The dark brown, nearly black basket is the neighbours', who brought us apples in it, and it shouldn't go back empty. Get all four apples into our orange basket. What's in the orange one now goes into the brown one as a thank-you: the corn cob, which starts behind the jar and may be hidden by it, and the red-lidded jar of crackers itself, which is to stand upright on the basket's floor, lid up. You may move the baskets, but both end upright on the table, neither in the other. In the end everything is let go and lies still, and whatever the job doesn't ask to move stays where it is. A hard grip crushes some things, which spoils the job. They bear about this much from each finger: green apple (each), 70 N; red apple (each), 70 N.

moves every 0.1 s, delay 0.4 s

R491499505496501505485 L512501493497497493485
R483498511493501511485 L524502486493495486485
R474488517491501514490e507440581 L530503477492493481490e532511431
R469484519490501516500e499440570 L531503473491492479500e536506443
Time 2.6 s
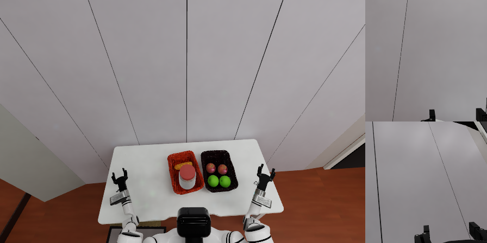C549 R621750377541456580591517462062e574737296 L383778389460487591591486538063e427745285

R468486517490501517500e493444556 L533503475492492478500
R469488515491501516500e491450542 L531504477493492478500
R475493511492501514500 L527504479493492479500
R480498507491502513500 L527503480494492480500
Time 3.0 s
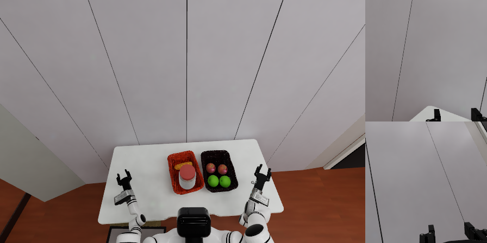C549 R617752379548468582588524458048e576727312 L391779386454501589586478545048e432747269

R481499506491502513500 L528503480494492481500e496499499
R481500505492501513500 L529503481493493482500e494501506
R481501503492501513500 L529501483492493483500
R481501501491502513500e494465510 L531500484492493483500
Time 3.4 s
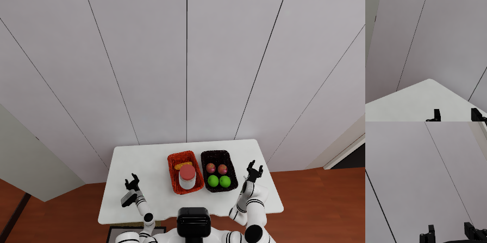C549 R606750383554492584580537452048e573708328 L405780377448524582573462557048e438747259

R481502501491502513500e495465509 L535500485493494482500e496503526
R481502500492501513500 L535500486493494483500e494502531
R482504498492501514500 L534499487493494484500
R482504497491502514500 L537498487493495484500
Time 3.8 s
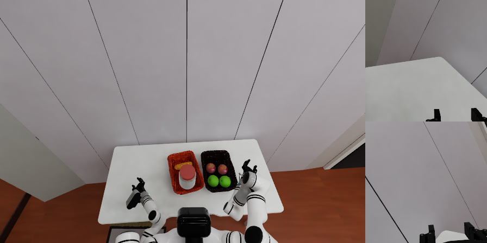C549 R598751384556513582571544445048e572696333 L416782369449546573555453569048e438748261

R482504497491502513500 L538499487494495483500e500497537
R483504496492502513500 L537499488494495484500e500495538
R484506494492502513500 L535498489493496486500
R483506493492502513500 L536497490493496486500
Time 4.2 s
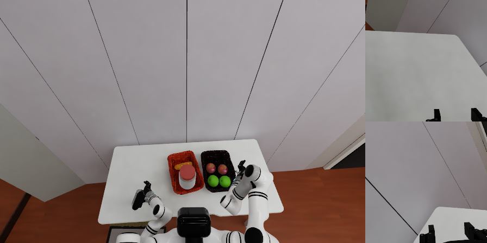C549 R591754383553535577560549437048e573683335 L429783363455565562536450579048e437748272

R483507492492502514500 L539498489494496485500e507492531
R483507492491502514500 L539498490494496486500
R484507491491502513500 L536498491494496487500
R484507491492502514500 L538498490494496486500
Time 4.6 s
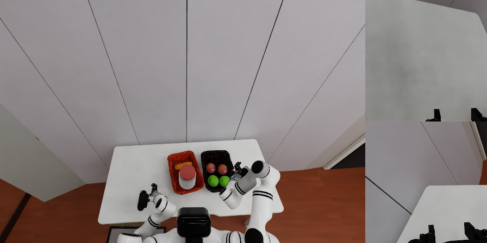C549 R583756380547554570549550429048e577672333 L443783357467579551517452586048e438747285

R484509489492502514500 L538498490494497487500
R485509488491502513500 L537498491494497488500
R485510487491502513500 L537498492494497489500
R485510487492503514500 L537498493494497489500
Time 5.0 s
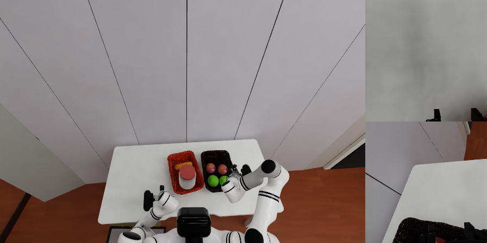C549 R576760376536570561538549421048e582664329 L458783353481589542500457590048e441744295

R485511485491503514500 L538498495495498490500
R485511486491503514500 L538498496496498490500
R486511486492503514500 L538497497496498491500
R486512484491503514500 L538497498496498492500e507488516
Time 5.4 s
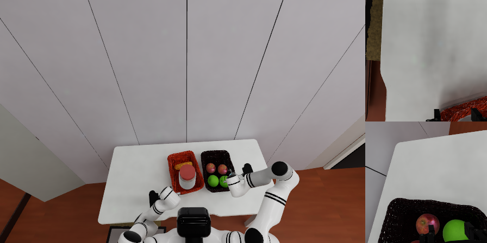C549 R569764371523583550527544414048e588659324 L473783349495594533487466593048e444741302

R485512483491503514500 L539496501497498493500
R485511485492503513500 L535496503498499495500
R492507490495502508500 L523497501499500497500
R493506492496502507500 L520497501499500498500
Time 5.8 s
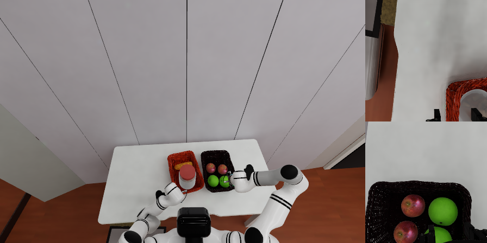C549 R563769365507592538517536408048e594657319 L488782347507596527478475594048e448737307

R491507491495501508500 L520498502e503487514
R492507490495502508500 L522497503500500498500e502486515
R494505493496502506500 L514497505
R495504494497501504500 L511498504
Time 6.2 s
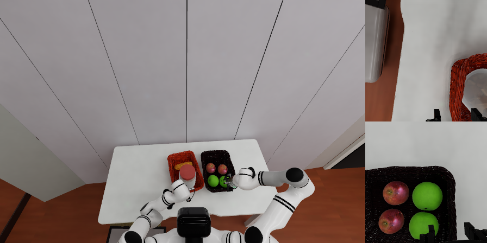C549 R558773359494596529510529405048e598658316 L499781348512596525475479594048e451733312

R495504495498501504500 L510499503499500499500
R495504495498501504500 L510498502e497488512
R496503496498501503500 L508499501e495485514
R496503496498501503500 L506498504
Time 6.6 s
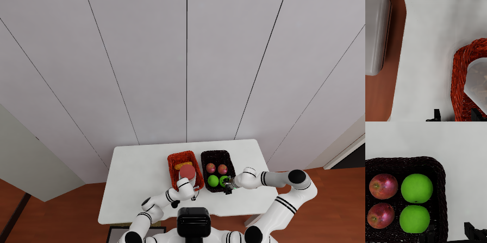C549 R555775356486596522507524403048e600660315 L506780350514596524474480594048e453729316

R496503496498501503500 L506498504
R497503496498501503500 L507498502
R497502498 L506499500e498490508
R498501499 L503500499e495491508
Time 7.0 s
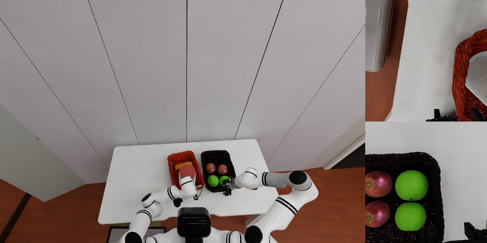C549 R554777354482596520505521402048e601661314 L510780350515596523473481595048e453725319

L499499503
L499500502
hold
hold
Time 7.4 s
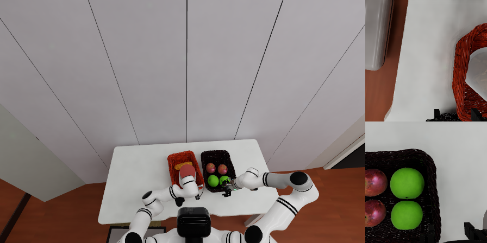C549 R553778353479596518503519402048e602662314 L512779350515596523473481595048e453723321

R504513507 L501512509
R509525513 L501523518
R508524508 L499520516
R503526506 L500523513e493495505
R500531509 L503529513e495495505
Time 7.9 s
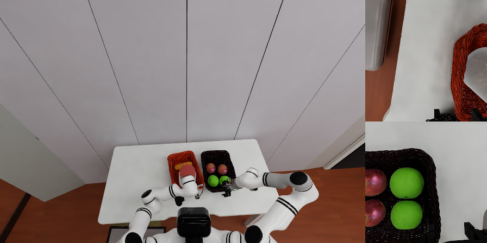C549 R553779354479596519504520402048e602664315 L512781352515596524474481595048e452722322

R500528506 L501523514
R497520501 L501516508
R497515501 L503514503
R499509500499499500460 L501509501500501500460e498496503
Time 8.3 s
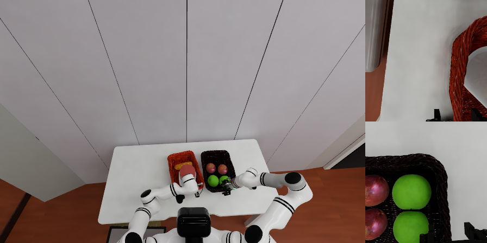C549 R555788358479596519503520402048e601671317 L513790357515596523474481595048e451722322

R500503500499499500460 L500503500500501500460e497495504
R501501500500501500464 L499498502501500500464
R500501499500501500484 L501499501500500500483
R501501499500500500484 L501500500500500500485
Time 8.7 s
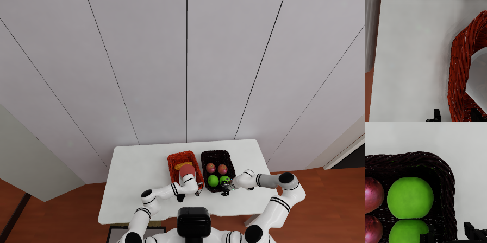C549 R554796360479596518504519402042e600677320 L513796360515596523474481595042e451722322

R501500499500500500484 L501499500500500499485
L501499500500500499485
R498500495 L497500497500501500490
R494501492 L493500494500503500490
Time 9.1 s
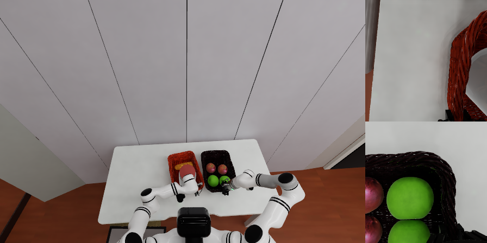C549 R554796360479596518503519402016e600678320 L513797360515596523474481595015e451721323

R490500488500501500490 L486500489500505500490
R486500484 L482500487500505500490e474499503
R480500478499501500490 L476501482500507500490e467498502
R477500475499502500490 L471500479500508500490
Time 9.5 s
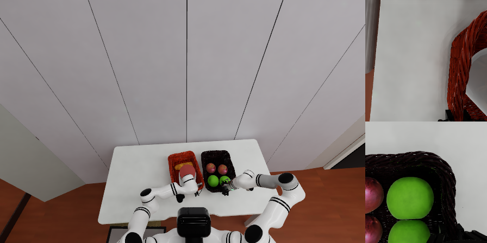C549 R554796359479596519502520402016e600678320 L512797360515596523475481595015e449721323

R477501477 L472500481500507500490
R477501476500500501490 L472500480499507500490
R476500475500502501490 L470501478499509500490
R476501473499502501490 L471501479499508501490
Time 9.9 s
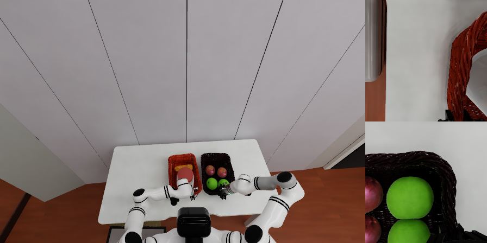C549 R549796353480596519498519402016e599678321 L506797353518596522485480597015e440721323

R477501476 L473501480500507501490
R477500477500501501490 L473501480500507500490
R479500477500502501490 L475501482500506500490
R481500479 L478501484499505500490
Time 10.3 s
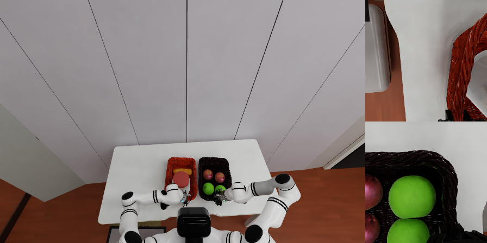C549 R541796344481596520495519402017e598683321 L496796345521596520497481598015e426722320

R485500485499501501490 L483501487499505500490
R487500487 L486501489500503500490
R491500492499500501516 L492500493500501500517e493503493
R494500495499499501516 L496500497499500500517
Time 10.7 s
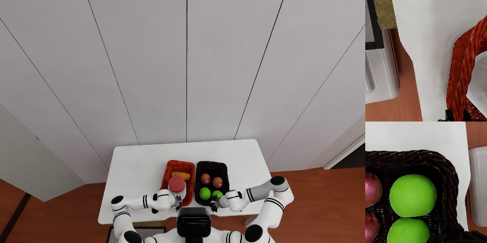C549 R534796336482596521491520402016e596691322 L486797337522596518507480598015e416722315

R497500497499500501513 L499500500500500500515
hold
hold
L499501498
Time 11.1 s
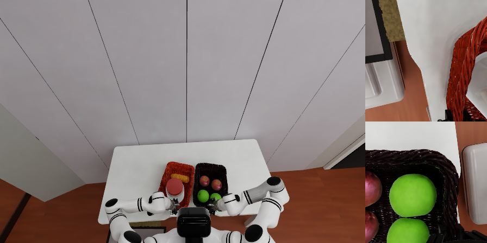C549 R531796333482596521490519402022e594694323 L482796334523596517511480597022e411721312

hold
R501489499 L489485498
R503478497 L479468497
R504475504500503500529 L467476501501500501531
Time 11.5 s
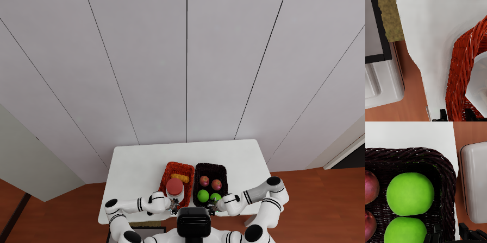C549 R530796332481596520490519402030e594694323 L482796334523596517511480597031e410721312

R503478510500506500529 L462492504501501501531
R502481511500506501519 L463500504500500500521
R500487514499507501500 L464500509
R498492519499509502500 L463500513501499500500
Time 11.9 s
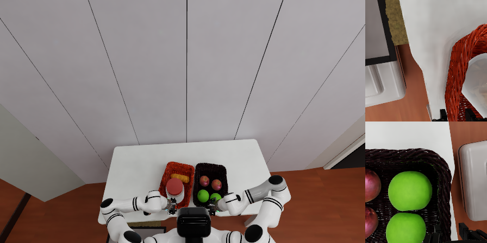C549 R531791331481596520489518402035e595690324 L478789333524596517511480597036e406717311

R496494520499509502500 L464500515e479487477
R498496519498510502500 L469496518
R497497521498510502500 L473492522500499499500
R497498520499509502500 L476489525
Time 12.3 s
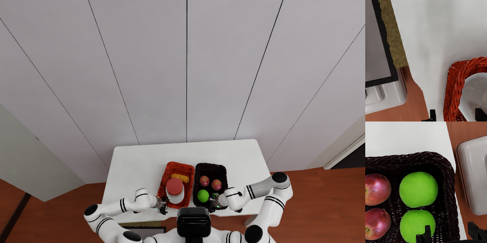C549 R531785336481596520479516404058e595684324 L465788335525595517514479597061e395711303

R497499520499509502500 L479487527501499500500
R497500520498510502500 L484484530
R498501520498509502500 L488483531502500500500
R498501519499509502500 L492485532
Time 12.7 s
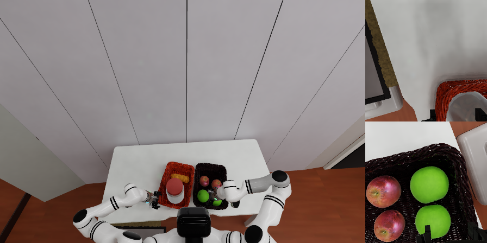C549 R530783344482596520465513407059e594682325 L454786343526595518514478597061e389705298

R499502520499509502500 L495486533501500499500
R498501519498509502500 L498485534
R498500519498509502500 L505492532501500499500
R498499519498509502500 L513497532502501499500
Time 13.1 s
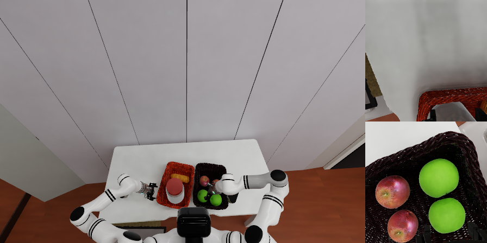C549 R529783352482596521453510412059e592682326 L447780354526595519514477596061e389700300

R499498519498509502500 L521503529
R499497519499509502500 L524507526501501499500e524514522
R499498519499509502500 L528511523e525516519
R499499519498509502500 L529514519501502499500
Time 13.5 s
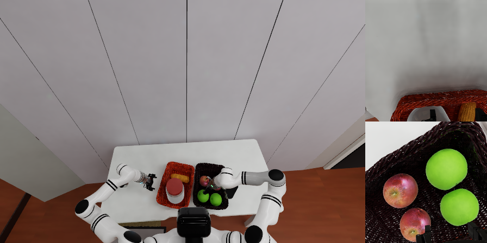C549 R529784360482596521441506420059e590683327 L447776367527594520513475596061e393699307

R498504517498507502500 L530514518
R497508515499506501500 L528514518
R497507508499503501500 L519508511
R496508505 L515510508501501499500
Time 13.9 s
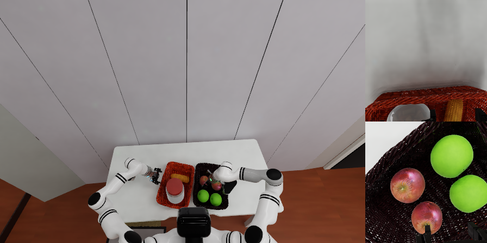C549 R529783368482596521431503428059e588684328 L455779377528594521514474596061e402703316

R497510504500501500500 L512513509
R497511502 L512514508
R498508502 L510509506
R499506502 L507508504
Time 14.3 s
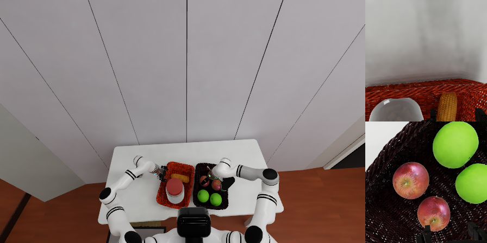C549 R528785373482596521426501433059e586687330 L464784383529593522515473595061e410706321

R500505501 L505508503
R500505500 L504508502
R499505500 L503507502
R499505500 L502507502
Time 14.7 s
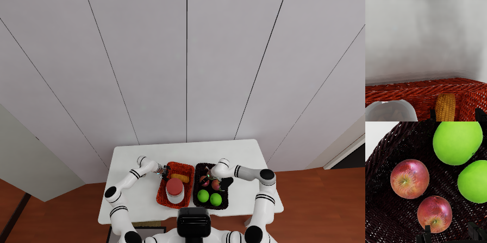C549 R527788374482596521425501434059e584689330 L468789386530593522515472595061e414708323

R499504500 L503507503
R500504501 L503507502
R500503500 L502504501
hold
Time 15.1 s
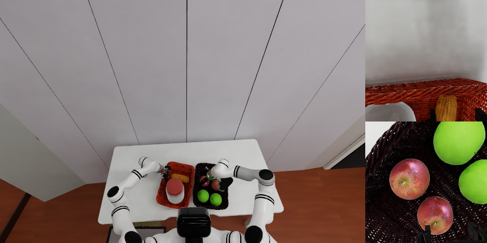C549 R527790374482596521425500434059e583690330 L469792386530593522515472595061e416710323

hold
hold
L502502500500502498500
L504504500501503496500
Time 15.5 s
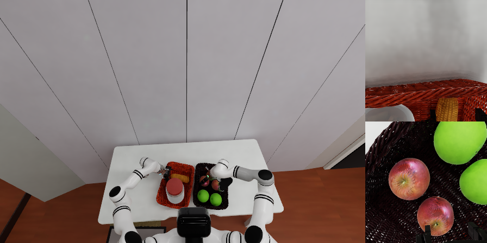C549 R527791375482596521425501434059e583691330 L470794387530593522515472595061e418711323

L504504499500501496500
L504505498500502496500
L506504499501503495500
L504504498500502496500
L504505498500501497500
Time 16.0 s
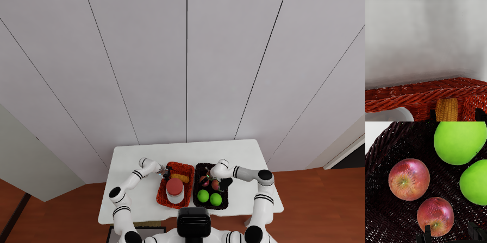C549 R527791375482596521425501434059e583691330 L471795387533592522517471594061e418712323

L505505499501502496500
L504504499500502496500
L503504499500501497500
L505505499500502497500
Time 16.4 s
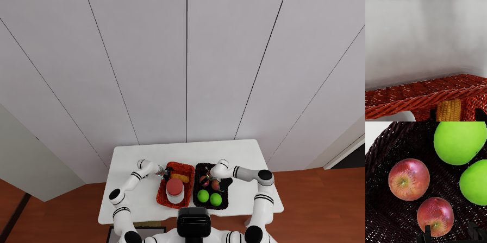C549 R527791375482596521425501434059e583691330 L473796387538590522520469593061e417714322

L505504499500501497500
R502502501 L504504500500500498500
R504504502 L505505500500501497500
R504504501 L504504500
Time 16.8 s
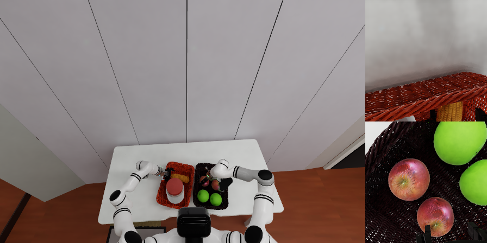C549 R527791375482596521425501434059e583691330 L474798387543588521522467592061e418716321

R504504501 L504504500
R504505501 L506504501501501499500
R504504501 L505504501
R503504501 L504504501
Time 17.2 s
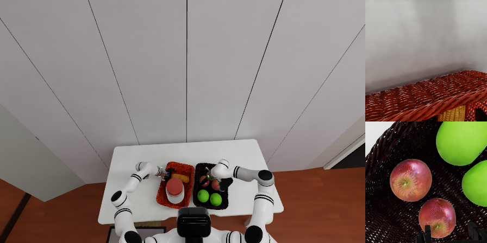C549 R528792375482596521425501433059e583691330 L475800386546587521522466591061e419717320

R504505502 L504505502
R504505502 L505503502
R502505501 L505503501
R501506502 L505504502
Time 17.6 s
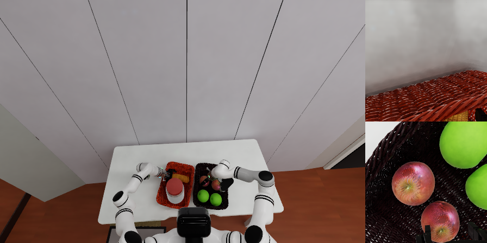C549 R529794375482596521425501433059e584692330 L477802387546586521523466591061e421718321

R501505501 L504504501
R500505501 L505504502
R499506502 L505504502
R499506502 L505503501
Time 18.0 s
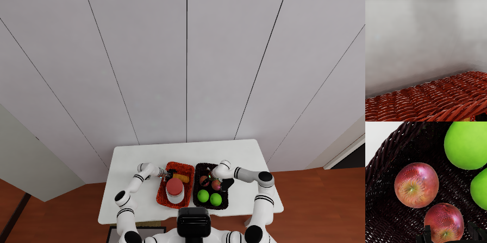C549 R530796376482596521425501434059e584694329 L478804387546586521523466591061e423719321

R499506501 L503501501
R499506501
R499506500
R499507499
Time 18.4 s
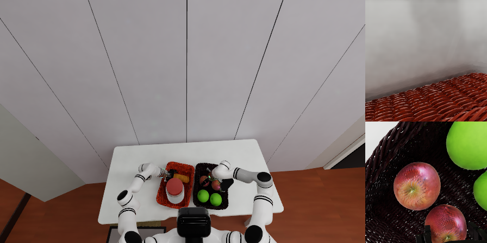C549 R530798376482596521425501434059e583695329 L479806388546586521523466591061e425719322

R500500500 L500500500
R500500500500500500500
hold
hold
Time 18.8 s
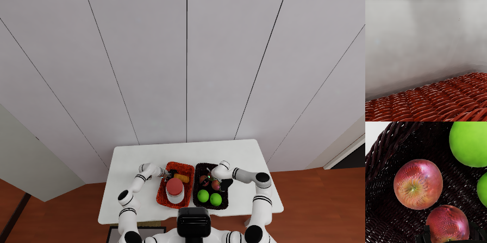C549 R530800378482596522425501434061e582697330 L479807388547586521523466591061e426719322

R500501500 L500500500500500500460
R500502500 L500500500500500500460
R500502500500500500460 L500500500500500500460
R500502499500500500460 L500500499500500500460
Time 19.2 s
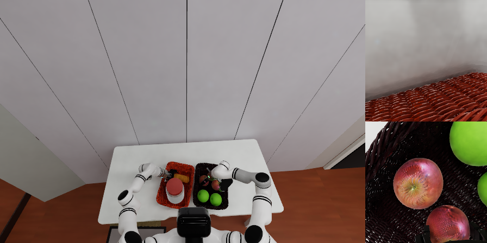C549 R530800378482596522425501434061e582697330 L479807388547586521523465591061e426719322

R500502499500500500460 L500500500500500500460
R501502499500500500460 L499500500500500500460
R501502499500500500460
R501495499 L500493500
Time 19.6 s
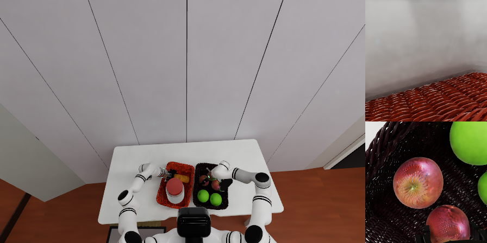C549 R529800378482596522425501434061e582697330 L479807388547586521522465591042e426719322

R501488499 L500486500
R501477500 L499478501
R499469504 L498473501
R500463504 L497466501
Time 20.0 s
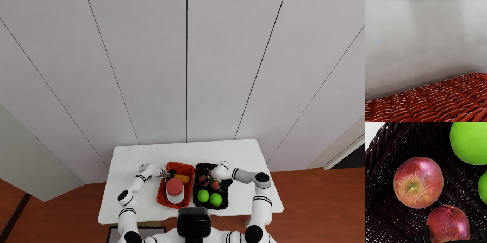C549 R529800378481596522425501434061e582696329 L479806388547586521522465591042e425719322

R501460503 L497462501
R501462504 L497465502
R500466504 L498468503
R500480503 L498481502
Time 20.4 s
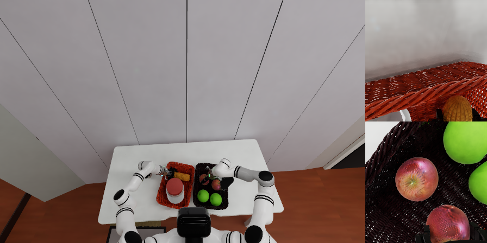C549 R529791377482596521425500434061e584691330 L480797387547586521522466591042e421716322

R500491503 L499493501e501501500
R500498501 Le503504499
R500498501 L501501499
R500498501
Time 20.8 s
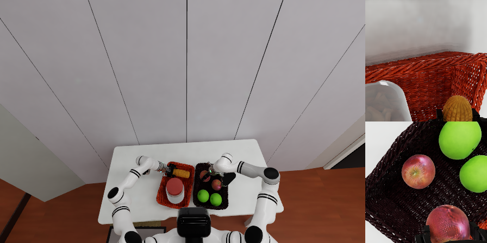C549 R530779377482596522425501434061e586684330 L479785388547586521522466591042e417711323

R500498502
R500498501
R499498501
hold
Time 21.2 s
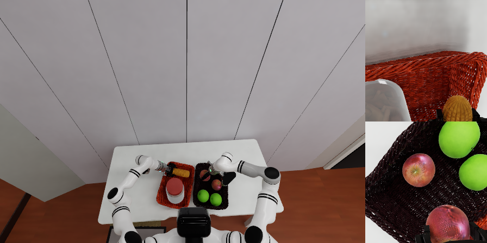C549 R529778378482596522425501434061e586683330 L479784388547586521522465591042e417711323

hold
hold
hold
R491496506 L485498499499499501490
R481492512502500502490 L470495499
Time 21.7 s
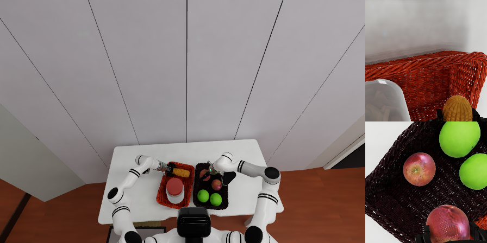C549 R529777378482596522425501434061e586683330 L479783388547586521522465591042e416711323

R478492512502499503490 L468496500499498500490
R478496510502499502490 L468496500498497500490
R475496512503499502490 L465496499498497500490
R470496512503499503490 L461495500499496501490
R470499512503499503490 L460497498498496501490
R469502510503499503490 L461497497498497500490
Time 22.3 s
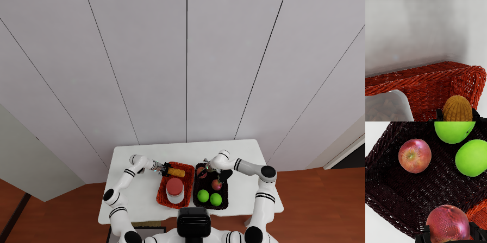C549 R523775382480595524425501434061e582683332 L470782387546586521522467592042e412710321

R468505508503499503490 L460498497498496500490e489500492
R469506507503499503490 L461498496498496500490e491501492
R470509505503499502490 L461502494498497501490
R470510505502499502490 L461503494498496501490
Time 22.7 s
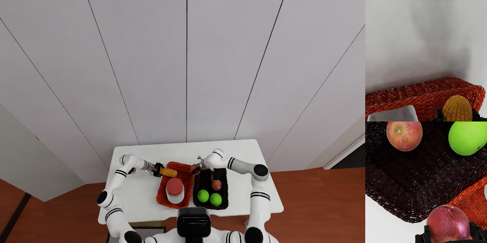C549 R513774387476593528425501434061e575684334 L456780387545587520519468593042e407708318

R469511504502499502490 L462505493498496500490
R469512504503499503490 L463507491498496500490
R469513503503498503490 L468514486497496500490
R471513504502499502490 L473519484497496500490
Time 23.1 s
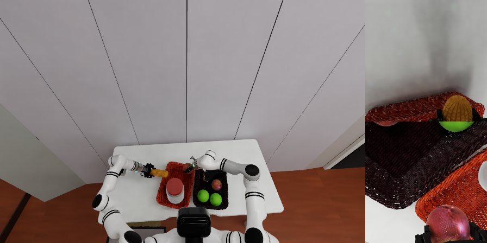C549 R501776390473591531425500433061e567688336 L441780385544587520515470594042e403707315

R473516503502499502490 L483525481498496500490
R474520502502499502490 L490529480499496500490
R481526501 L494533479498498500490
R485528500501499501490 L494535480498498501490
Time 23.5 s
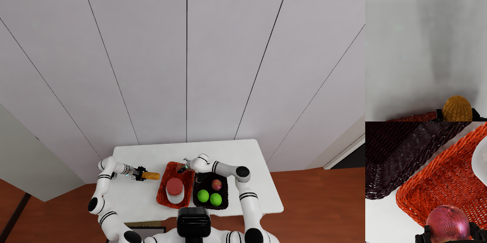C549 R489781392469589534426500433061e558693336 L428784381543588520511473596042e400708312

R491528498 L497534486e507521491
R495527497 L498534490e512519497
R499522498 L501528494
R498516498 L502521497
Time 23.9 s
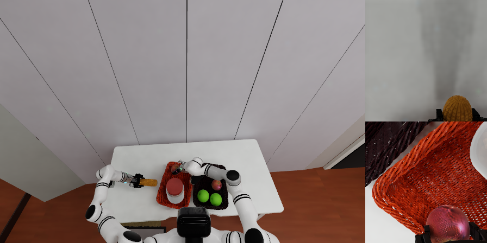C549 R481789394467587536426500433061e549699334 L424795374542589520508474596042e398713306

R499508498500500500514 L502509501500499499516
R499504498 L502503501499499499516
L501499501500500500514
hold
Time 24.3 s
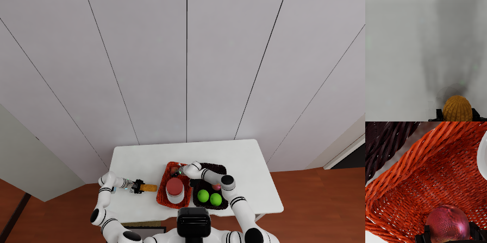C549 R479798393467587536426500432060e544705331 L423807370541589520507475597042e401719304

hold
L498501499
hold
R505487497 L499498500
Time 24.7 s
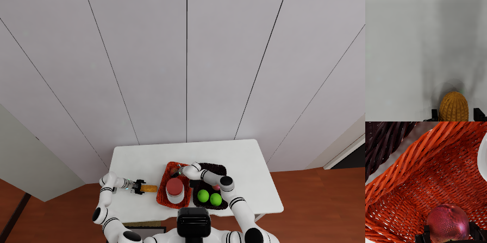C549 R479799393466587536426500432061e543706330 L424808371542589520507475597056e402720305

R510474494 L499495500
R522470499499500498500 L498493499500500500506
R531474502498501496500 L497492498500500500506
R521484502498501497500 L498494499
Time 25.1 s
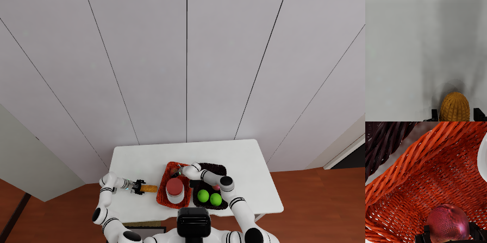C549 R479798392466587536426499432061e544705331 L423808371541589520506475597056e402720305

R522490498498501497500 L498493499
R529492493496502496500 L498491499
R538493492496502495500 L497488499
R537494491496502495500 L498487499
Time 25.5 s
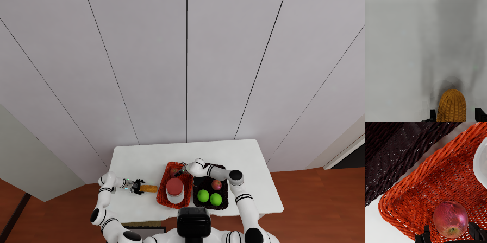C549 R487788391470589534426501433061e555697335 L422806370541589520507475597061e400719304

R536495488495502495500 L498486499
R536495489495502495500 L498485498
R536495488496502495500 L498484498
R536495487496502495500 L499484498
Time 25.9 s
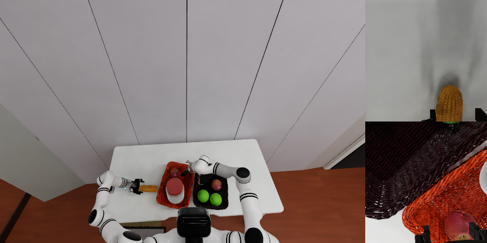C549 R498786388475592530425501434061e561693335 L422802370541589520507475597061e399718303

R536496486496502495500 L500484499
R536496487496502495500 L501484499
R536497486495502495500 L501485499
R536497486495502495500 L501486499
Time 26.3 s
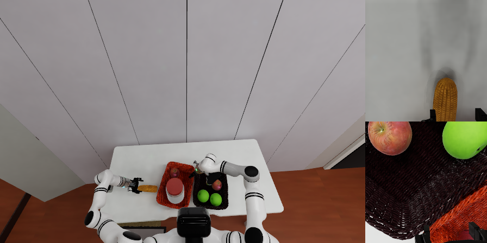C549 R512784383482595525424503435061e569690335 L421796369541589520507475597061e396716301

R535496486496502495491 L502487499
R535496486496501495491 L503487499e500501499
R536496486495502495494 L502489499e500501499
R535497486496502495500 L503492498
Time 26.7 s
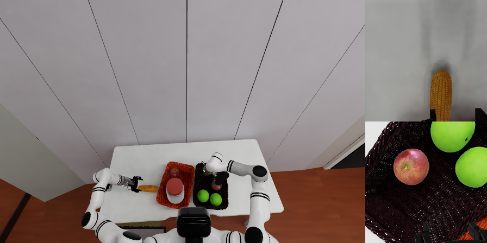C549 R526783378489598519423504437061e577686333 L422791369541589520507475597061e394714300

R522498491498501497500 L502495498
R517504493498501498506 L501495499
R516509494497501498506 L501496499
R517510494497501498505 L502495500
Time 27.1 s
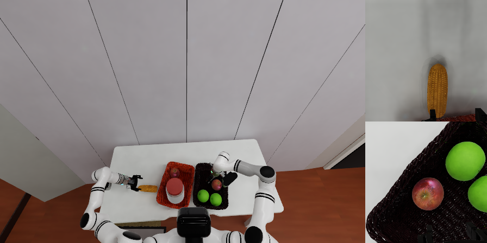C549 R540782372497599514422506438053e583683331 L422786369541589520506475597061e394713299

R510506496 L501496500
R504508497 L501497500
R502509500 L501497500
R501510500 L501497500
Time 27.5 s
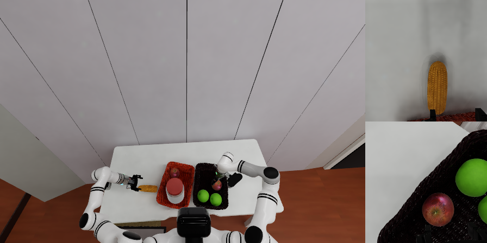C549 R547783370500599511422507438058e586683330 L423784368541589520507475597061e393713299

R500508500 L501497500
R500508500 L501498500
R500508500 L501498500
R500508500 L501498500
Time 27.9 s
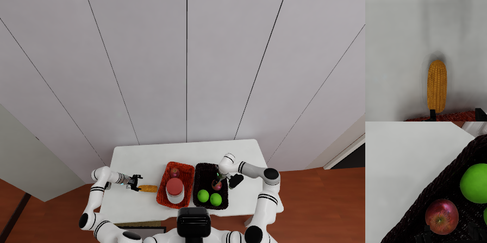C549 R549787369501600510421507439059e586685329 L423783368541589520507475597061e393712299

R500505500 L501498500
hold
hold
hold
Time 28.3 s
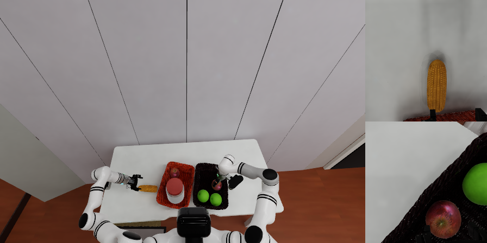C549 R550790370501600510421507439059e586687329 L423783368541589520507475597061e393712299

hold
R500503500
R500506500
R500506500
R500506500
R500506501
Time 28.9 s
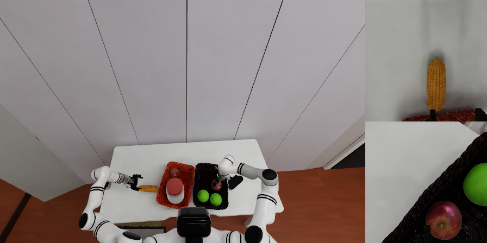C549 R550791370501600510421507439059e586688329 L423782368541589520507475597061e393712299

R500506500
R499506500
R500507500
R500505500
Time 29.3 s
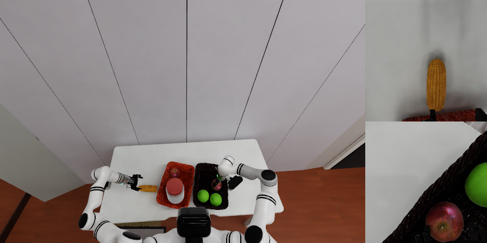C549 R550793370501600510421507439059e585689329 L423782368541589520507475597061e393712299

R500505500
R500507501
R500506500
R500506500
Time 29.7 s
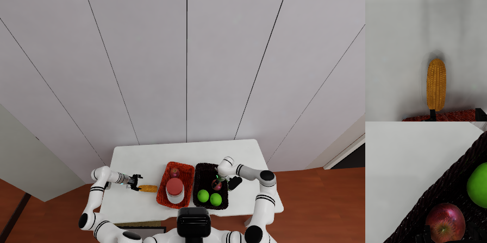C549 R550796370501600510421507439059e585691329 L423782368541589520507475597061e393712299

R500506501
R500506500
R500507500
R500508499
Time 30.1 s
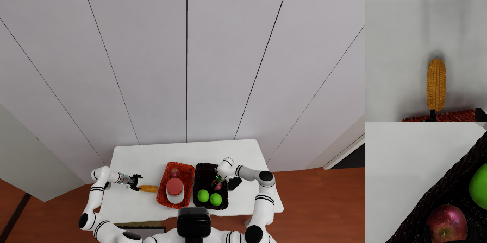C549 R550798370501600510421507439059e584692329 L423782368541589520507475597061e393712299

R500500500
R500500500
R500499500
hold
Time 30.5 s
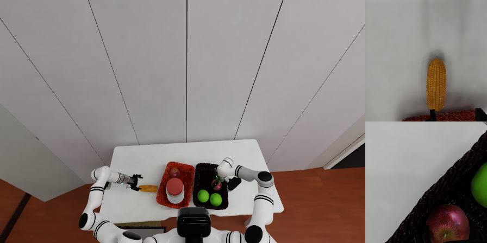C549 R549800371501600510421507439062e583694330 L423782368541589520507475597061e393712299

R500500500
R500502500
R500501500500500500460
R500501500500500500460
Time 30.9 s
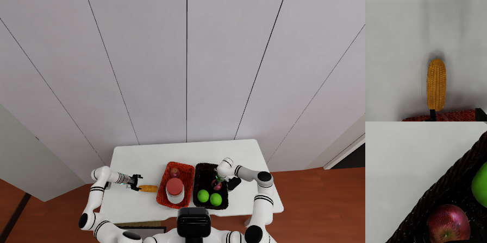C549 R549800371501600510421506439062e583694330 L423782368541589520507475597061e393712299

R500501500500500500460
hold
hold
R500494500
R500487500
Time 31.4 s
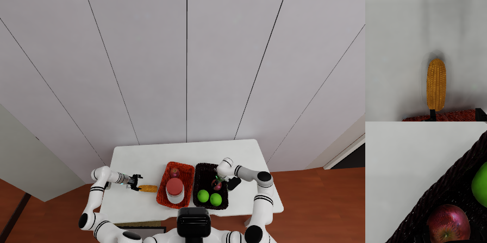C549 R549800371501600510421506439062e583694330 L423782368541589520507475597061e393712299

R500477500
R500470503
R500464503
R500460503
R500462502
R501467502
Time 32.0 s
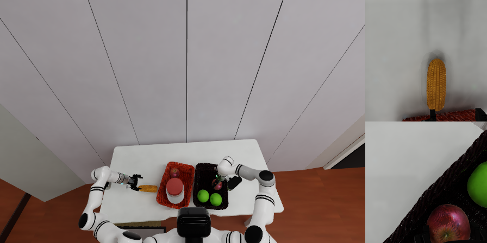C549 R549794370501600509421506438062e584690330 L423782368541589520507475597061e393712299

R501481502
R500492502
hold
hold
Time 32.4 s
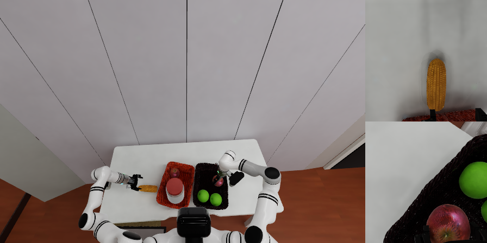C549 R549780371501600509421506438062e586682329 L423782368541589520507475597061e393712299

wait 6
R490498504501500501490
R479496508502499502490
R469494511503498502490
R466494512504498502490
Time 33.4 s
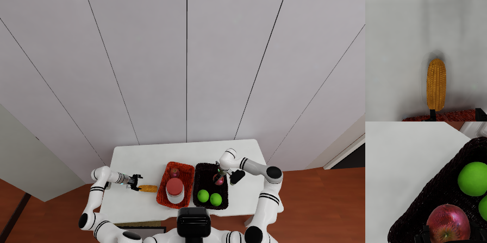C549 R549777371501600510421506439062e587680329 L423782368541589520507475597061e393712299

R464495512504497503490
R464496512503498503490
R465496512503498503490
R464497512503498502490
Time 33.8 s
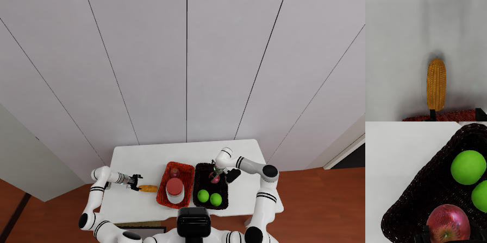C549 R541775374499599513422507438062e582680331 L423782368541589520507475597061e393712299

R464498512504498502490
R463499512504498503490
R464502512503497503490
R465504513503498503490
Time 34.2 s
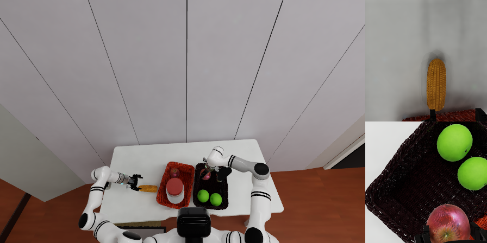C549 R527773379494598517423506437062e574680334 L423782368541589520507475597061e393712299

R465509512504498503490
R467513512504498503490
R472521510503498502490
R476527509503498502490
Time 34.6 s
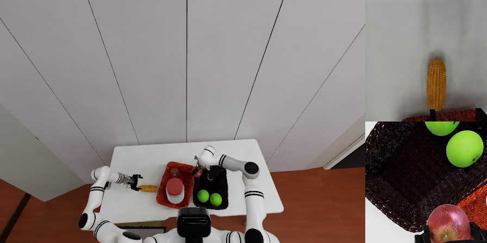C549 R514773384490597521424507435062e565682336 L423782368541589520507475597061e393712299

R481532505502498501490
R486530503
R492523501500499501490
R495519500
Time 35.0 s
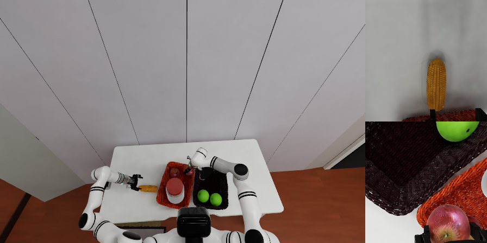C549 R501779389486595526425507434062e555687336 L423782368541589520507475597061e393712299

R499518500
R500517500
R499514500
R499511500
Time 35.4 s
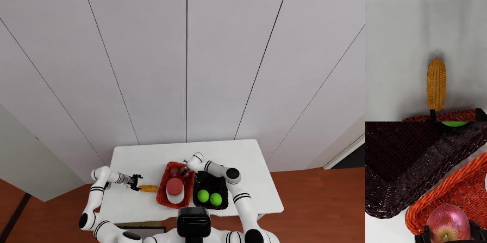C549 R496789390484595527426507433062e549694335 L423782368541589520507475597061e393712299

R499507499
R500506499
R500507499
R500509499
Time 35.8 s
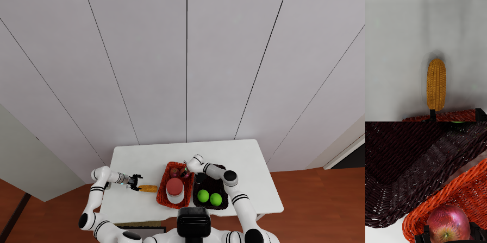C549 R496794391484595527426507433062e546698334 L423782368541589520507475597061e393712299

R500510500
R500507500
R500503499
hold
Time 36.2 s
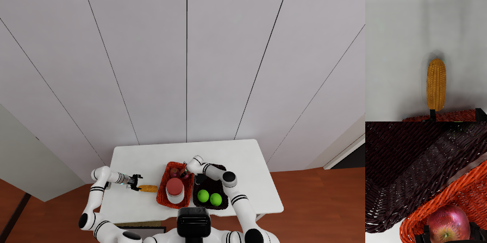C549 R496796390484595527426507433062e545699333 L423782368541589520507475597061e393712299

hold
hold
R501501501501500500514
hold
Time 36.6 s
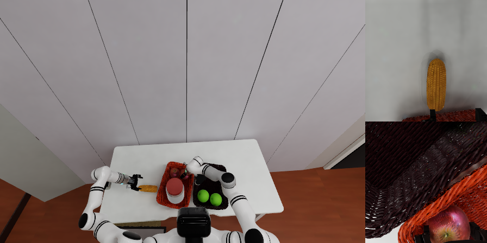C549 R496798390484595527426507433062e544701332 L423782368541589520507475597061e393712299

hold
hold
hold
hold
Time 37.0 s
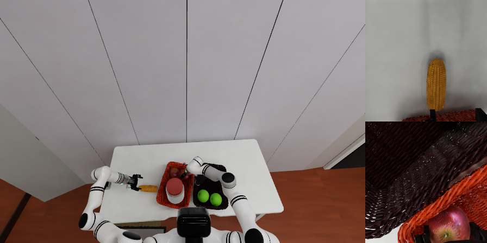C549 R496798390484595528426507433062e545701332 L423782368541589520507475597061e393712299

hold
R500500499500500500460
R500500499500500500460
R501501501500500499460
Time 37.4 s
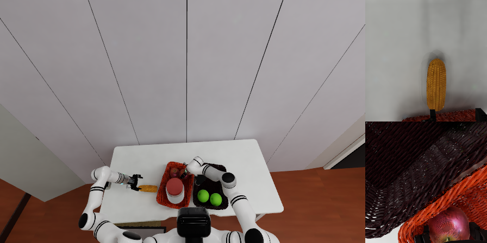C549 R496798390484595528426507433063e545701332 L423782368541589520507475597061e393712299

R501501501500500499460
R501500500500500500460
hold
hold
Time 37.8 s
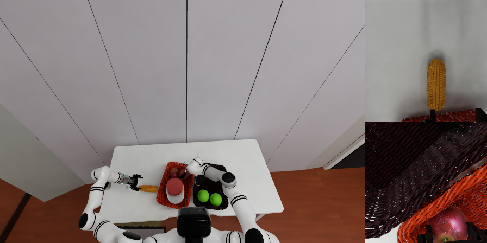C549 R496798390483595528426507433055e545701333 L423782368541589520507475597061e393712299

hold
hold
R501500500500500499514
R500500500500500499508
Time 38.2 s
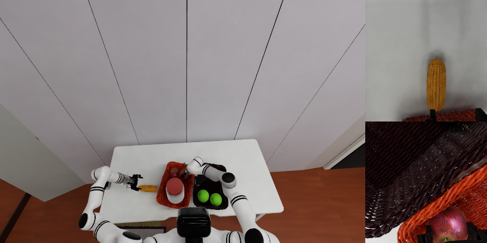C549 R496798390483595528426507433055e545701332 L423782368541589520507475597061e393712299

R500500500500500500507
hold
hold
hold
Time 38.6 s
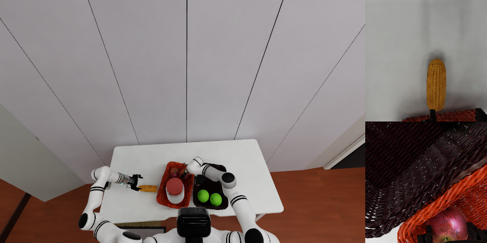C549 R496798390484595528426507433057e545701332 L423782368541589520507475597061e393712299

hold
R501487496500499500500 L507499497500499499500
R503474493501498500500 L515498494500498498500
R509472490503491501500 L520497491501498498500
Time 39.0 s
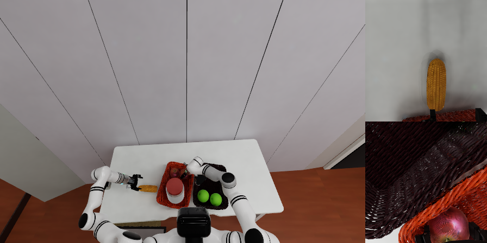C549 R496798390484595528426507433061e546700333 L423782368541589520507475597061e393712299

R512477486505485501500 L521497491501498498500
R514484484505483502500 L520498490501498498500
R511488484506482502500 L520498491501498498500
R511491483506483502500 L521498491501498498500
R508492482505483502500 L522498491501498498500
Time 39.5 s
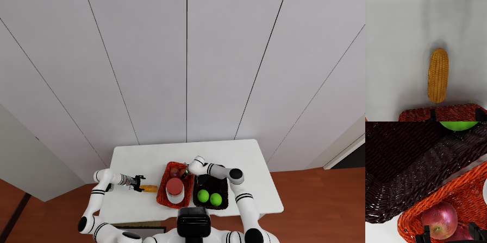C549 R496790386480594528433508426061e555695335 L429781366543588521503475597061e392714296

R507492482505483502500 L522498490501498498500
R507492482505483502500 L521498490501498498500
R506493481505483502500 L521498491501498498500e506513493
R505493481505484502500 L522498491500498498500e507513493
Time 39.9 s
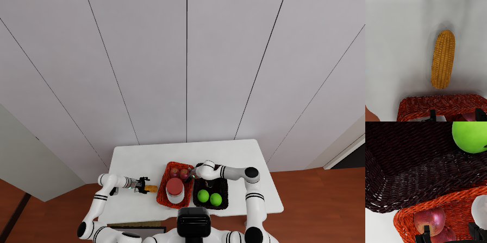C549 R500785379470591529454513412061e571692334 L438780363544586524499474596061e392717291

R504493480505484502500 L523499490500498498500
R504492480505483503500 L523500491501499498500
R503495481504484502500 L521504493
R501498484503487502500 L518506496501499499500
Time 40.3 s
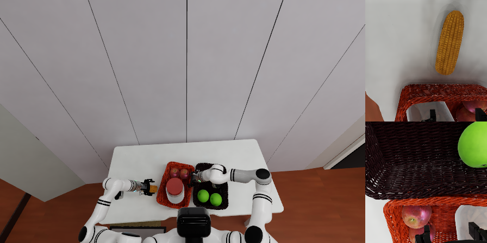C549 R501782371460588527477519404061e581690331 L446779359546585527494473596061e393721288

R499498487503490502500 L513506497
R497503492501495501500 L509505498
R495506496 L506504500
R493506498500498500500 L505504500
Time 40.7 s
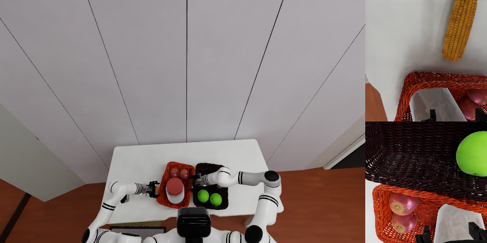C549 R502779363451584522500525403061e589689328 L454779356547584528492472596061e396725286

R493505498 L505503500
R493504498501499501500 L505503500
R493505498 L504503500
R495505498500498500500 L504503500
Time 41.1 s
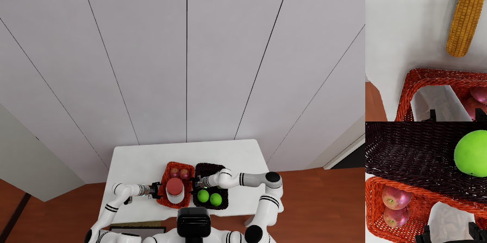C549 R501780360449584520507527404061e590690327 L457781356547584529491472596061e397727286

R497503498 L502502501
L501501500
L501500500
hold
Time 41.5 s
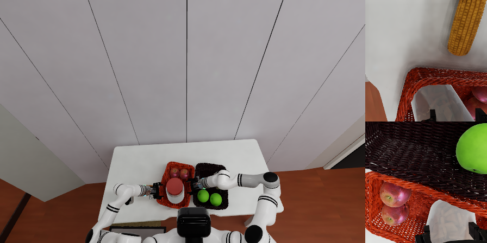C549 R499782360448583520508528404061e588691328 L459783355547584529491472596061e398727286

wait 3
R496500499 L505500501
R491500499 L510500502
R488500500 L513499502
R488500500 L513499502
R488498500 L513498501
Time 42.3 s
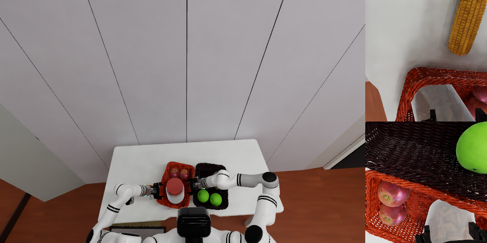C549 R498783360448583519509528404061e587692328 L459783355547584529491472596061e398728286

R488496500 L513496501
R488495501 L513496501
R486495500 L515495501
R486490499 L514490500
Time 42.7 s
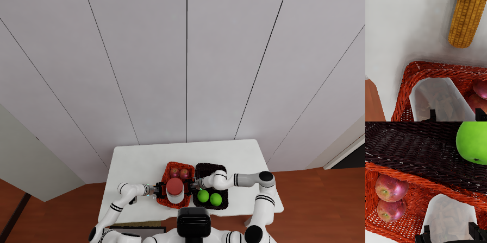C549 R494783359448583519509527404061e584693329 L464783356547584529491472596061e400729288

R487485498501499503500 L513486499500502497500
R487477498501499504500 L512479499501502496500
R486471499501499504500 L512474500501502496500
R486465499500499504500 L512468500501502497500
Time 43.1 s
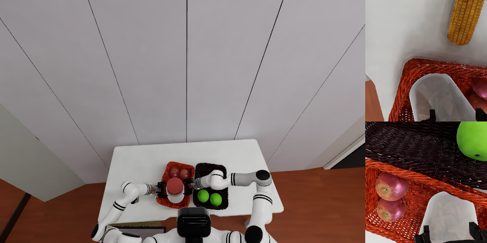C549 R493783360451585519509527404062e581692331 L465783357544585529490472596062e401729291

R487461499500499504500 L512464499501502497500
R487458499501499504500 L512461500501502497500
R486457498501499504500 L512460499501502497500
R486460499501498505500 L512462500502502497500
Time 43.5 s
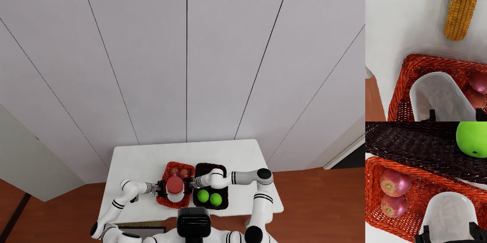C549 R493777359452585520509527404063e582688331 L465777357544585528490473596062e401727293

R486463499501498505500 L512466500502503497500
R487475498501499504500 L512478499501503497500
R486485498501499504500 L511488499501503497500
R486490497500498504500 L511493498501502496500
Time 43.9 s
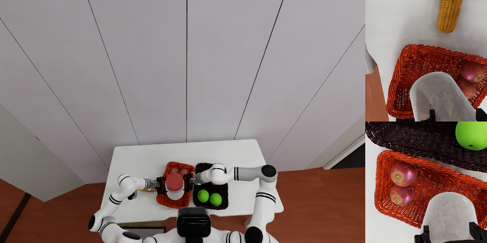C549 R493764359452585520509527404063e583680331 L465764357544585529489473596062e399721299

R486490498501498504500 L512494499501502496500e504504501
R486490498501498504500 L512494499501502497500e504504502
R486491498501498504500 L512494499501502497500
R486491498501499505500 L511494499501502497500
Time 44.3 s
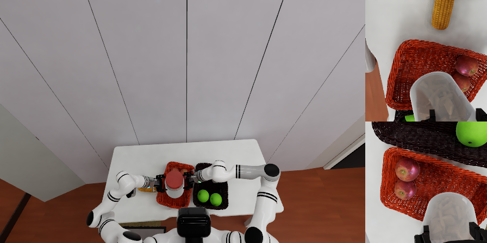C549 R493759359452585520508527404063e583676331 L465758357544585529490473596062e398717302

R486491498501499505500 L511494499501502496500
R486491498500498504500 L512494499501502496500
R487491498500498504500 L512494499500502496500
R487491498501499504500 L512494499501502497500
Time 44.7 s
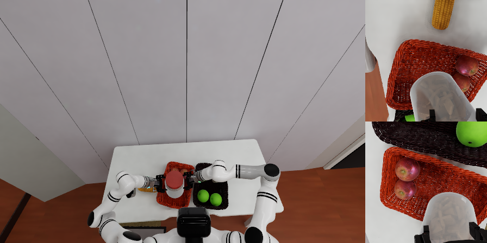C549 R493759359452585520509527404063e583676331 L465758357544585529490473596062e398718302

R486491498501499504500 L512494499501502497500
R486491498501498505500 L512494499501502497500
R486490499500498505500 L511494500501502496500
R486490498500498505500 L511494500501502496500
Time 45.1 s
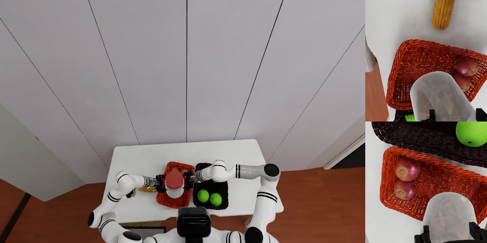C549 R493759359452585520509527404063e583676331 L465758357544585529490473596062e399718302

R486490498501499504500 L511494499501502496500
R487491498501499504500 L512494499501502497500
R487491499501498504500 L512494499500501497500
R487491499501498504500 L512493500501502496500
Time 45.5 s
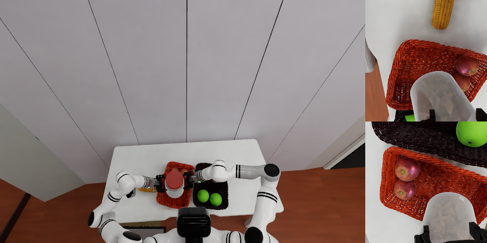C549 R493759359452585520509527404063e583676331 L465758357544585529491473596063e399718302

R486491498500499504500 L512493500501502496500
R486491498500499504500 L512494499501502496500
R486491498501499505500 L512494499501502496500
R487491498501499505500 L512494499501502497500
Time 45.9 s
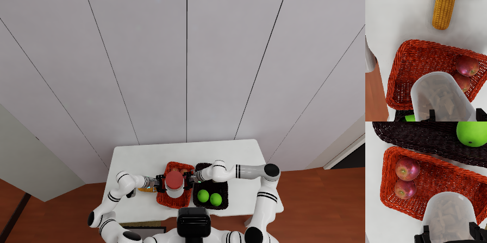C549 R493759359452585520509527404063e583676331 L465758357544585529490473596063e399718303

R487491498500498504500 L512494499501502497500
R486491498500498504500 L511494499501502496500
R486491498501499504500 L511494499501502496500
R486491498501499504500 L511494499500501496500
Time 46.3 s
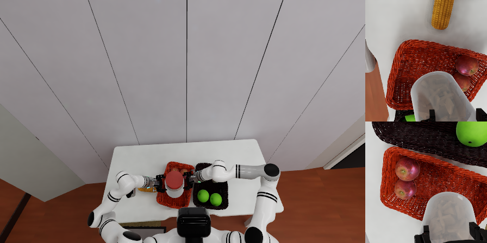C549 R493759359452585520508527404063e583676331 L465758357544585529491473596063e399718302

R487491499501498504500 L512494499500501497500
R487491499501498504500 L512494499501502497500
R486491498500499505500 L512494500501502497500
R486491498500499505500 L511494500501502496500
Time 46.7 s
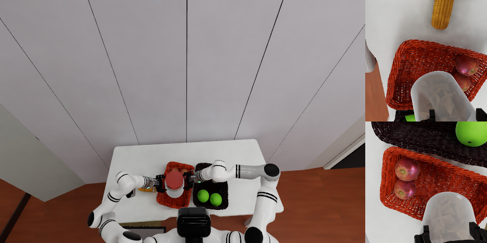C549 R493759359452585520508527404063e583676331 L465758357544585529491473596063e398718302

R486491498500499505500 L511494500501502496500
R486490498501499504500 L511494500501502496500
R494490501501500504500 L520493502501503497500
R502490503501500504500 L530493505501503497500
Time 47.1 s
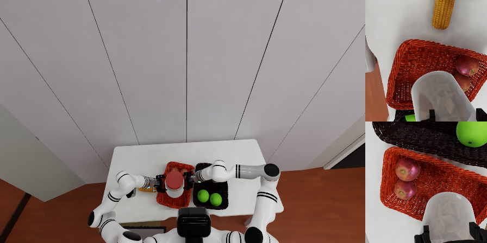C549 R493759359452585520509527404063e583676331 L466758357544585529490473596063e399718303

R511491505501502505500 L539493508501505496500
R515490506501503505500 L543493510501506496500
R518490508501503505500 L545492511501506496500
R518490509501503505500 L546492512502506496500
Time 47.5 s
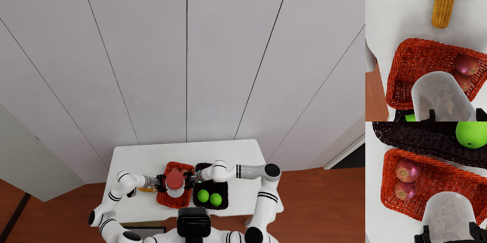C549 R495759360452586520508527404063e585676330 L467758357544585528491473596063e400718304

R519491508501503505500 L546492511501506496500
R519491508501503504500 L546492511501506496500
R519491509501503504500 L546492511501506496500
R519492509501503504500 L547493511502506496500
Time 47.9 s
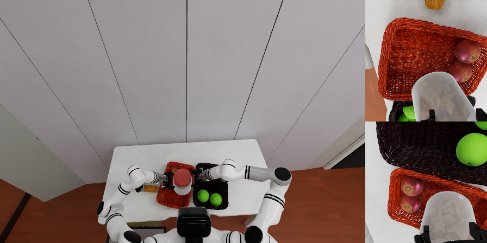C549 R506759363453585523503527404063e593675325 L479759362545586526496473596063e407717313

R520494509500504504500 L547493510502506495500
R519494509500504504500 L547493510501506495500
R520495510501504504500 L547493510501506495500
R520496510501504504500 L548494509501506496500
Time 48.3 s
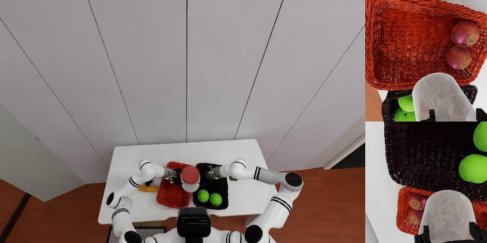C549 R519759366454585525499528404063e601675319 L491759367546586523501474597063e417715320

R520497510501504504500 L548495509501506496500e535496510
R520498510501504504500 L548496509501506496500e536496508
R519502510501504504500 L547500508500506495500
R518504509500504503500 L546502507500506495500
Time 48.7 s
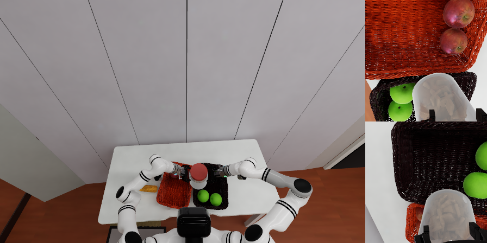C549 R531759370455585527494528404063e606675313 L504760372547586521506473596063e427713326

R515510509500503503500 L542507506500505496500
R512515508500503504500 L539512505500504496500
R506521506500502504500 L533519502500504496500
R500524505501502504500 L527522500500503496500
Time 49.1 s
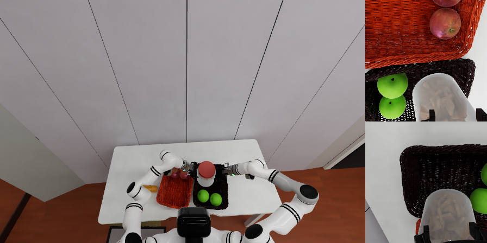C549 R543762374456585530488528405063e610678308 L516763377549585518512473595063e439711329

R493525503501501503500 L520523497499502497500
R490523502501500503500 L516522496499501497500
R488516503501499503500 L515515496499501496500
R487511502501499503500 L514509495499501496500
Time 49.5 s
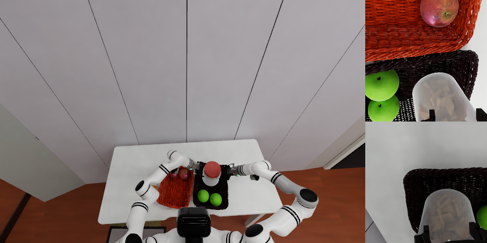C549 R552770376457585532484528405063e611683306 L525771381550585516516472595063e448710329

R494504501501499503500 L506502497500500496500
R502500499501499503500 L499499498500501496500
R506500496500500503500 L493500498499501497500
R512501497 L488501501
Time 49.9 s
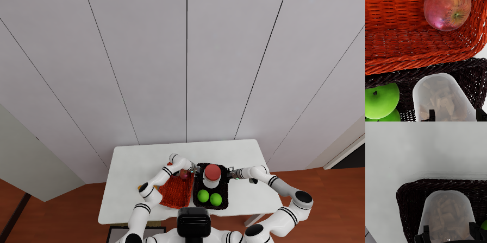C549 R553780377458585532483527405063e611690306 L526781381550585515517473595063e451713328

R516500491 L482499494
R517497485498502499500 L480496486499500500500
R510498477494503496500 L484501477497501502500e478507496
R503499474492503494500 L490506473496501503500e485504497
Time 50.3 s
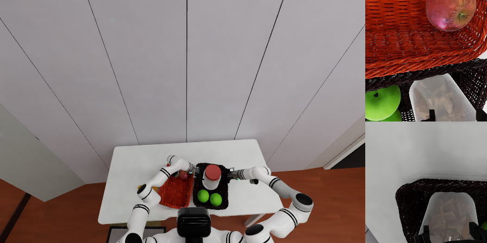C549 R554781376455583532484528405062e612692304 L526782381553584515517472595063e448715327

R497498474492502492500 L495506470495502502500
R497498476492503492500 L496507470495503502500
R495498476492502492500 L501507469494503503500
R495498475491502492500 L506506469494503503500
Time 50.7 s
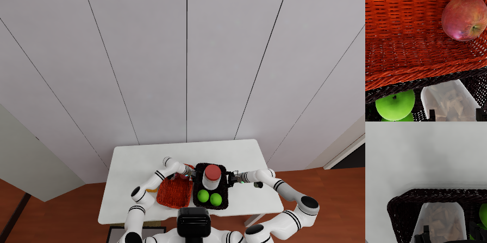C549 R559781369458586528481522404062e614688301 L520782374552585512518475595063e441718325

R494498475491502492500 L515502472494503503500
R495499476492502492500 L521500477495503503500
R497499486496500495500 L516499486497502501500
R497503490497500497500 L514503490497501501500
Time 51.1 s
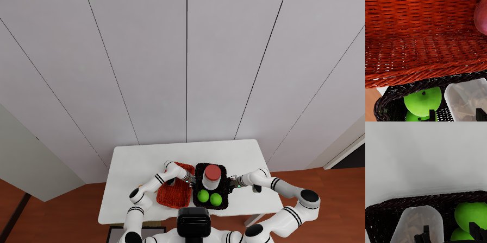C549 R557781358469593518477511403062e612681305 L520785362549587504522483596063e440720324

R497508490496501497500 L513507492497501502500
R496509489496500497500 L516505491e512492504
R497506493498500498500 L512503493e507492504
R498506496 L506504498
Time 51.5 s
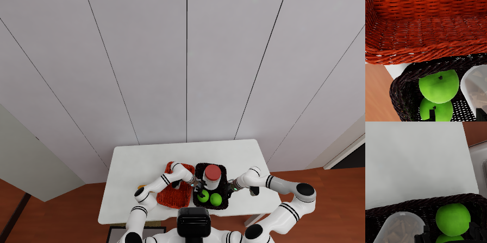C549 R555781350478597510475504403062e609677309 L526785354547588497525490596063e446719325

R498507499 L503506500
R499507500 L503507499
R499507500 L503507499
R500507499 L503507499499500500500
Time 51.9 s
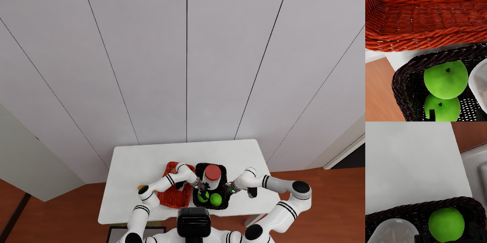C549 R554784346481598506474501403062e607679312 L531787351545589495526492596063e449717326

R499507500499501500500 L504507498e503494503
R500505500 L503505498e501493504
R500502500 L501500502
L499499503
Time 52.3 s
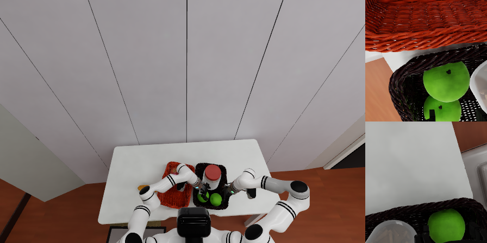C549 R553786346481598506474501403062e607680313 L532790351545589495526492596063e450718325

hold
hold
hold
R500507499 L502507499
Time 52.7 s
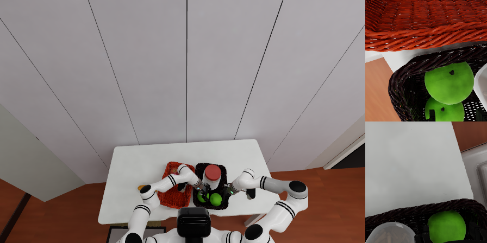C549 R553788346481598505473500404062e606682313 L533792351546589494526493596063e451717326

R499513499 L504514498
R498517498 L505518495
R497517498 L504518495
R498516498 L504517495
R498515499 L504516496e507500499
R499512499 L504514496e506498500
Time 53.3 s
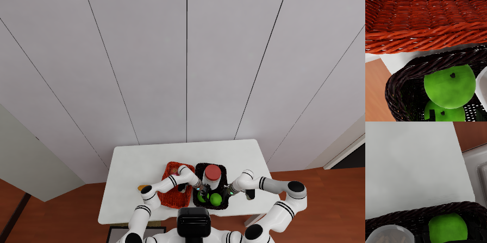C549 R553791345482598505474500404062e606684314 L534795351546589495526493596063e452717325

R499510499 L504509499
R495506501 L507505498
R491502502 L509502496
R489499503 L511499495
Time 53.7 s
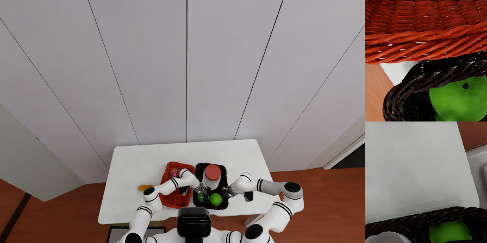C549 R552797345482598505474500404062e605688314 L535802349545589494526493596063e454719324

R488498503 L512497496
R485496504 L515495495
R481495505 L518493494e510491502
R482491504501499503500 L517488494e505489505
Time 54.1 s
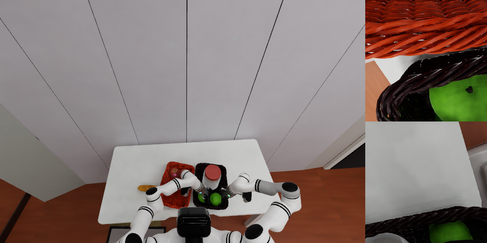C549 R551799345482598505473500404062e604690315 L537803349545589495526493596063e457718324

R483487504502499504500 L516483494499500496500
R483481504502499504500 L516476495499501496500
R483477505502499504500 L516472495499501496500
R484470505502499504500 L516465495499500495500
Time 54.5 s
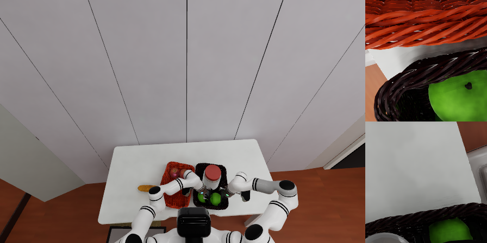C549 R551799345486599504473500404063e602690317 L538804349542591495526493596063e460716324

R484466504502499505500 L516461495499500494500
R484463506502499505500 L516458496500500495500
R484463505502500504500 L516457496499501495500
R485465505502500504500 L517460496499501495500
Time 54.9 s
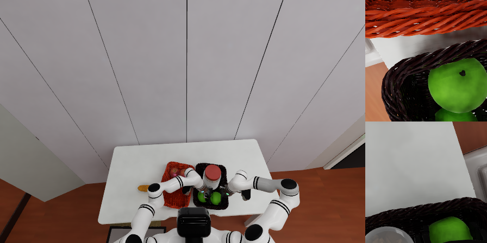C549 R550793345486599504473500404063e602686317 L537798348540591495526494596063e459712327

R485468505502499504500 L517463496499500494500
R485480504501499504500 L517474495500501494500
R484490504501499505500 L516484495500501495500
R485496503501499505500 L517489494499501495500
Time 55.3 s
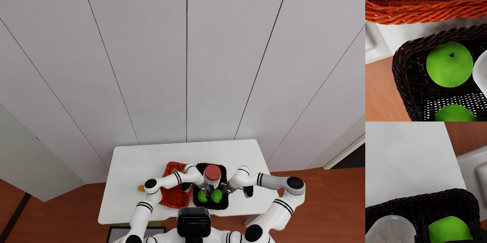C549 R550780345486599504473500404063e604678316 L537786348540591495526494596063e456707330

R485496503502500504500 L517489494499501495500
R485496503502499504500 L517490494499501494500
R485496504502499504500 L517490494499500494500
R485496504501499504500 L517490495499500494500
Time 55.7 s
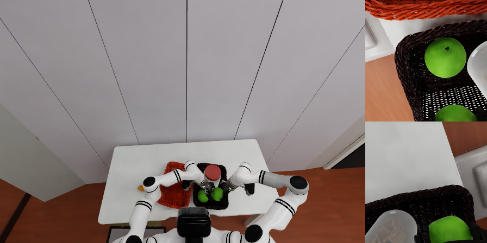C549 R550775345486599504473500404063e604674316 L537781349540591495526494596063e455704331

R486496504501499504500 L517489495499500495500
R486497504502499504500 L517490495499501495500
R486497504502500504500 L517490494499501494500
R486497503501499504500 L517490494499500494500
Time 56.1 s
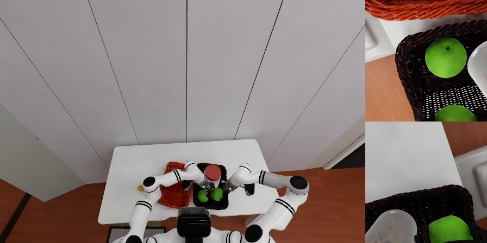C549 R550775345486599504473500404063e604674315 L537781348540591495526494596063e455704331

R486497504501499504500 L517490494499500494500
R486497504502500504500 L518490495499501494500
R486496504502500504500 L518490495499501494500
R486496504502499504500 L518489495499500495500
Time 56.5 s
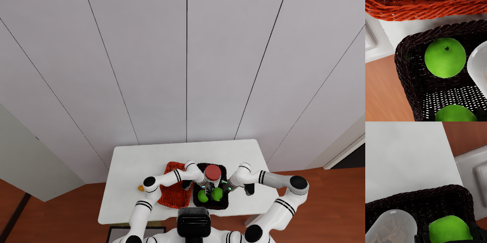C549 R550775345486599504473500404063e604674316 L537781348540591495526494596063e456704331

R486497504501499504500 L517489494499500495500
R486497503501499504500 L517490494499500495500
R486497503501500504500 L517490494499501494500
R486497503501500504500 L517490494499501494500
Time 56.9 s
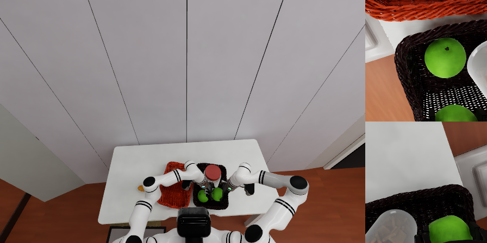C549 R550775345486599504473500404063e604674316 L537781349540591495527494596063e455704331

R486497503501499504500 L517490494499500494500
R486497503502499504500 L517490494499500494500
R486497504502500504500 L517490495499501494500
R486497504502500504500 L518490495499501494500
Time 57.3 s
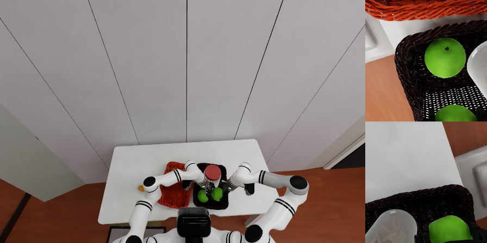C549 R550775345486599504473500404063e604674316 L537780349540591495526494596063e456704331

R486496504501499504500 L518489495499500495500
R486497504501499504500 L518489495499500495500
R486497504501500504500 L518490494499500494500
R486497503502500504500 L517490494499501494500
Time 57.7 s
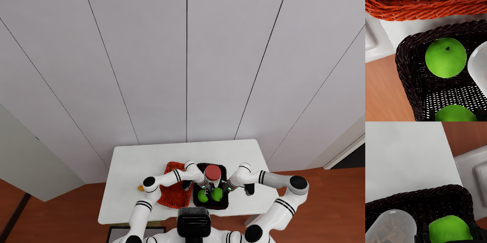C549 R550775345486599504473500404063e604674316 L537781348540591495527494596063e455704331

R486497503502500504500 L517490494499501494500
R486497504502499504500 L518490495499500494500
R486497504501499504500 L517490495499500494500
R486497504501499504500 L517489495499500494500
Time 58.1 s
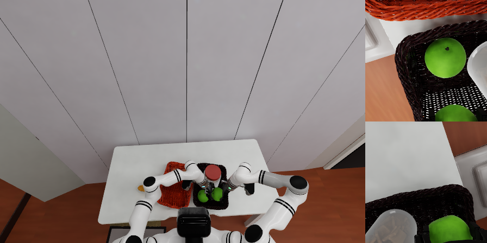C549 R550775345486599504473500404063e604674316 L537781349540591495526494596063e456704331

R486497504501499504500 L517489495499500495500
R486497504502499504500 L518490494499500495500
R478496506502499504500 L510489497499500494500
R470495509502498504500 L501488499499499494500
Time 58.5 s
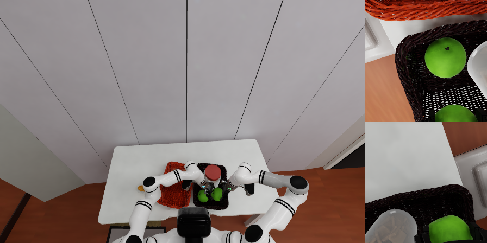C549 R550775345486599504473500404063e604674316 L537781349540591495526494596063e455704331

R459494514502496505500 L490487505500498494500
R453494516502496505500 L484486507500497495500
R455494515502496504500 L486487506500498495500
R455494515502496504500 L487488506500498494500
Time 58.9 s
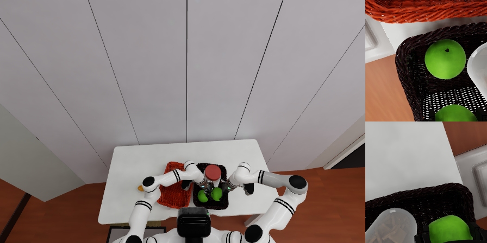C549 R548774346486599504473500404063e602674317 L535780349540591495526493596063e453704331

R453495516502496504500 L484488508500497494500
R454495515502496504500 L486488507500498495500
R454495515502496504500 L486489508500498495500e478507495
R453497516502496504500 L485490509500497494500e477509493
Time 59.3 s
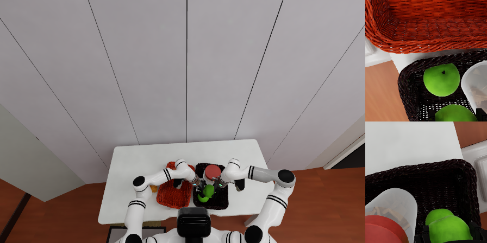C549 R536774350485599504477501403063e594676324 L524779353540592498522492597063e443704332

R455497515502496504500 L487491508500497494500
R455499516502496504500 L487492509500498494500
R454500518502496505500 L486493511500497494500
R457500516502496505500 L488494510500497494500
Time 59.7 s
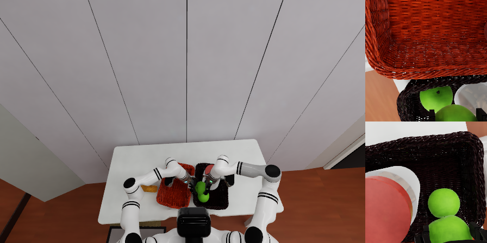C549 R524773356485599505481502402063e583678331 L511779358540592501518491598063e432705330

R459502517502496504500 L491496511500498494500
R460504519502496504500 L492498513500498495500
R459507519502496504500 L492501513500497495500
R460509518502497504500 L493503513500498494500e495510494
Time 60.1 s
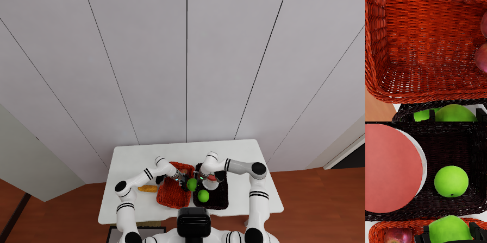C549 R512774362484599505486503401063e571681335 L499780364540592504513490599063e424707328

R463514516501497504500 L495508511499498494500e499513493
R466518514501497504500 L498514509499498495500
R471524510501498503500 L503520505499499495500
R474527508501499504500 L507523503500499495500
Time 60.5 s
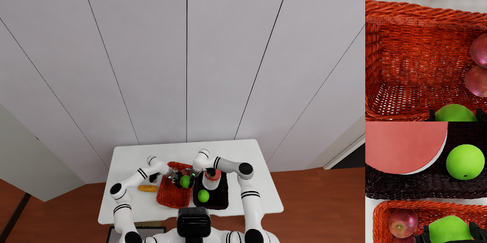C549 R501778369484598506491504401063e559685337 L488783370540591507509488599063e419708326

R479527503501500504500 L512523499499500495500
R483526501501500504500 L515522497499501495500
R485519500501500504500 L518516496499500495500
R486514499500500504500 L518510495499500496500
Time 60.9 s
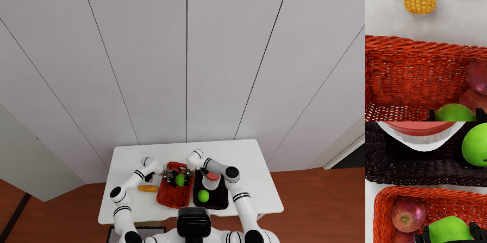C549 R494787374484598506494505400063e546692335 L481791375540591509506488599063e419712323

R493507500501500504500 L510503497499501496500
R501503499501501504500 L502499497500501496500
R509501500501500503500 L497498498499500496500e495506494
R515501501 L491499501500500497500
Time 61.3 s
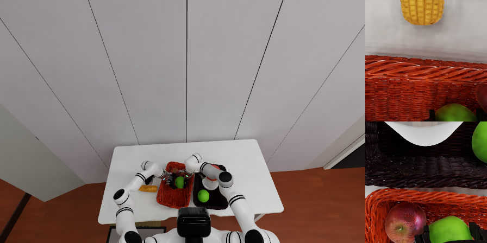C549 R493797375484598506495505400063e541698333 L480801376541591509506488599063e421717322

R513488500 L490492500
R509475500 L491483498
R512468496501500502500 L498472496500500501500
R516468490501500504500 L501469493500501503500
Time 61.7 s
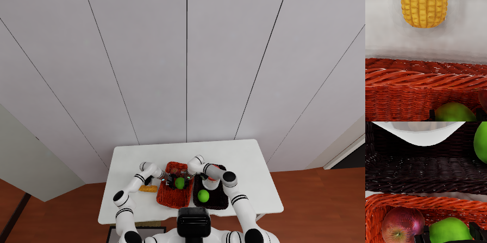C549 R494798374480598507494505400063e547699333 L479802375544589508506488599063e421718321

R524479484501501505500 L510475490500502505500
R525487481502502506500 L516483489500502506500
R526493478502502507500 L522489487499503506500
R526495479502501507500 L524493487499503506500
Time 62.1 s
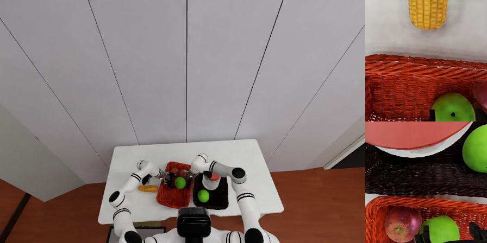C549 R498789371478597506494505400062e558694335 L478794374544590508505489599063e417716321

R527496479501502507500 L526494487499503505500e523500509
R527496479501502507500 L526493486499504505500e524500508
R528497480502502507500 L526494485499503506500
R529498481502502508500 L527494485500503506500
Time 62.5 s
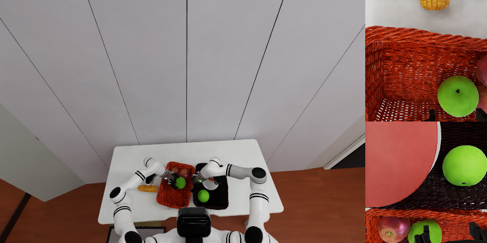C549 R507784362469595508493506400062e578690332 L484788369536593506507491599063e420712324

R531500484501503508500 L526493486500503506500
R533502487501504508500 L526493486499503506500
R534505491501503508500 L526493486499503506500
R535507495500503508500 L526494486499503506500
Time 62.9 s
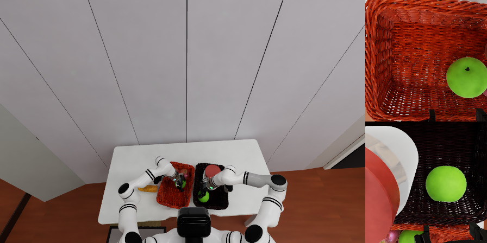C549 R516782353459591510491507401062e595690322 L493786364529596503510494599063e429711328

R535509501500504508500 L525494486499503506500
R533511503500505507500 L524494486499502505500
R521508501499504504500 L516496490499502503500
R514509500499502504500 L513502492499502503500
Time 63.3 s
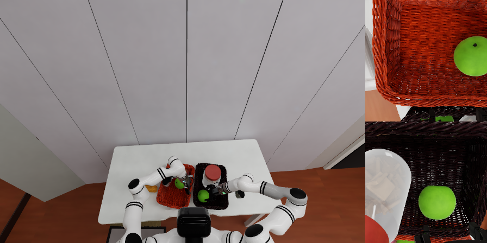C549 R528783349449585512490508401062e609692308 L503783359521598501513496599063e440707331

R513509504500501505500 L511506494499501503500
R516513502499503504500 L513507493500501503500
R508508501499502503500 L509505495
R501507500 L506505497
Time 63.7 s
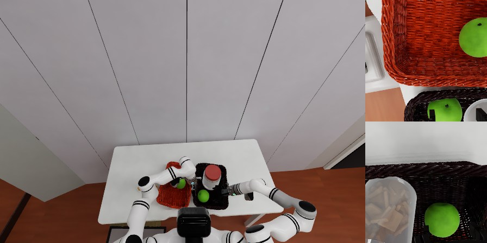C549 R539786350443581515486508401062e613697297 L511782355515599499515499599063e451704331

R497507501 L502507500
R496507501 L501507500
R497507501 L501507499
R496506502 L500507499
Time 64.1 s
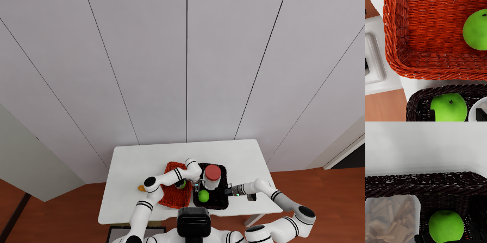C549 R544790351439578516484507402062e613702294 L515784353512599498516500599063e457703330

R496507502 L500507500
R497506502 L500506500
R499503501 L500503500
hold
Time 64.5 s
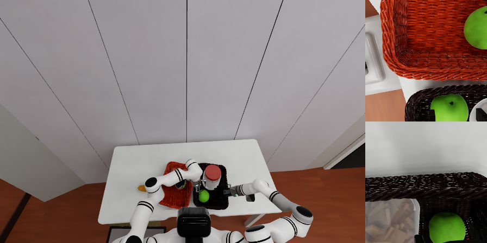C549 R542793351439578515483507402062e612704295 L515786353512599499516499599063e458704330

hold
hold
R496506501 L501507500
R492512501 L502514501
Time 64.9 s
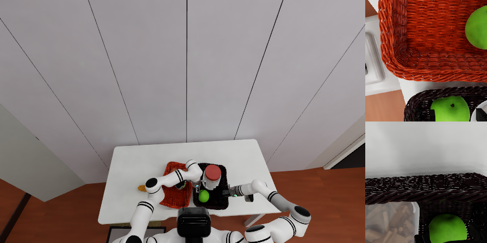C549 R541794351439578515483506402062e611706295 L515788353512599499516499599063e459705329

R489515500 L502518500
R488515500 L501518500
R489514500 L501516500
R489513500 L501515501
R491511501 L501512500
R492509500 L501510500
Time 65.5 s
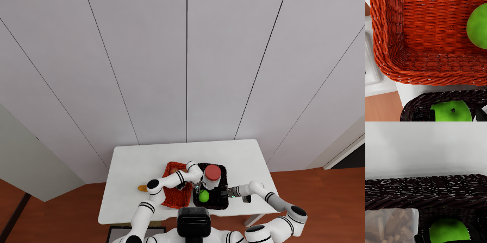C549 R538799352439578516483507402062e609709296 L516793353512599499516499599063e460707328

R491505502 L506506499e510495499
R487501502 L511502498e515492498
R486497503 L515497498
R487495502 L513497497
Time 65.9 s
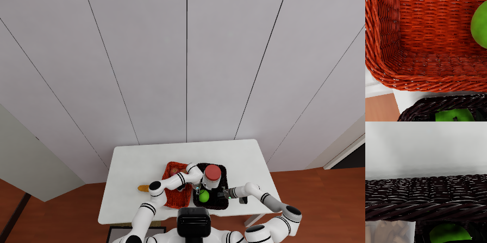C549 R534804352439578516483507402062e606712298 L516798354512599499516499599063e462709327

R486493503 L515497496
R483491503 L518496495
R484486502501499503500 L517492495
R485482501502499504500 L517488495499501496500
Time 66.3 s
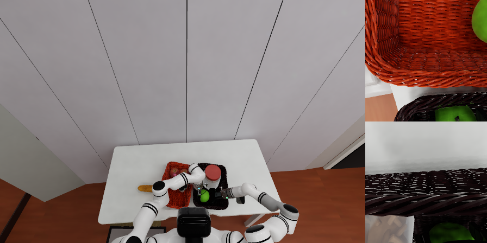C549 R531805352440579516483507402062e605713300 L518799354510599499516499599063e466707326

R485476501501499504500 L516482495499501496500
R485471502501499504500 L516478495499501496500
R486465502501499503500 L517472496499501495500
R486461502501499503500 L517468496499501495500
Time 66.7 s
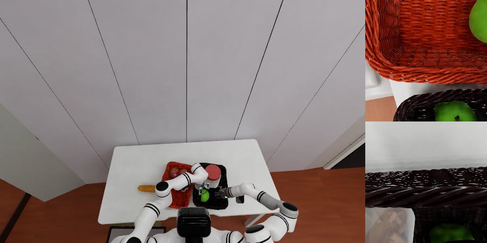C549 R531804352442580516483507402063e605711301 L519798354507600499515500599063e469705326

R486458503502499504500 L516465496499501495500
R485457503502499504500 L516464496500501495500
R485459502502499504500 L516467496500501495500e497479506
R486462503502499504500 L516469497499501495500e499480504
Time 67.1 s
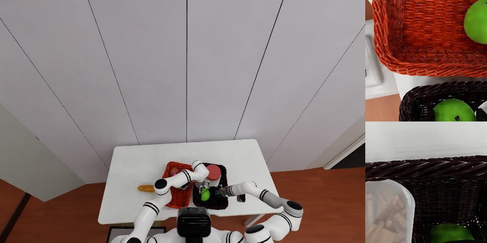C549 R531796352442580515483506402063e608706301 L519790354507600499516500599063e468701327

R486473503501499504500 L516480497499501495500
R485483502501499504500 L516491496500501495500
R485489501501499504500 L516497494499501495500
R485489502501499504500 L515498496499501496500
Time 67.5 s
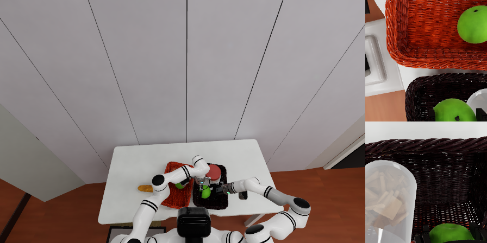C549 R531784352442580516483507402063e611698302 L519777354507600499516500599063e466695330

R485489502501499504500 L515498496499501496500
R485489501501499504500 L515498495500501496500
R484489501501499504500 L514498495500501495500
R484489501501500505500 L514498495499501495500
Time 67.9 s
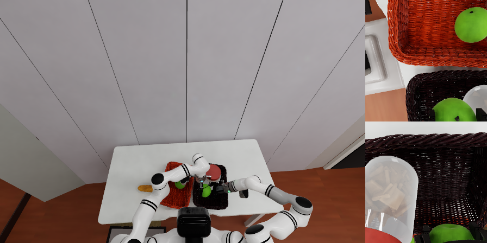C549 R531782352442580515483507402063e612696302 L519774354508600499516500599063e466693330

R485489502501500505500 L514498496499501496500
R485489502502500504500 L515498496499501496500
R485489502501499504500 L514499496499501496500
R485489502501499504500 L514499496499500496500
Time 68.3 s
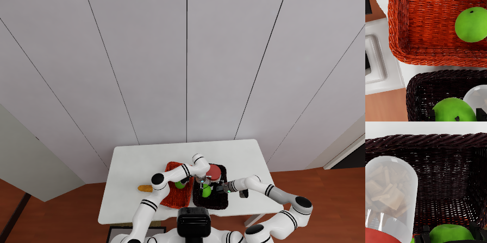C549 R531782352442580515484507402063e612696302 L519774354508600499516500599063e466693330

R485489502501499505500 L514499496500500496500
R484489502501500505500 L514498496500501496500
R484489502501500505500 L514499496500501496500
R484489502501500504500 L514498497499501496500
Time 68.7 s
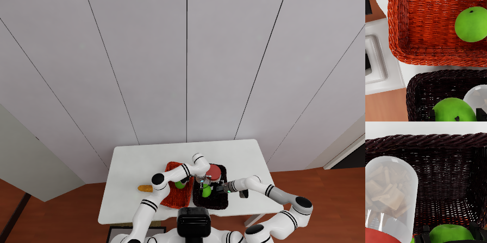C549 R531782352442580515483507402063e612696302 L520774354508600498516500599063e467692330

R484489502501500504500 L514498497499501496500
R484489502502499504500 L514499496499501495500
R485489502502499505500 L514499496500500495500
R485488502502499505500 L514498496500500495500
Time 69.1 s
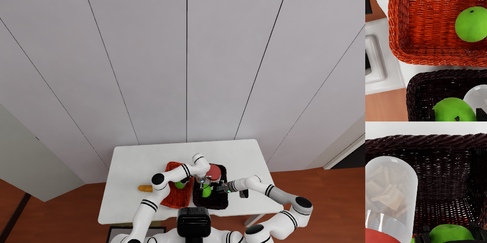C549 R531782352442580515483507402063e612696302 L520774354507600499516500599063e467693330

R485488503501500505500 L514498497500501496500
R485488503501500504500 L514498498500501496500
R485489503501500504500 L514499497499501496500
R485489502501500504500 L514499497499501496500
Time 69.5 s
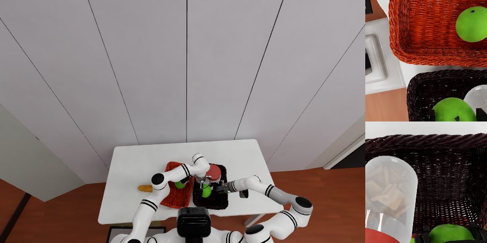C549 R531782352442580515484507402063e612696302 L520774353508600499515500599063e466693330

R485489502501500504500 L514499496500501496500
R484489502501499504500 L514499496500500496500
R484489503501499505500 L514499497500501496500
R484488503502500505500 L514498497499501496500
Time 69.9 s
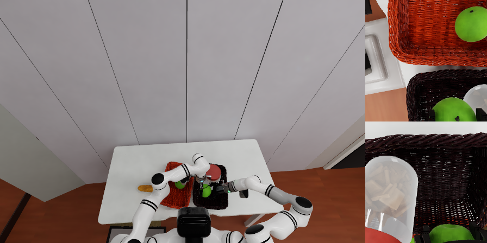C549 R531782352442580515483507402063e612696302 L520774354508600498516500599063e466692330

R485488503501500505500 L514498497499501496500
R485488502501499504500 L514499496499500496500
R485489502501500504500 L514499496500500496500
R484489502501500504500 L513499496500501496500
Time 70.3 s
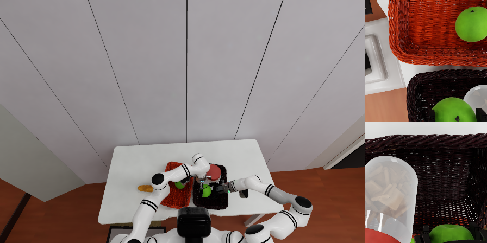C549 R531782352442580515484507402063e611696302 L520774354507600499516500599063e467693330

R484489502501500505500 L513499496500501495500
R484488503502500505500 L513499497499501495500
R476487504501500505500 L505497498499501496500
R467486504501500504500 L496496499499501496500
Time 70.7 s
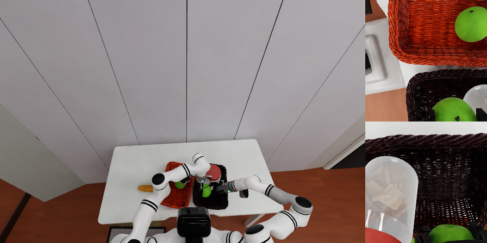C549 R531782352442580515484507402063e611696302 L520774354507600499516500599063e467692330

R455486505501500505500 L484497500499501496500
R449486507502500505500 L477498501499502496500
R449487507502500505500 L477498501498502497500
R449488507502500505500 L477499501498501497500
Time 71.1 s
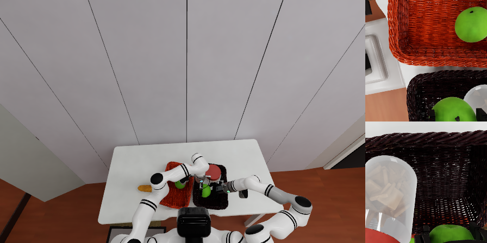C549 R529782352443581515482506402063e611696303 L518774354508600498517500599063e464693331

R448489506502500505500 L475501500498501497500
R449489506502500505500 L476502499498502496500
R449491506502499505500 L476503499498502496500e471513498
R448492506502500505500 L474505499498502497500e472515496
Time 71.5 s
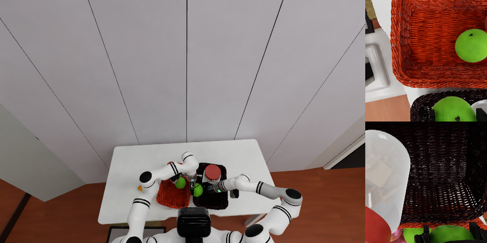C549 R517782353443581515480504402063e605697311 L506774355508600497519501598063e452695333

R450493505502500505500 L477506498498501497500
R450493505502499505500 L476506498497501497500
R449494506502500505500 L475507499498502497500
R450494505501500505500 L477507498498502497500
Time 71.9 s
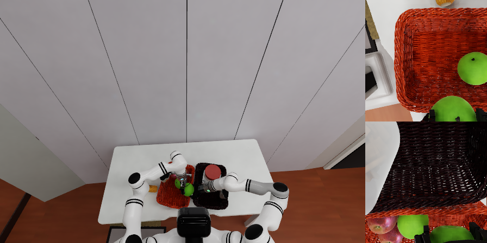C549 R503783354443581516478503403063e596700319 L492775356508600496521502598063e439697333

R454499505501500505500 L480512497497501497500
R457503505502500505500 L482516497497501497500
R463511504502500505500 L488524496498501497500
R468516504502499505500 L493529496498501497500e493522490
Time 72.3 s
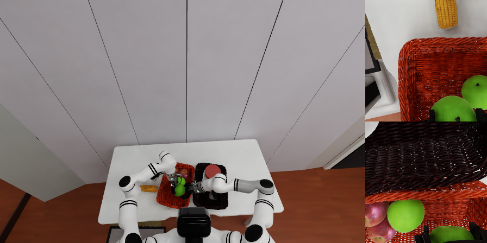C549 R489786355444581516476502403063e585705325 L478778357508600495523503597063e429701331

R476518503501499505500 L501531495498501497500e500523491
R482517502501500505500 L507531493498500497500
R485510502501501505500 L510524493499501497500
R485504502501500505500 L510518494498501497500
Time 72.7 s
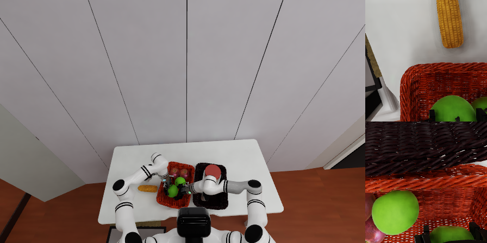C549 R479794356444581517475502403063e574711326 L468785359508599494524504597063e423704328

R493498501501500505500 L503510497498501497500
R501494500501501505500 L496505500
R507493499501500504500 L489503501
R511497499501500503500 L484503503
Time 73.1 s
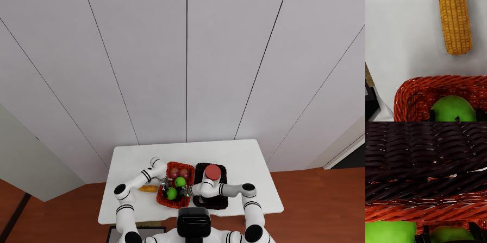C549 R477804355444581516476502403063e570716324 L466796358508599493524505597063e423710326

R515489498 L490494502
R516478496 L495485502
R518470498501500499500 L498480502
R523471498 L496480503501499500500
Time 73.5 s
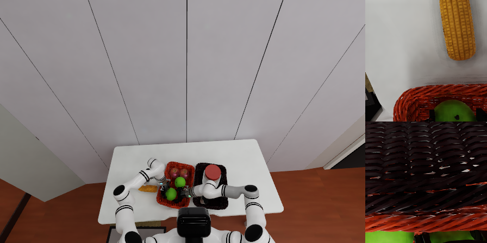C549 R478803355440578517476502403063e574716323 L464798358511599492526505596063e421711325

R523473499501500498500 L495482502e493497499
R525475499501500497500 L492486502502499499500e491499496
R527475498501499496500 L488490502
R529475498501499496500 L485490502501499499500
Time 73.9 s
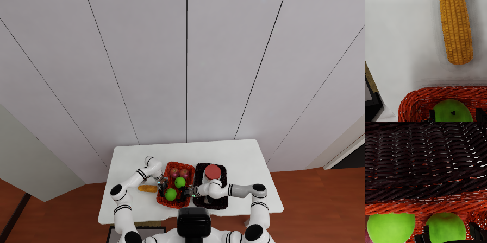C549 R484794353440578517476502403062e582712323 L462793359511599491525506597063e419709325

R529475499501500496500 L486492503502499498500
R530475498501500496500 L485496502502498498500
R529475498502499497500 L484498502502498498500
R530476498502499497500 L485499503503498498500
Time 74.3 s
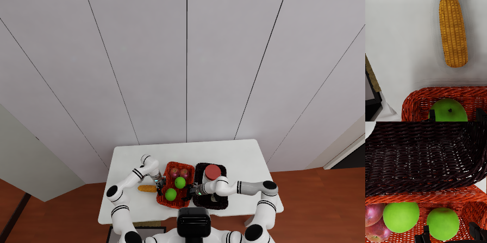C549 R493784352442580517477504403062e590703322 L459787360512599494524503597063e415708324

R531476498501500496500 L484500503503498498500
R530476498501500496500 L484500502502498498500
R530476498501500496500 L482500503502497498500
R530477497501500496500 L480500503503497497500
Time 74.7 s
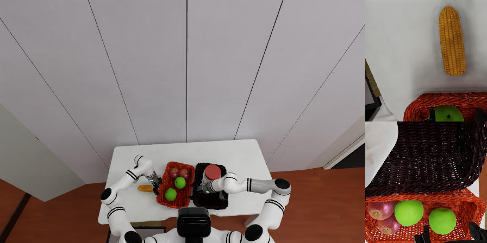C549 R504773350446582517479507402062e598692320 L453786361515599497522499597063e410707320

R522486498 L485501502502498498500
R522487498500500497500 L484501501502498499500
R525484496500499497500 L483500504503498498500
R531482497501500497500 L477501503503497497500e487506483
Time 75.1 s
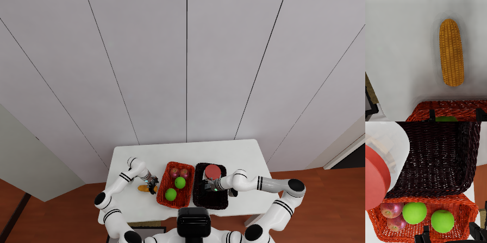C549 R515764349449584518481510402062e605681315 L447786362518598501520495598063e404708316

R532485496501501496500 L476502503503497497500e488507482
R534487495500501496500 L475504501503496497500
R534487495500500496500 L476503502503496497500
R536491496500500496500 L476503502503497497500
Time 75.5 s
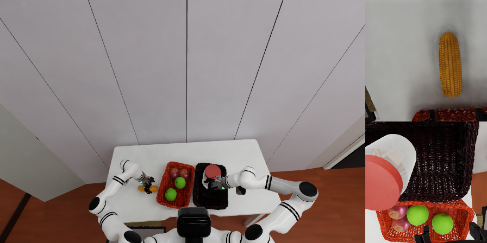C549 R524757349452586518483512402062e609673308 L440786363521598506517490598063e400708311

R536492496501500496500 L477502503503497497500
R537496495500501496500 L478505503503496497500
R536499495500501496500 L480507503503496498500
R522501496 L487505501501498499500
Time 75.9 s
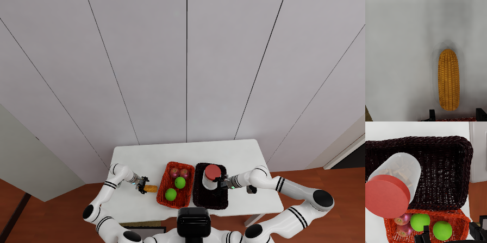C549 R537751347456588519486514402062e613666299 L431787364525596511514485598063e395710305

R519502496500501498500 L494508502501499499500
R519503497 L499510504
R521504497500501498500 L500512502
R515503497 L500509501
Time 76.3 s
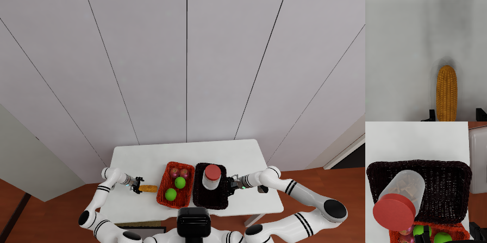C549 R549749346460590520487516402062e615661290 L424789365528595516509481598063e393711300

R511502498 L501506501
R510503498500500499500 L501505501
R510503498 L502504501
R509503499 L502504501
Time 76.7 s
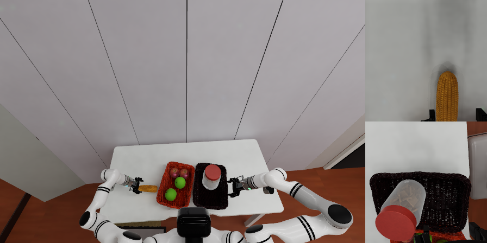C549 R556750345462590521488517402062e616660286 L422792367528594517509480598063e393713300

R508503499500501499500 L502504501
R507503498 L502504501
R507502498 L502504501
R505501499 L501502501
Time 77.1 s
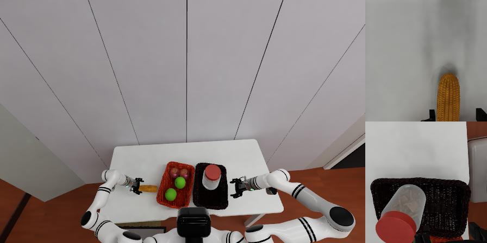C549 R560751344463591521489518402062e616660284 L423794367528594517508480598063e394714300

R502500500
hold
hold
L502506502
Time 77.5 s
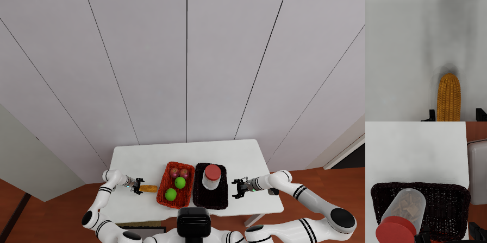C549 R562752344464591521488518402062e617660282 L423796367528594517508480598063e395714300

L504513503
L507518503
L507518503
L507518503
L507518503
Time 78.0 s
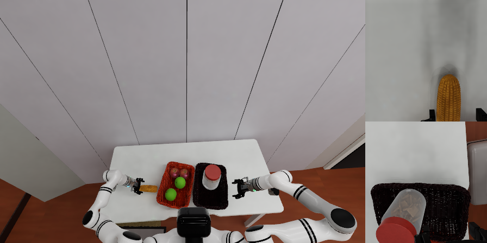C549 R563752344464591521488518402062e617660282 L423797368528594517508479598063e395715301

L507515503
L506512502
L503506501500500499460
L501503500500500499460
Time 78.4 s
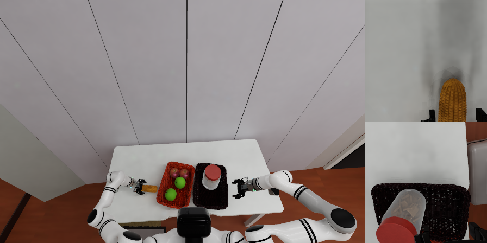C549 R563752344464591521488518402062e617660282 L425805369528594517509479598063e399718302

L500500501500499499460
L501500501500499500460
L501500501501500500460
L501500501501501500460
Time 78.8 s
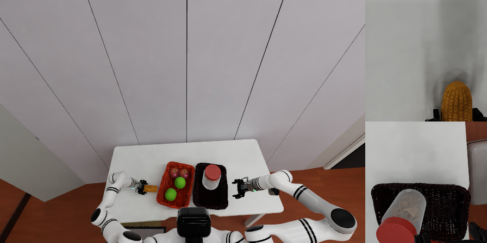C549 R563752344464591521488518402062e617660282 L427809369529594517509480598047e401720303

L500493499
L500486499
L499476501
L498471500
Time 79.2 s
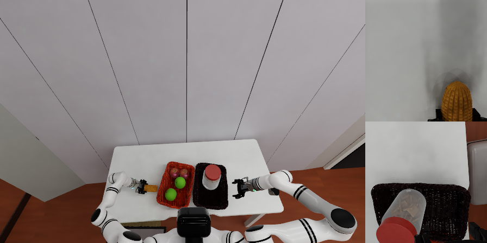C549 R563752344464591521488518402062e617660282 L427809370529594518508479597044e401720303

L499464501
L498461501e492489500
L498463502e494490501
L499468500
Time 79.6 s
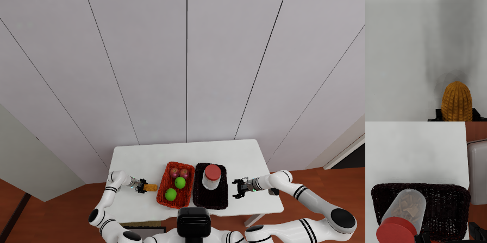C549 R563752344464591521488518402062e617660282 L428802369529594517508479598044e399718303

L499482500
L498493501
hold
hold
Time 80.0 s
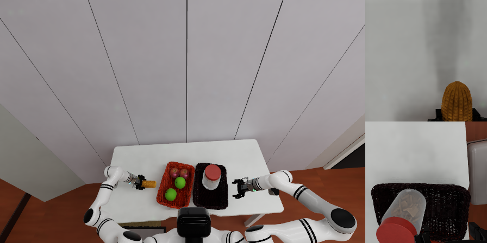C549 R563752344464591521488518402062e617660282 L428788370529594517508479598044e396714303

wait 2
L514495496
L528491492
L526492493499502500490
L526493493
L531491493
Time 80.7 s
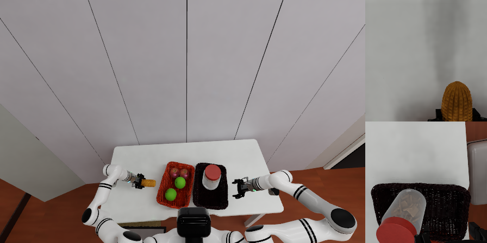C549 R563752344464591521488518402062e617660282 L428785369529594518508479597044e395712303

L535490491
L534491491499502500490
L534491491e515506513
L536491492500502500490e517507513
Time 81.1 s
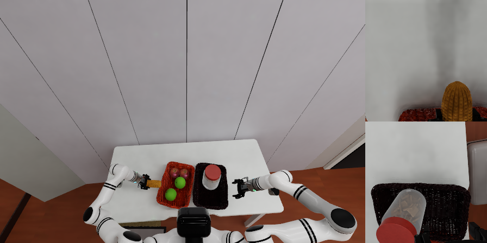C549 R563752344464591521488518402062e617660282 L439781367529594516508481598044e396712304

L537491492500502500490
L537491492
L536491492500503500490
L536492491
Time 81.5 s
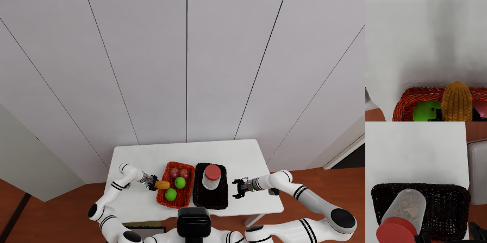C549 R563752344464591521488518402062e617660282 L452778363529595515509482598044e400713308

L536492492499502500490
L537493492
L537493492
L537494491500502500490
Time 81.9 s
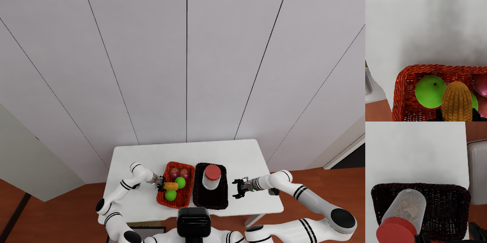C549 R563752344464591521488518402062e617660282 L465775360529595514510483598044e406714314

L537494492e531503514
L537496492499502500490e533503512
L539497491
L538498492499502500490
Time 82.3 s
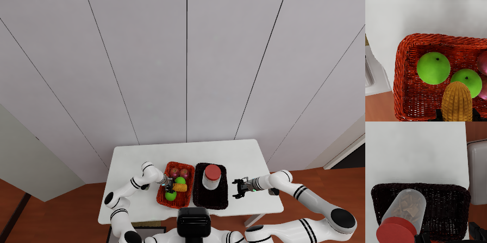C549 R563752344464591521488518402062e617660282 L479772356529595512511484598044e415714320

L538499492
L538502493
L539504493499502500490
L537508494
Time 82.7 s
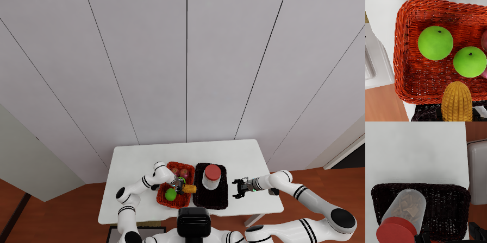C549 R563752344464591521488518402062e617660282 L493771353529595510512486598044e427715325

L536511494
L533517495499502500490
L531521497
L529523498
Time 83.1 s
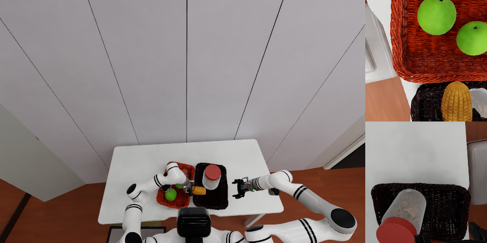C549 R563752344464591521488518402062e617660282 L507772351528595509514487598044e438714327

L528524497499501500490
L526526498
L523529499
L518532498e515500496
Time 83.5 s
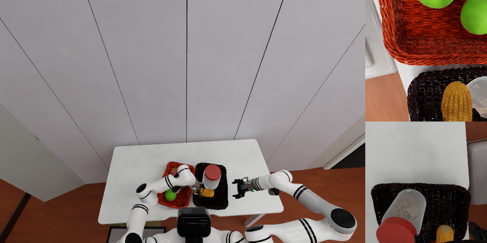C549 R563752344464591521488518402062e617660282 L520779350528596507515488598044e449715327

L514533497499501500490e512500497
L509531500
L505531500
L502526498
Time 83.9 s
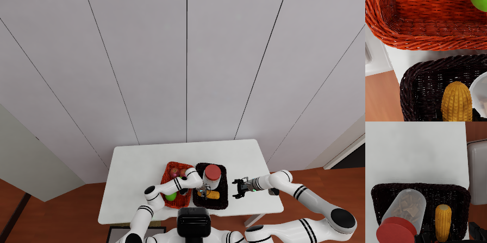C549 R563752344464591521488518402062e617660282 L529790350528596506516489598044e457717324

L501519498
L501510499500500500514e501498501
L501504499500500500514e499496503
L500500500500500500513
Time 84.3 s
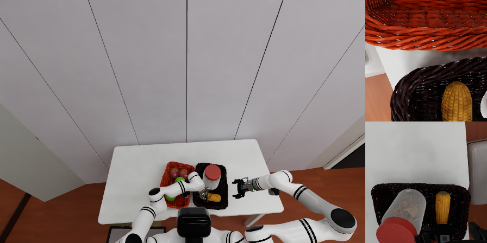C549 R563752344464591521488518402062e617660282 L532803350528596505517489598044e461718323

hold
hold
hold
hold
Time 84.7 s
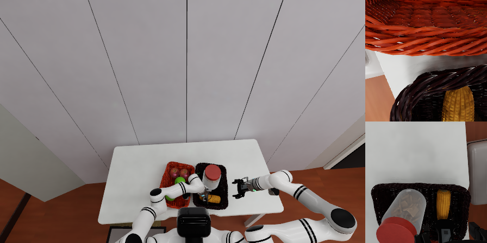C549 R563752344464591521488518402062e617660282 L532807350528596505517490598055e461718322

L498487500
L495474500
L487461501500500500505
L480454501500500500505
L472453501
L466455501e464481514
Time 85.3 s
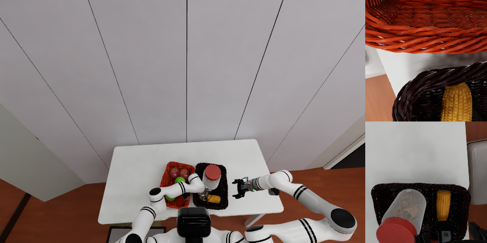C549 R563752344464591521488518402062e617660282 L531803349528596505517490598056e459717323

L464458502e464481511
L465459503
L471468502
L477475501
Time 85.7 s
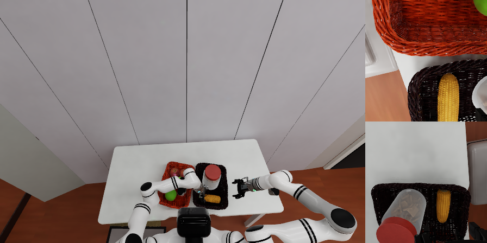C549 R563752344464591521488518402062e617660282 L524786348529596504517490598061e450712328

L487487501
L495496501
hold
hold
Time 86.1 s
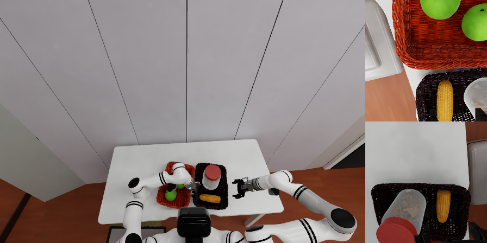C549 R563752344464591521488518402062e617660282 L512771348529596505517490598061e439706331

hold
hold
hold
hold
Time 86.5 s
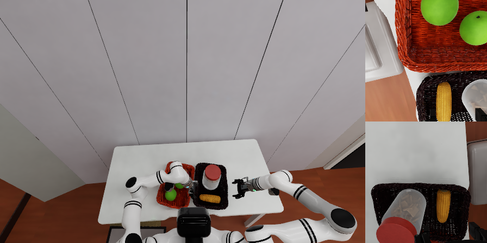C549 R563752344464591521488518402062e617660282 L510769348528596505517490598061e437704331

hold
hold
hold
hold
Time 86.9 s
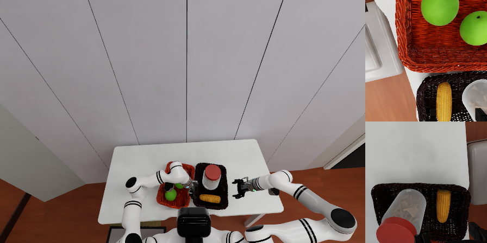C549 R563752344464591521488518402062e617660282 L510769348528596505517490598061e437704331

hold
hold
hold
hold
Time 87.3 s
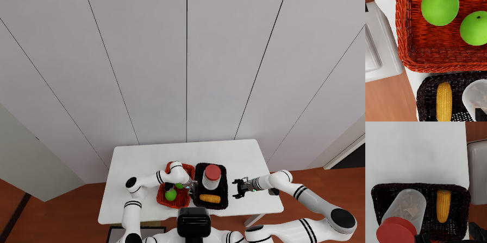C549 R563752344464591521488518402062e617660282 L510769348528596505517490598061e437704331

done
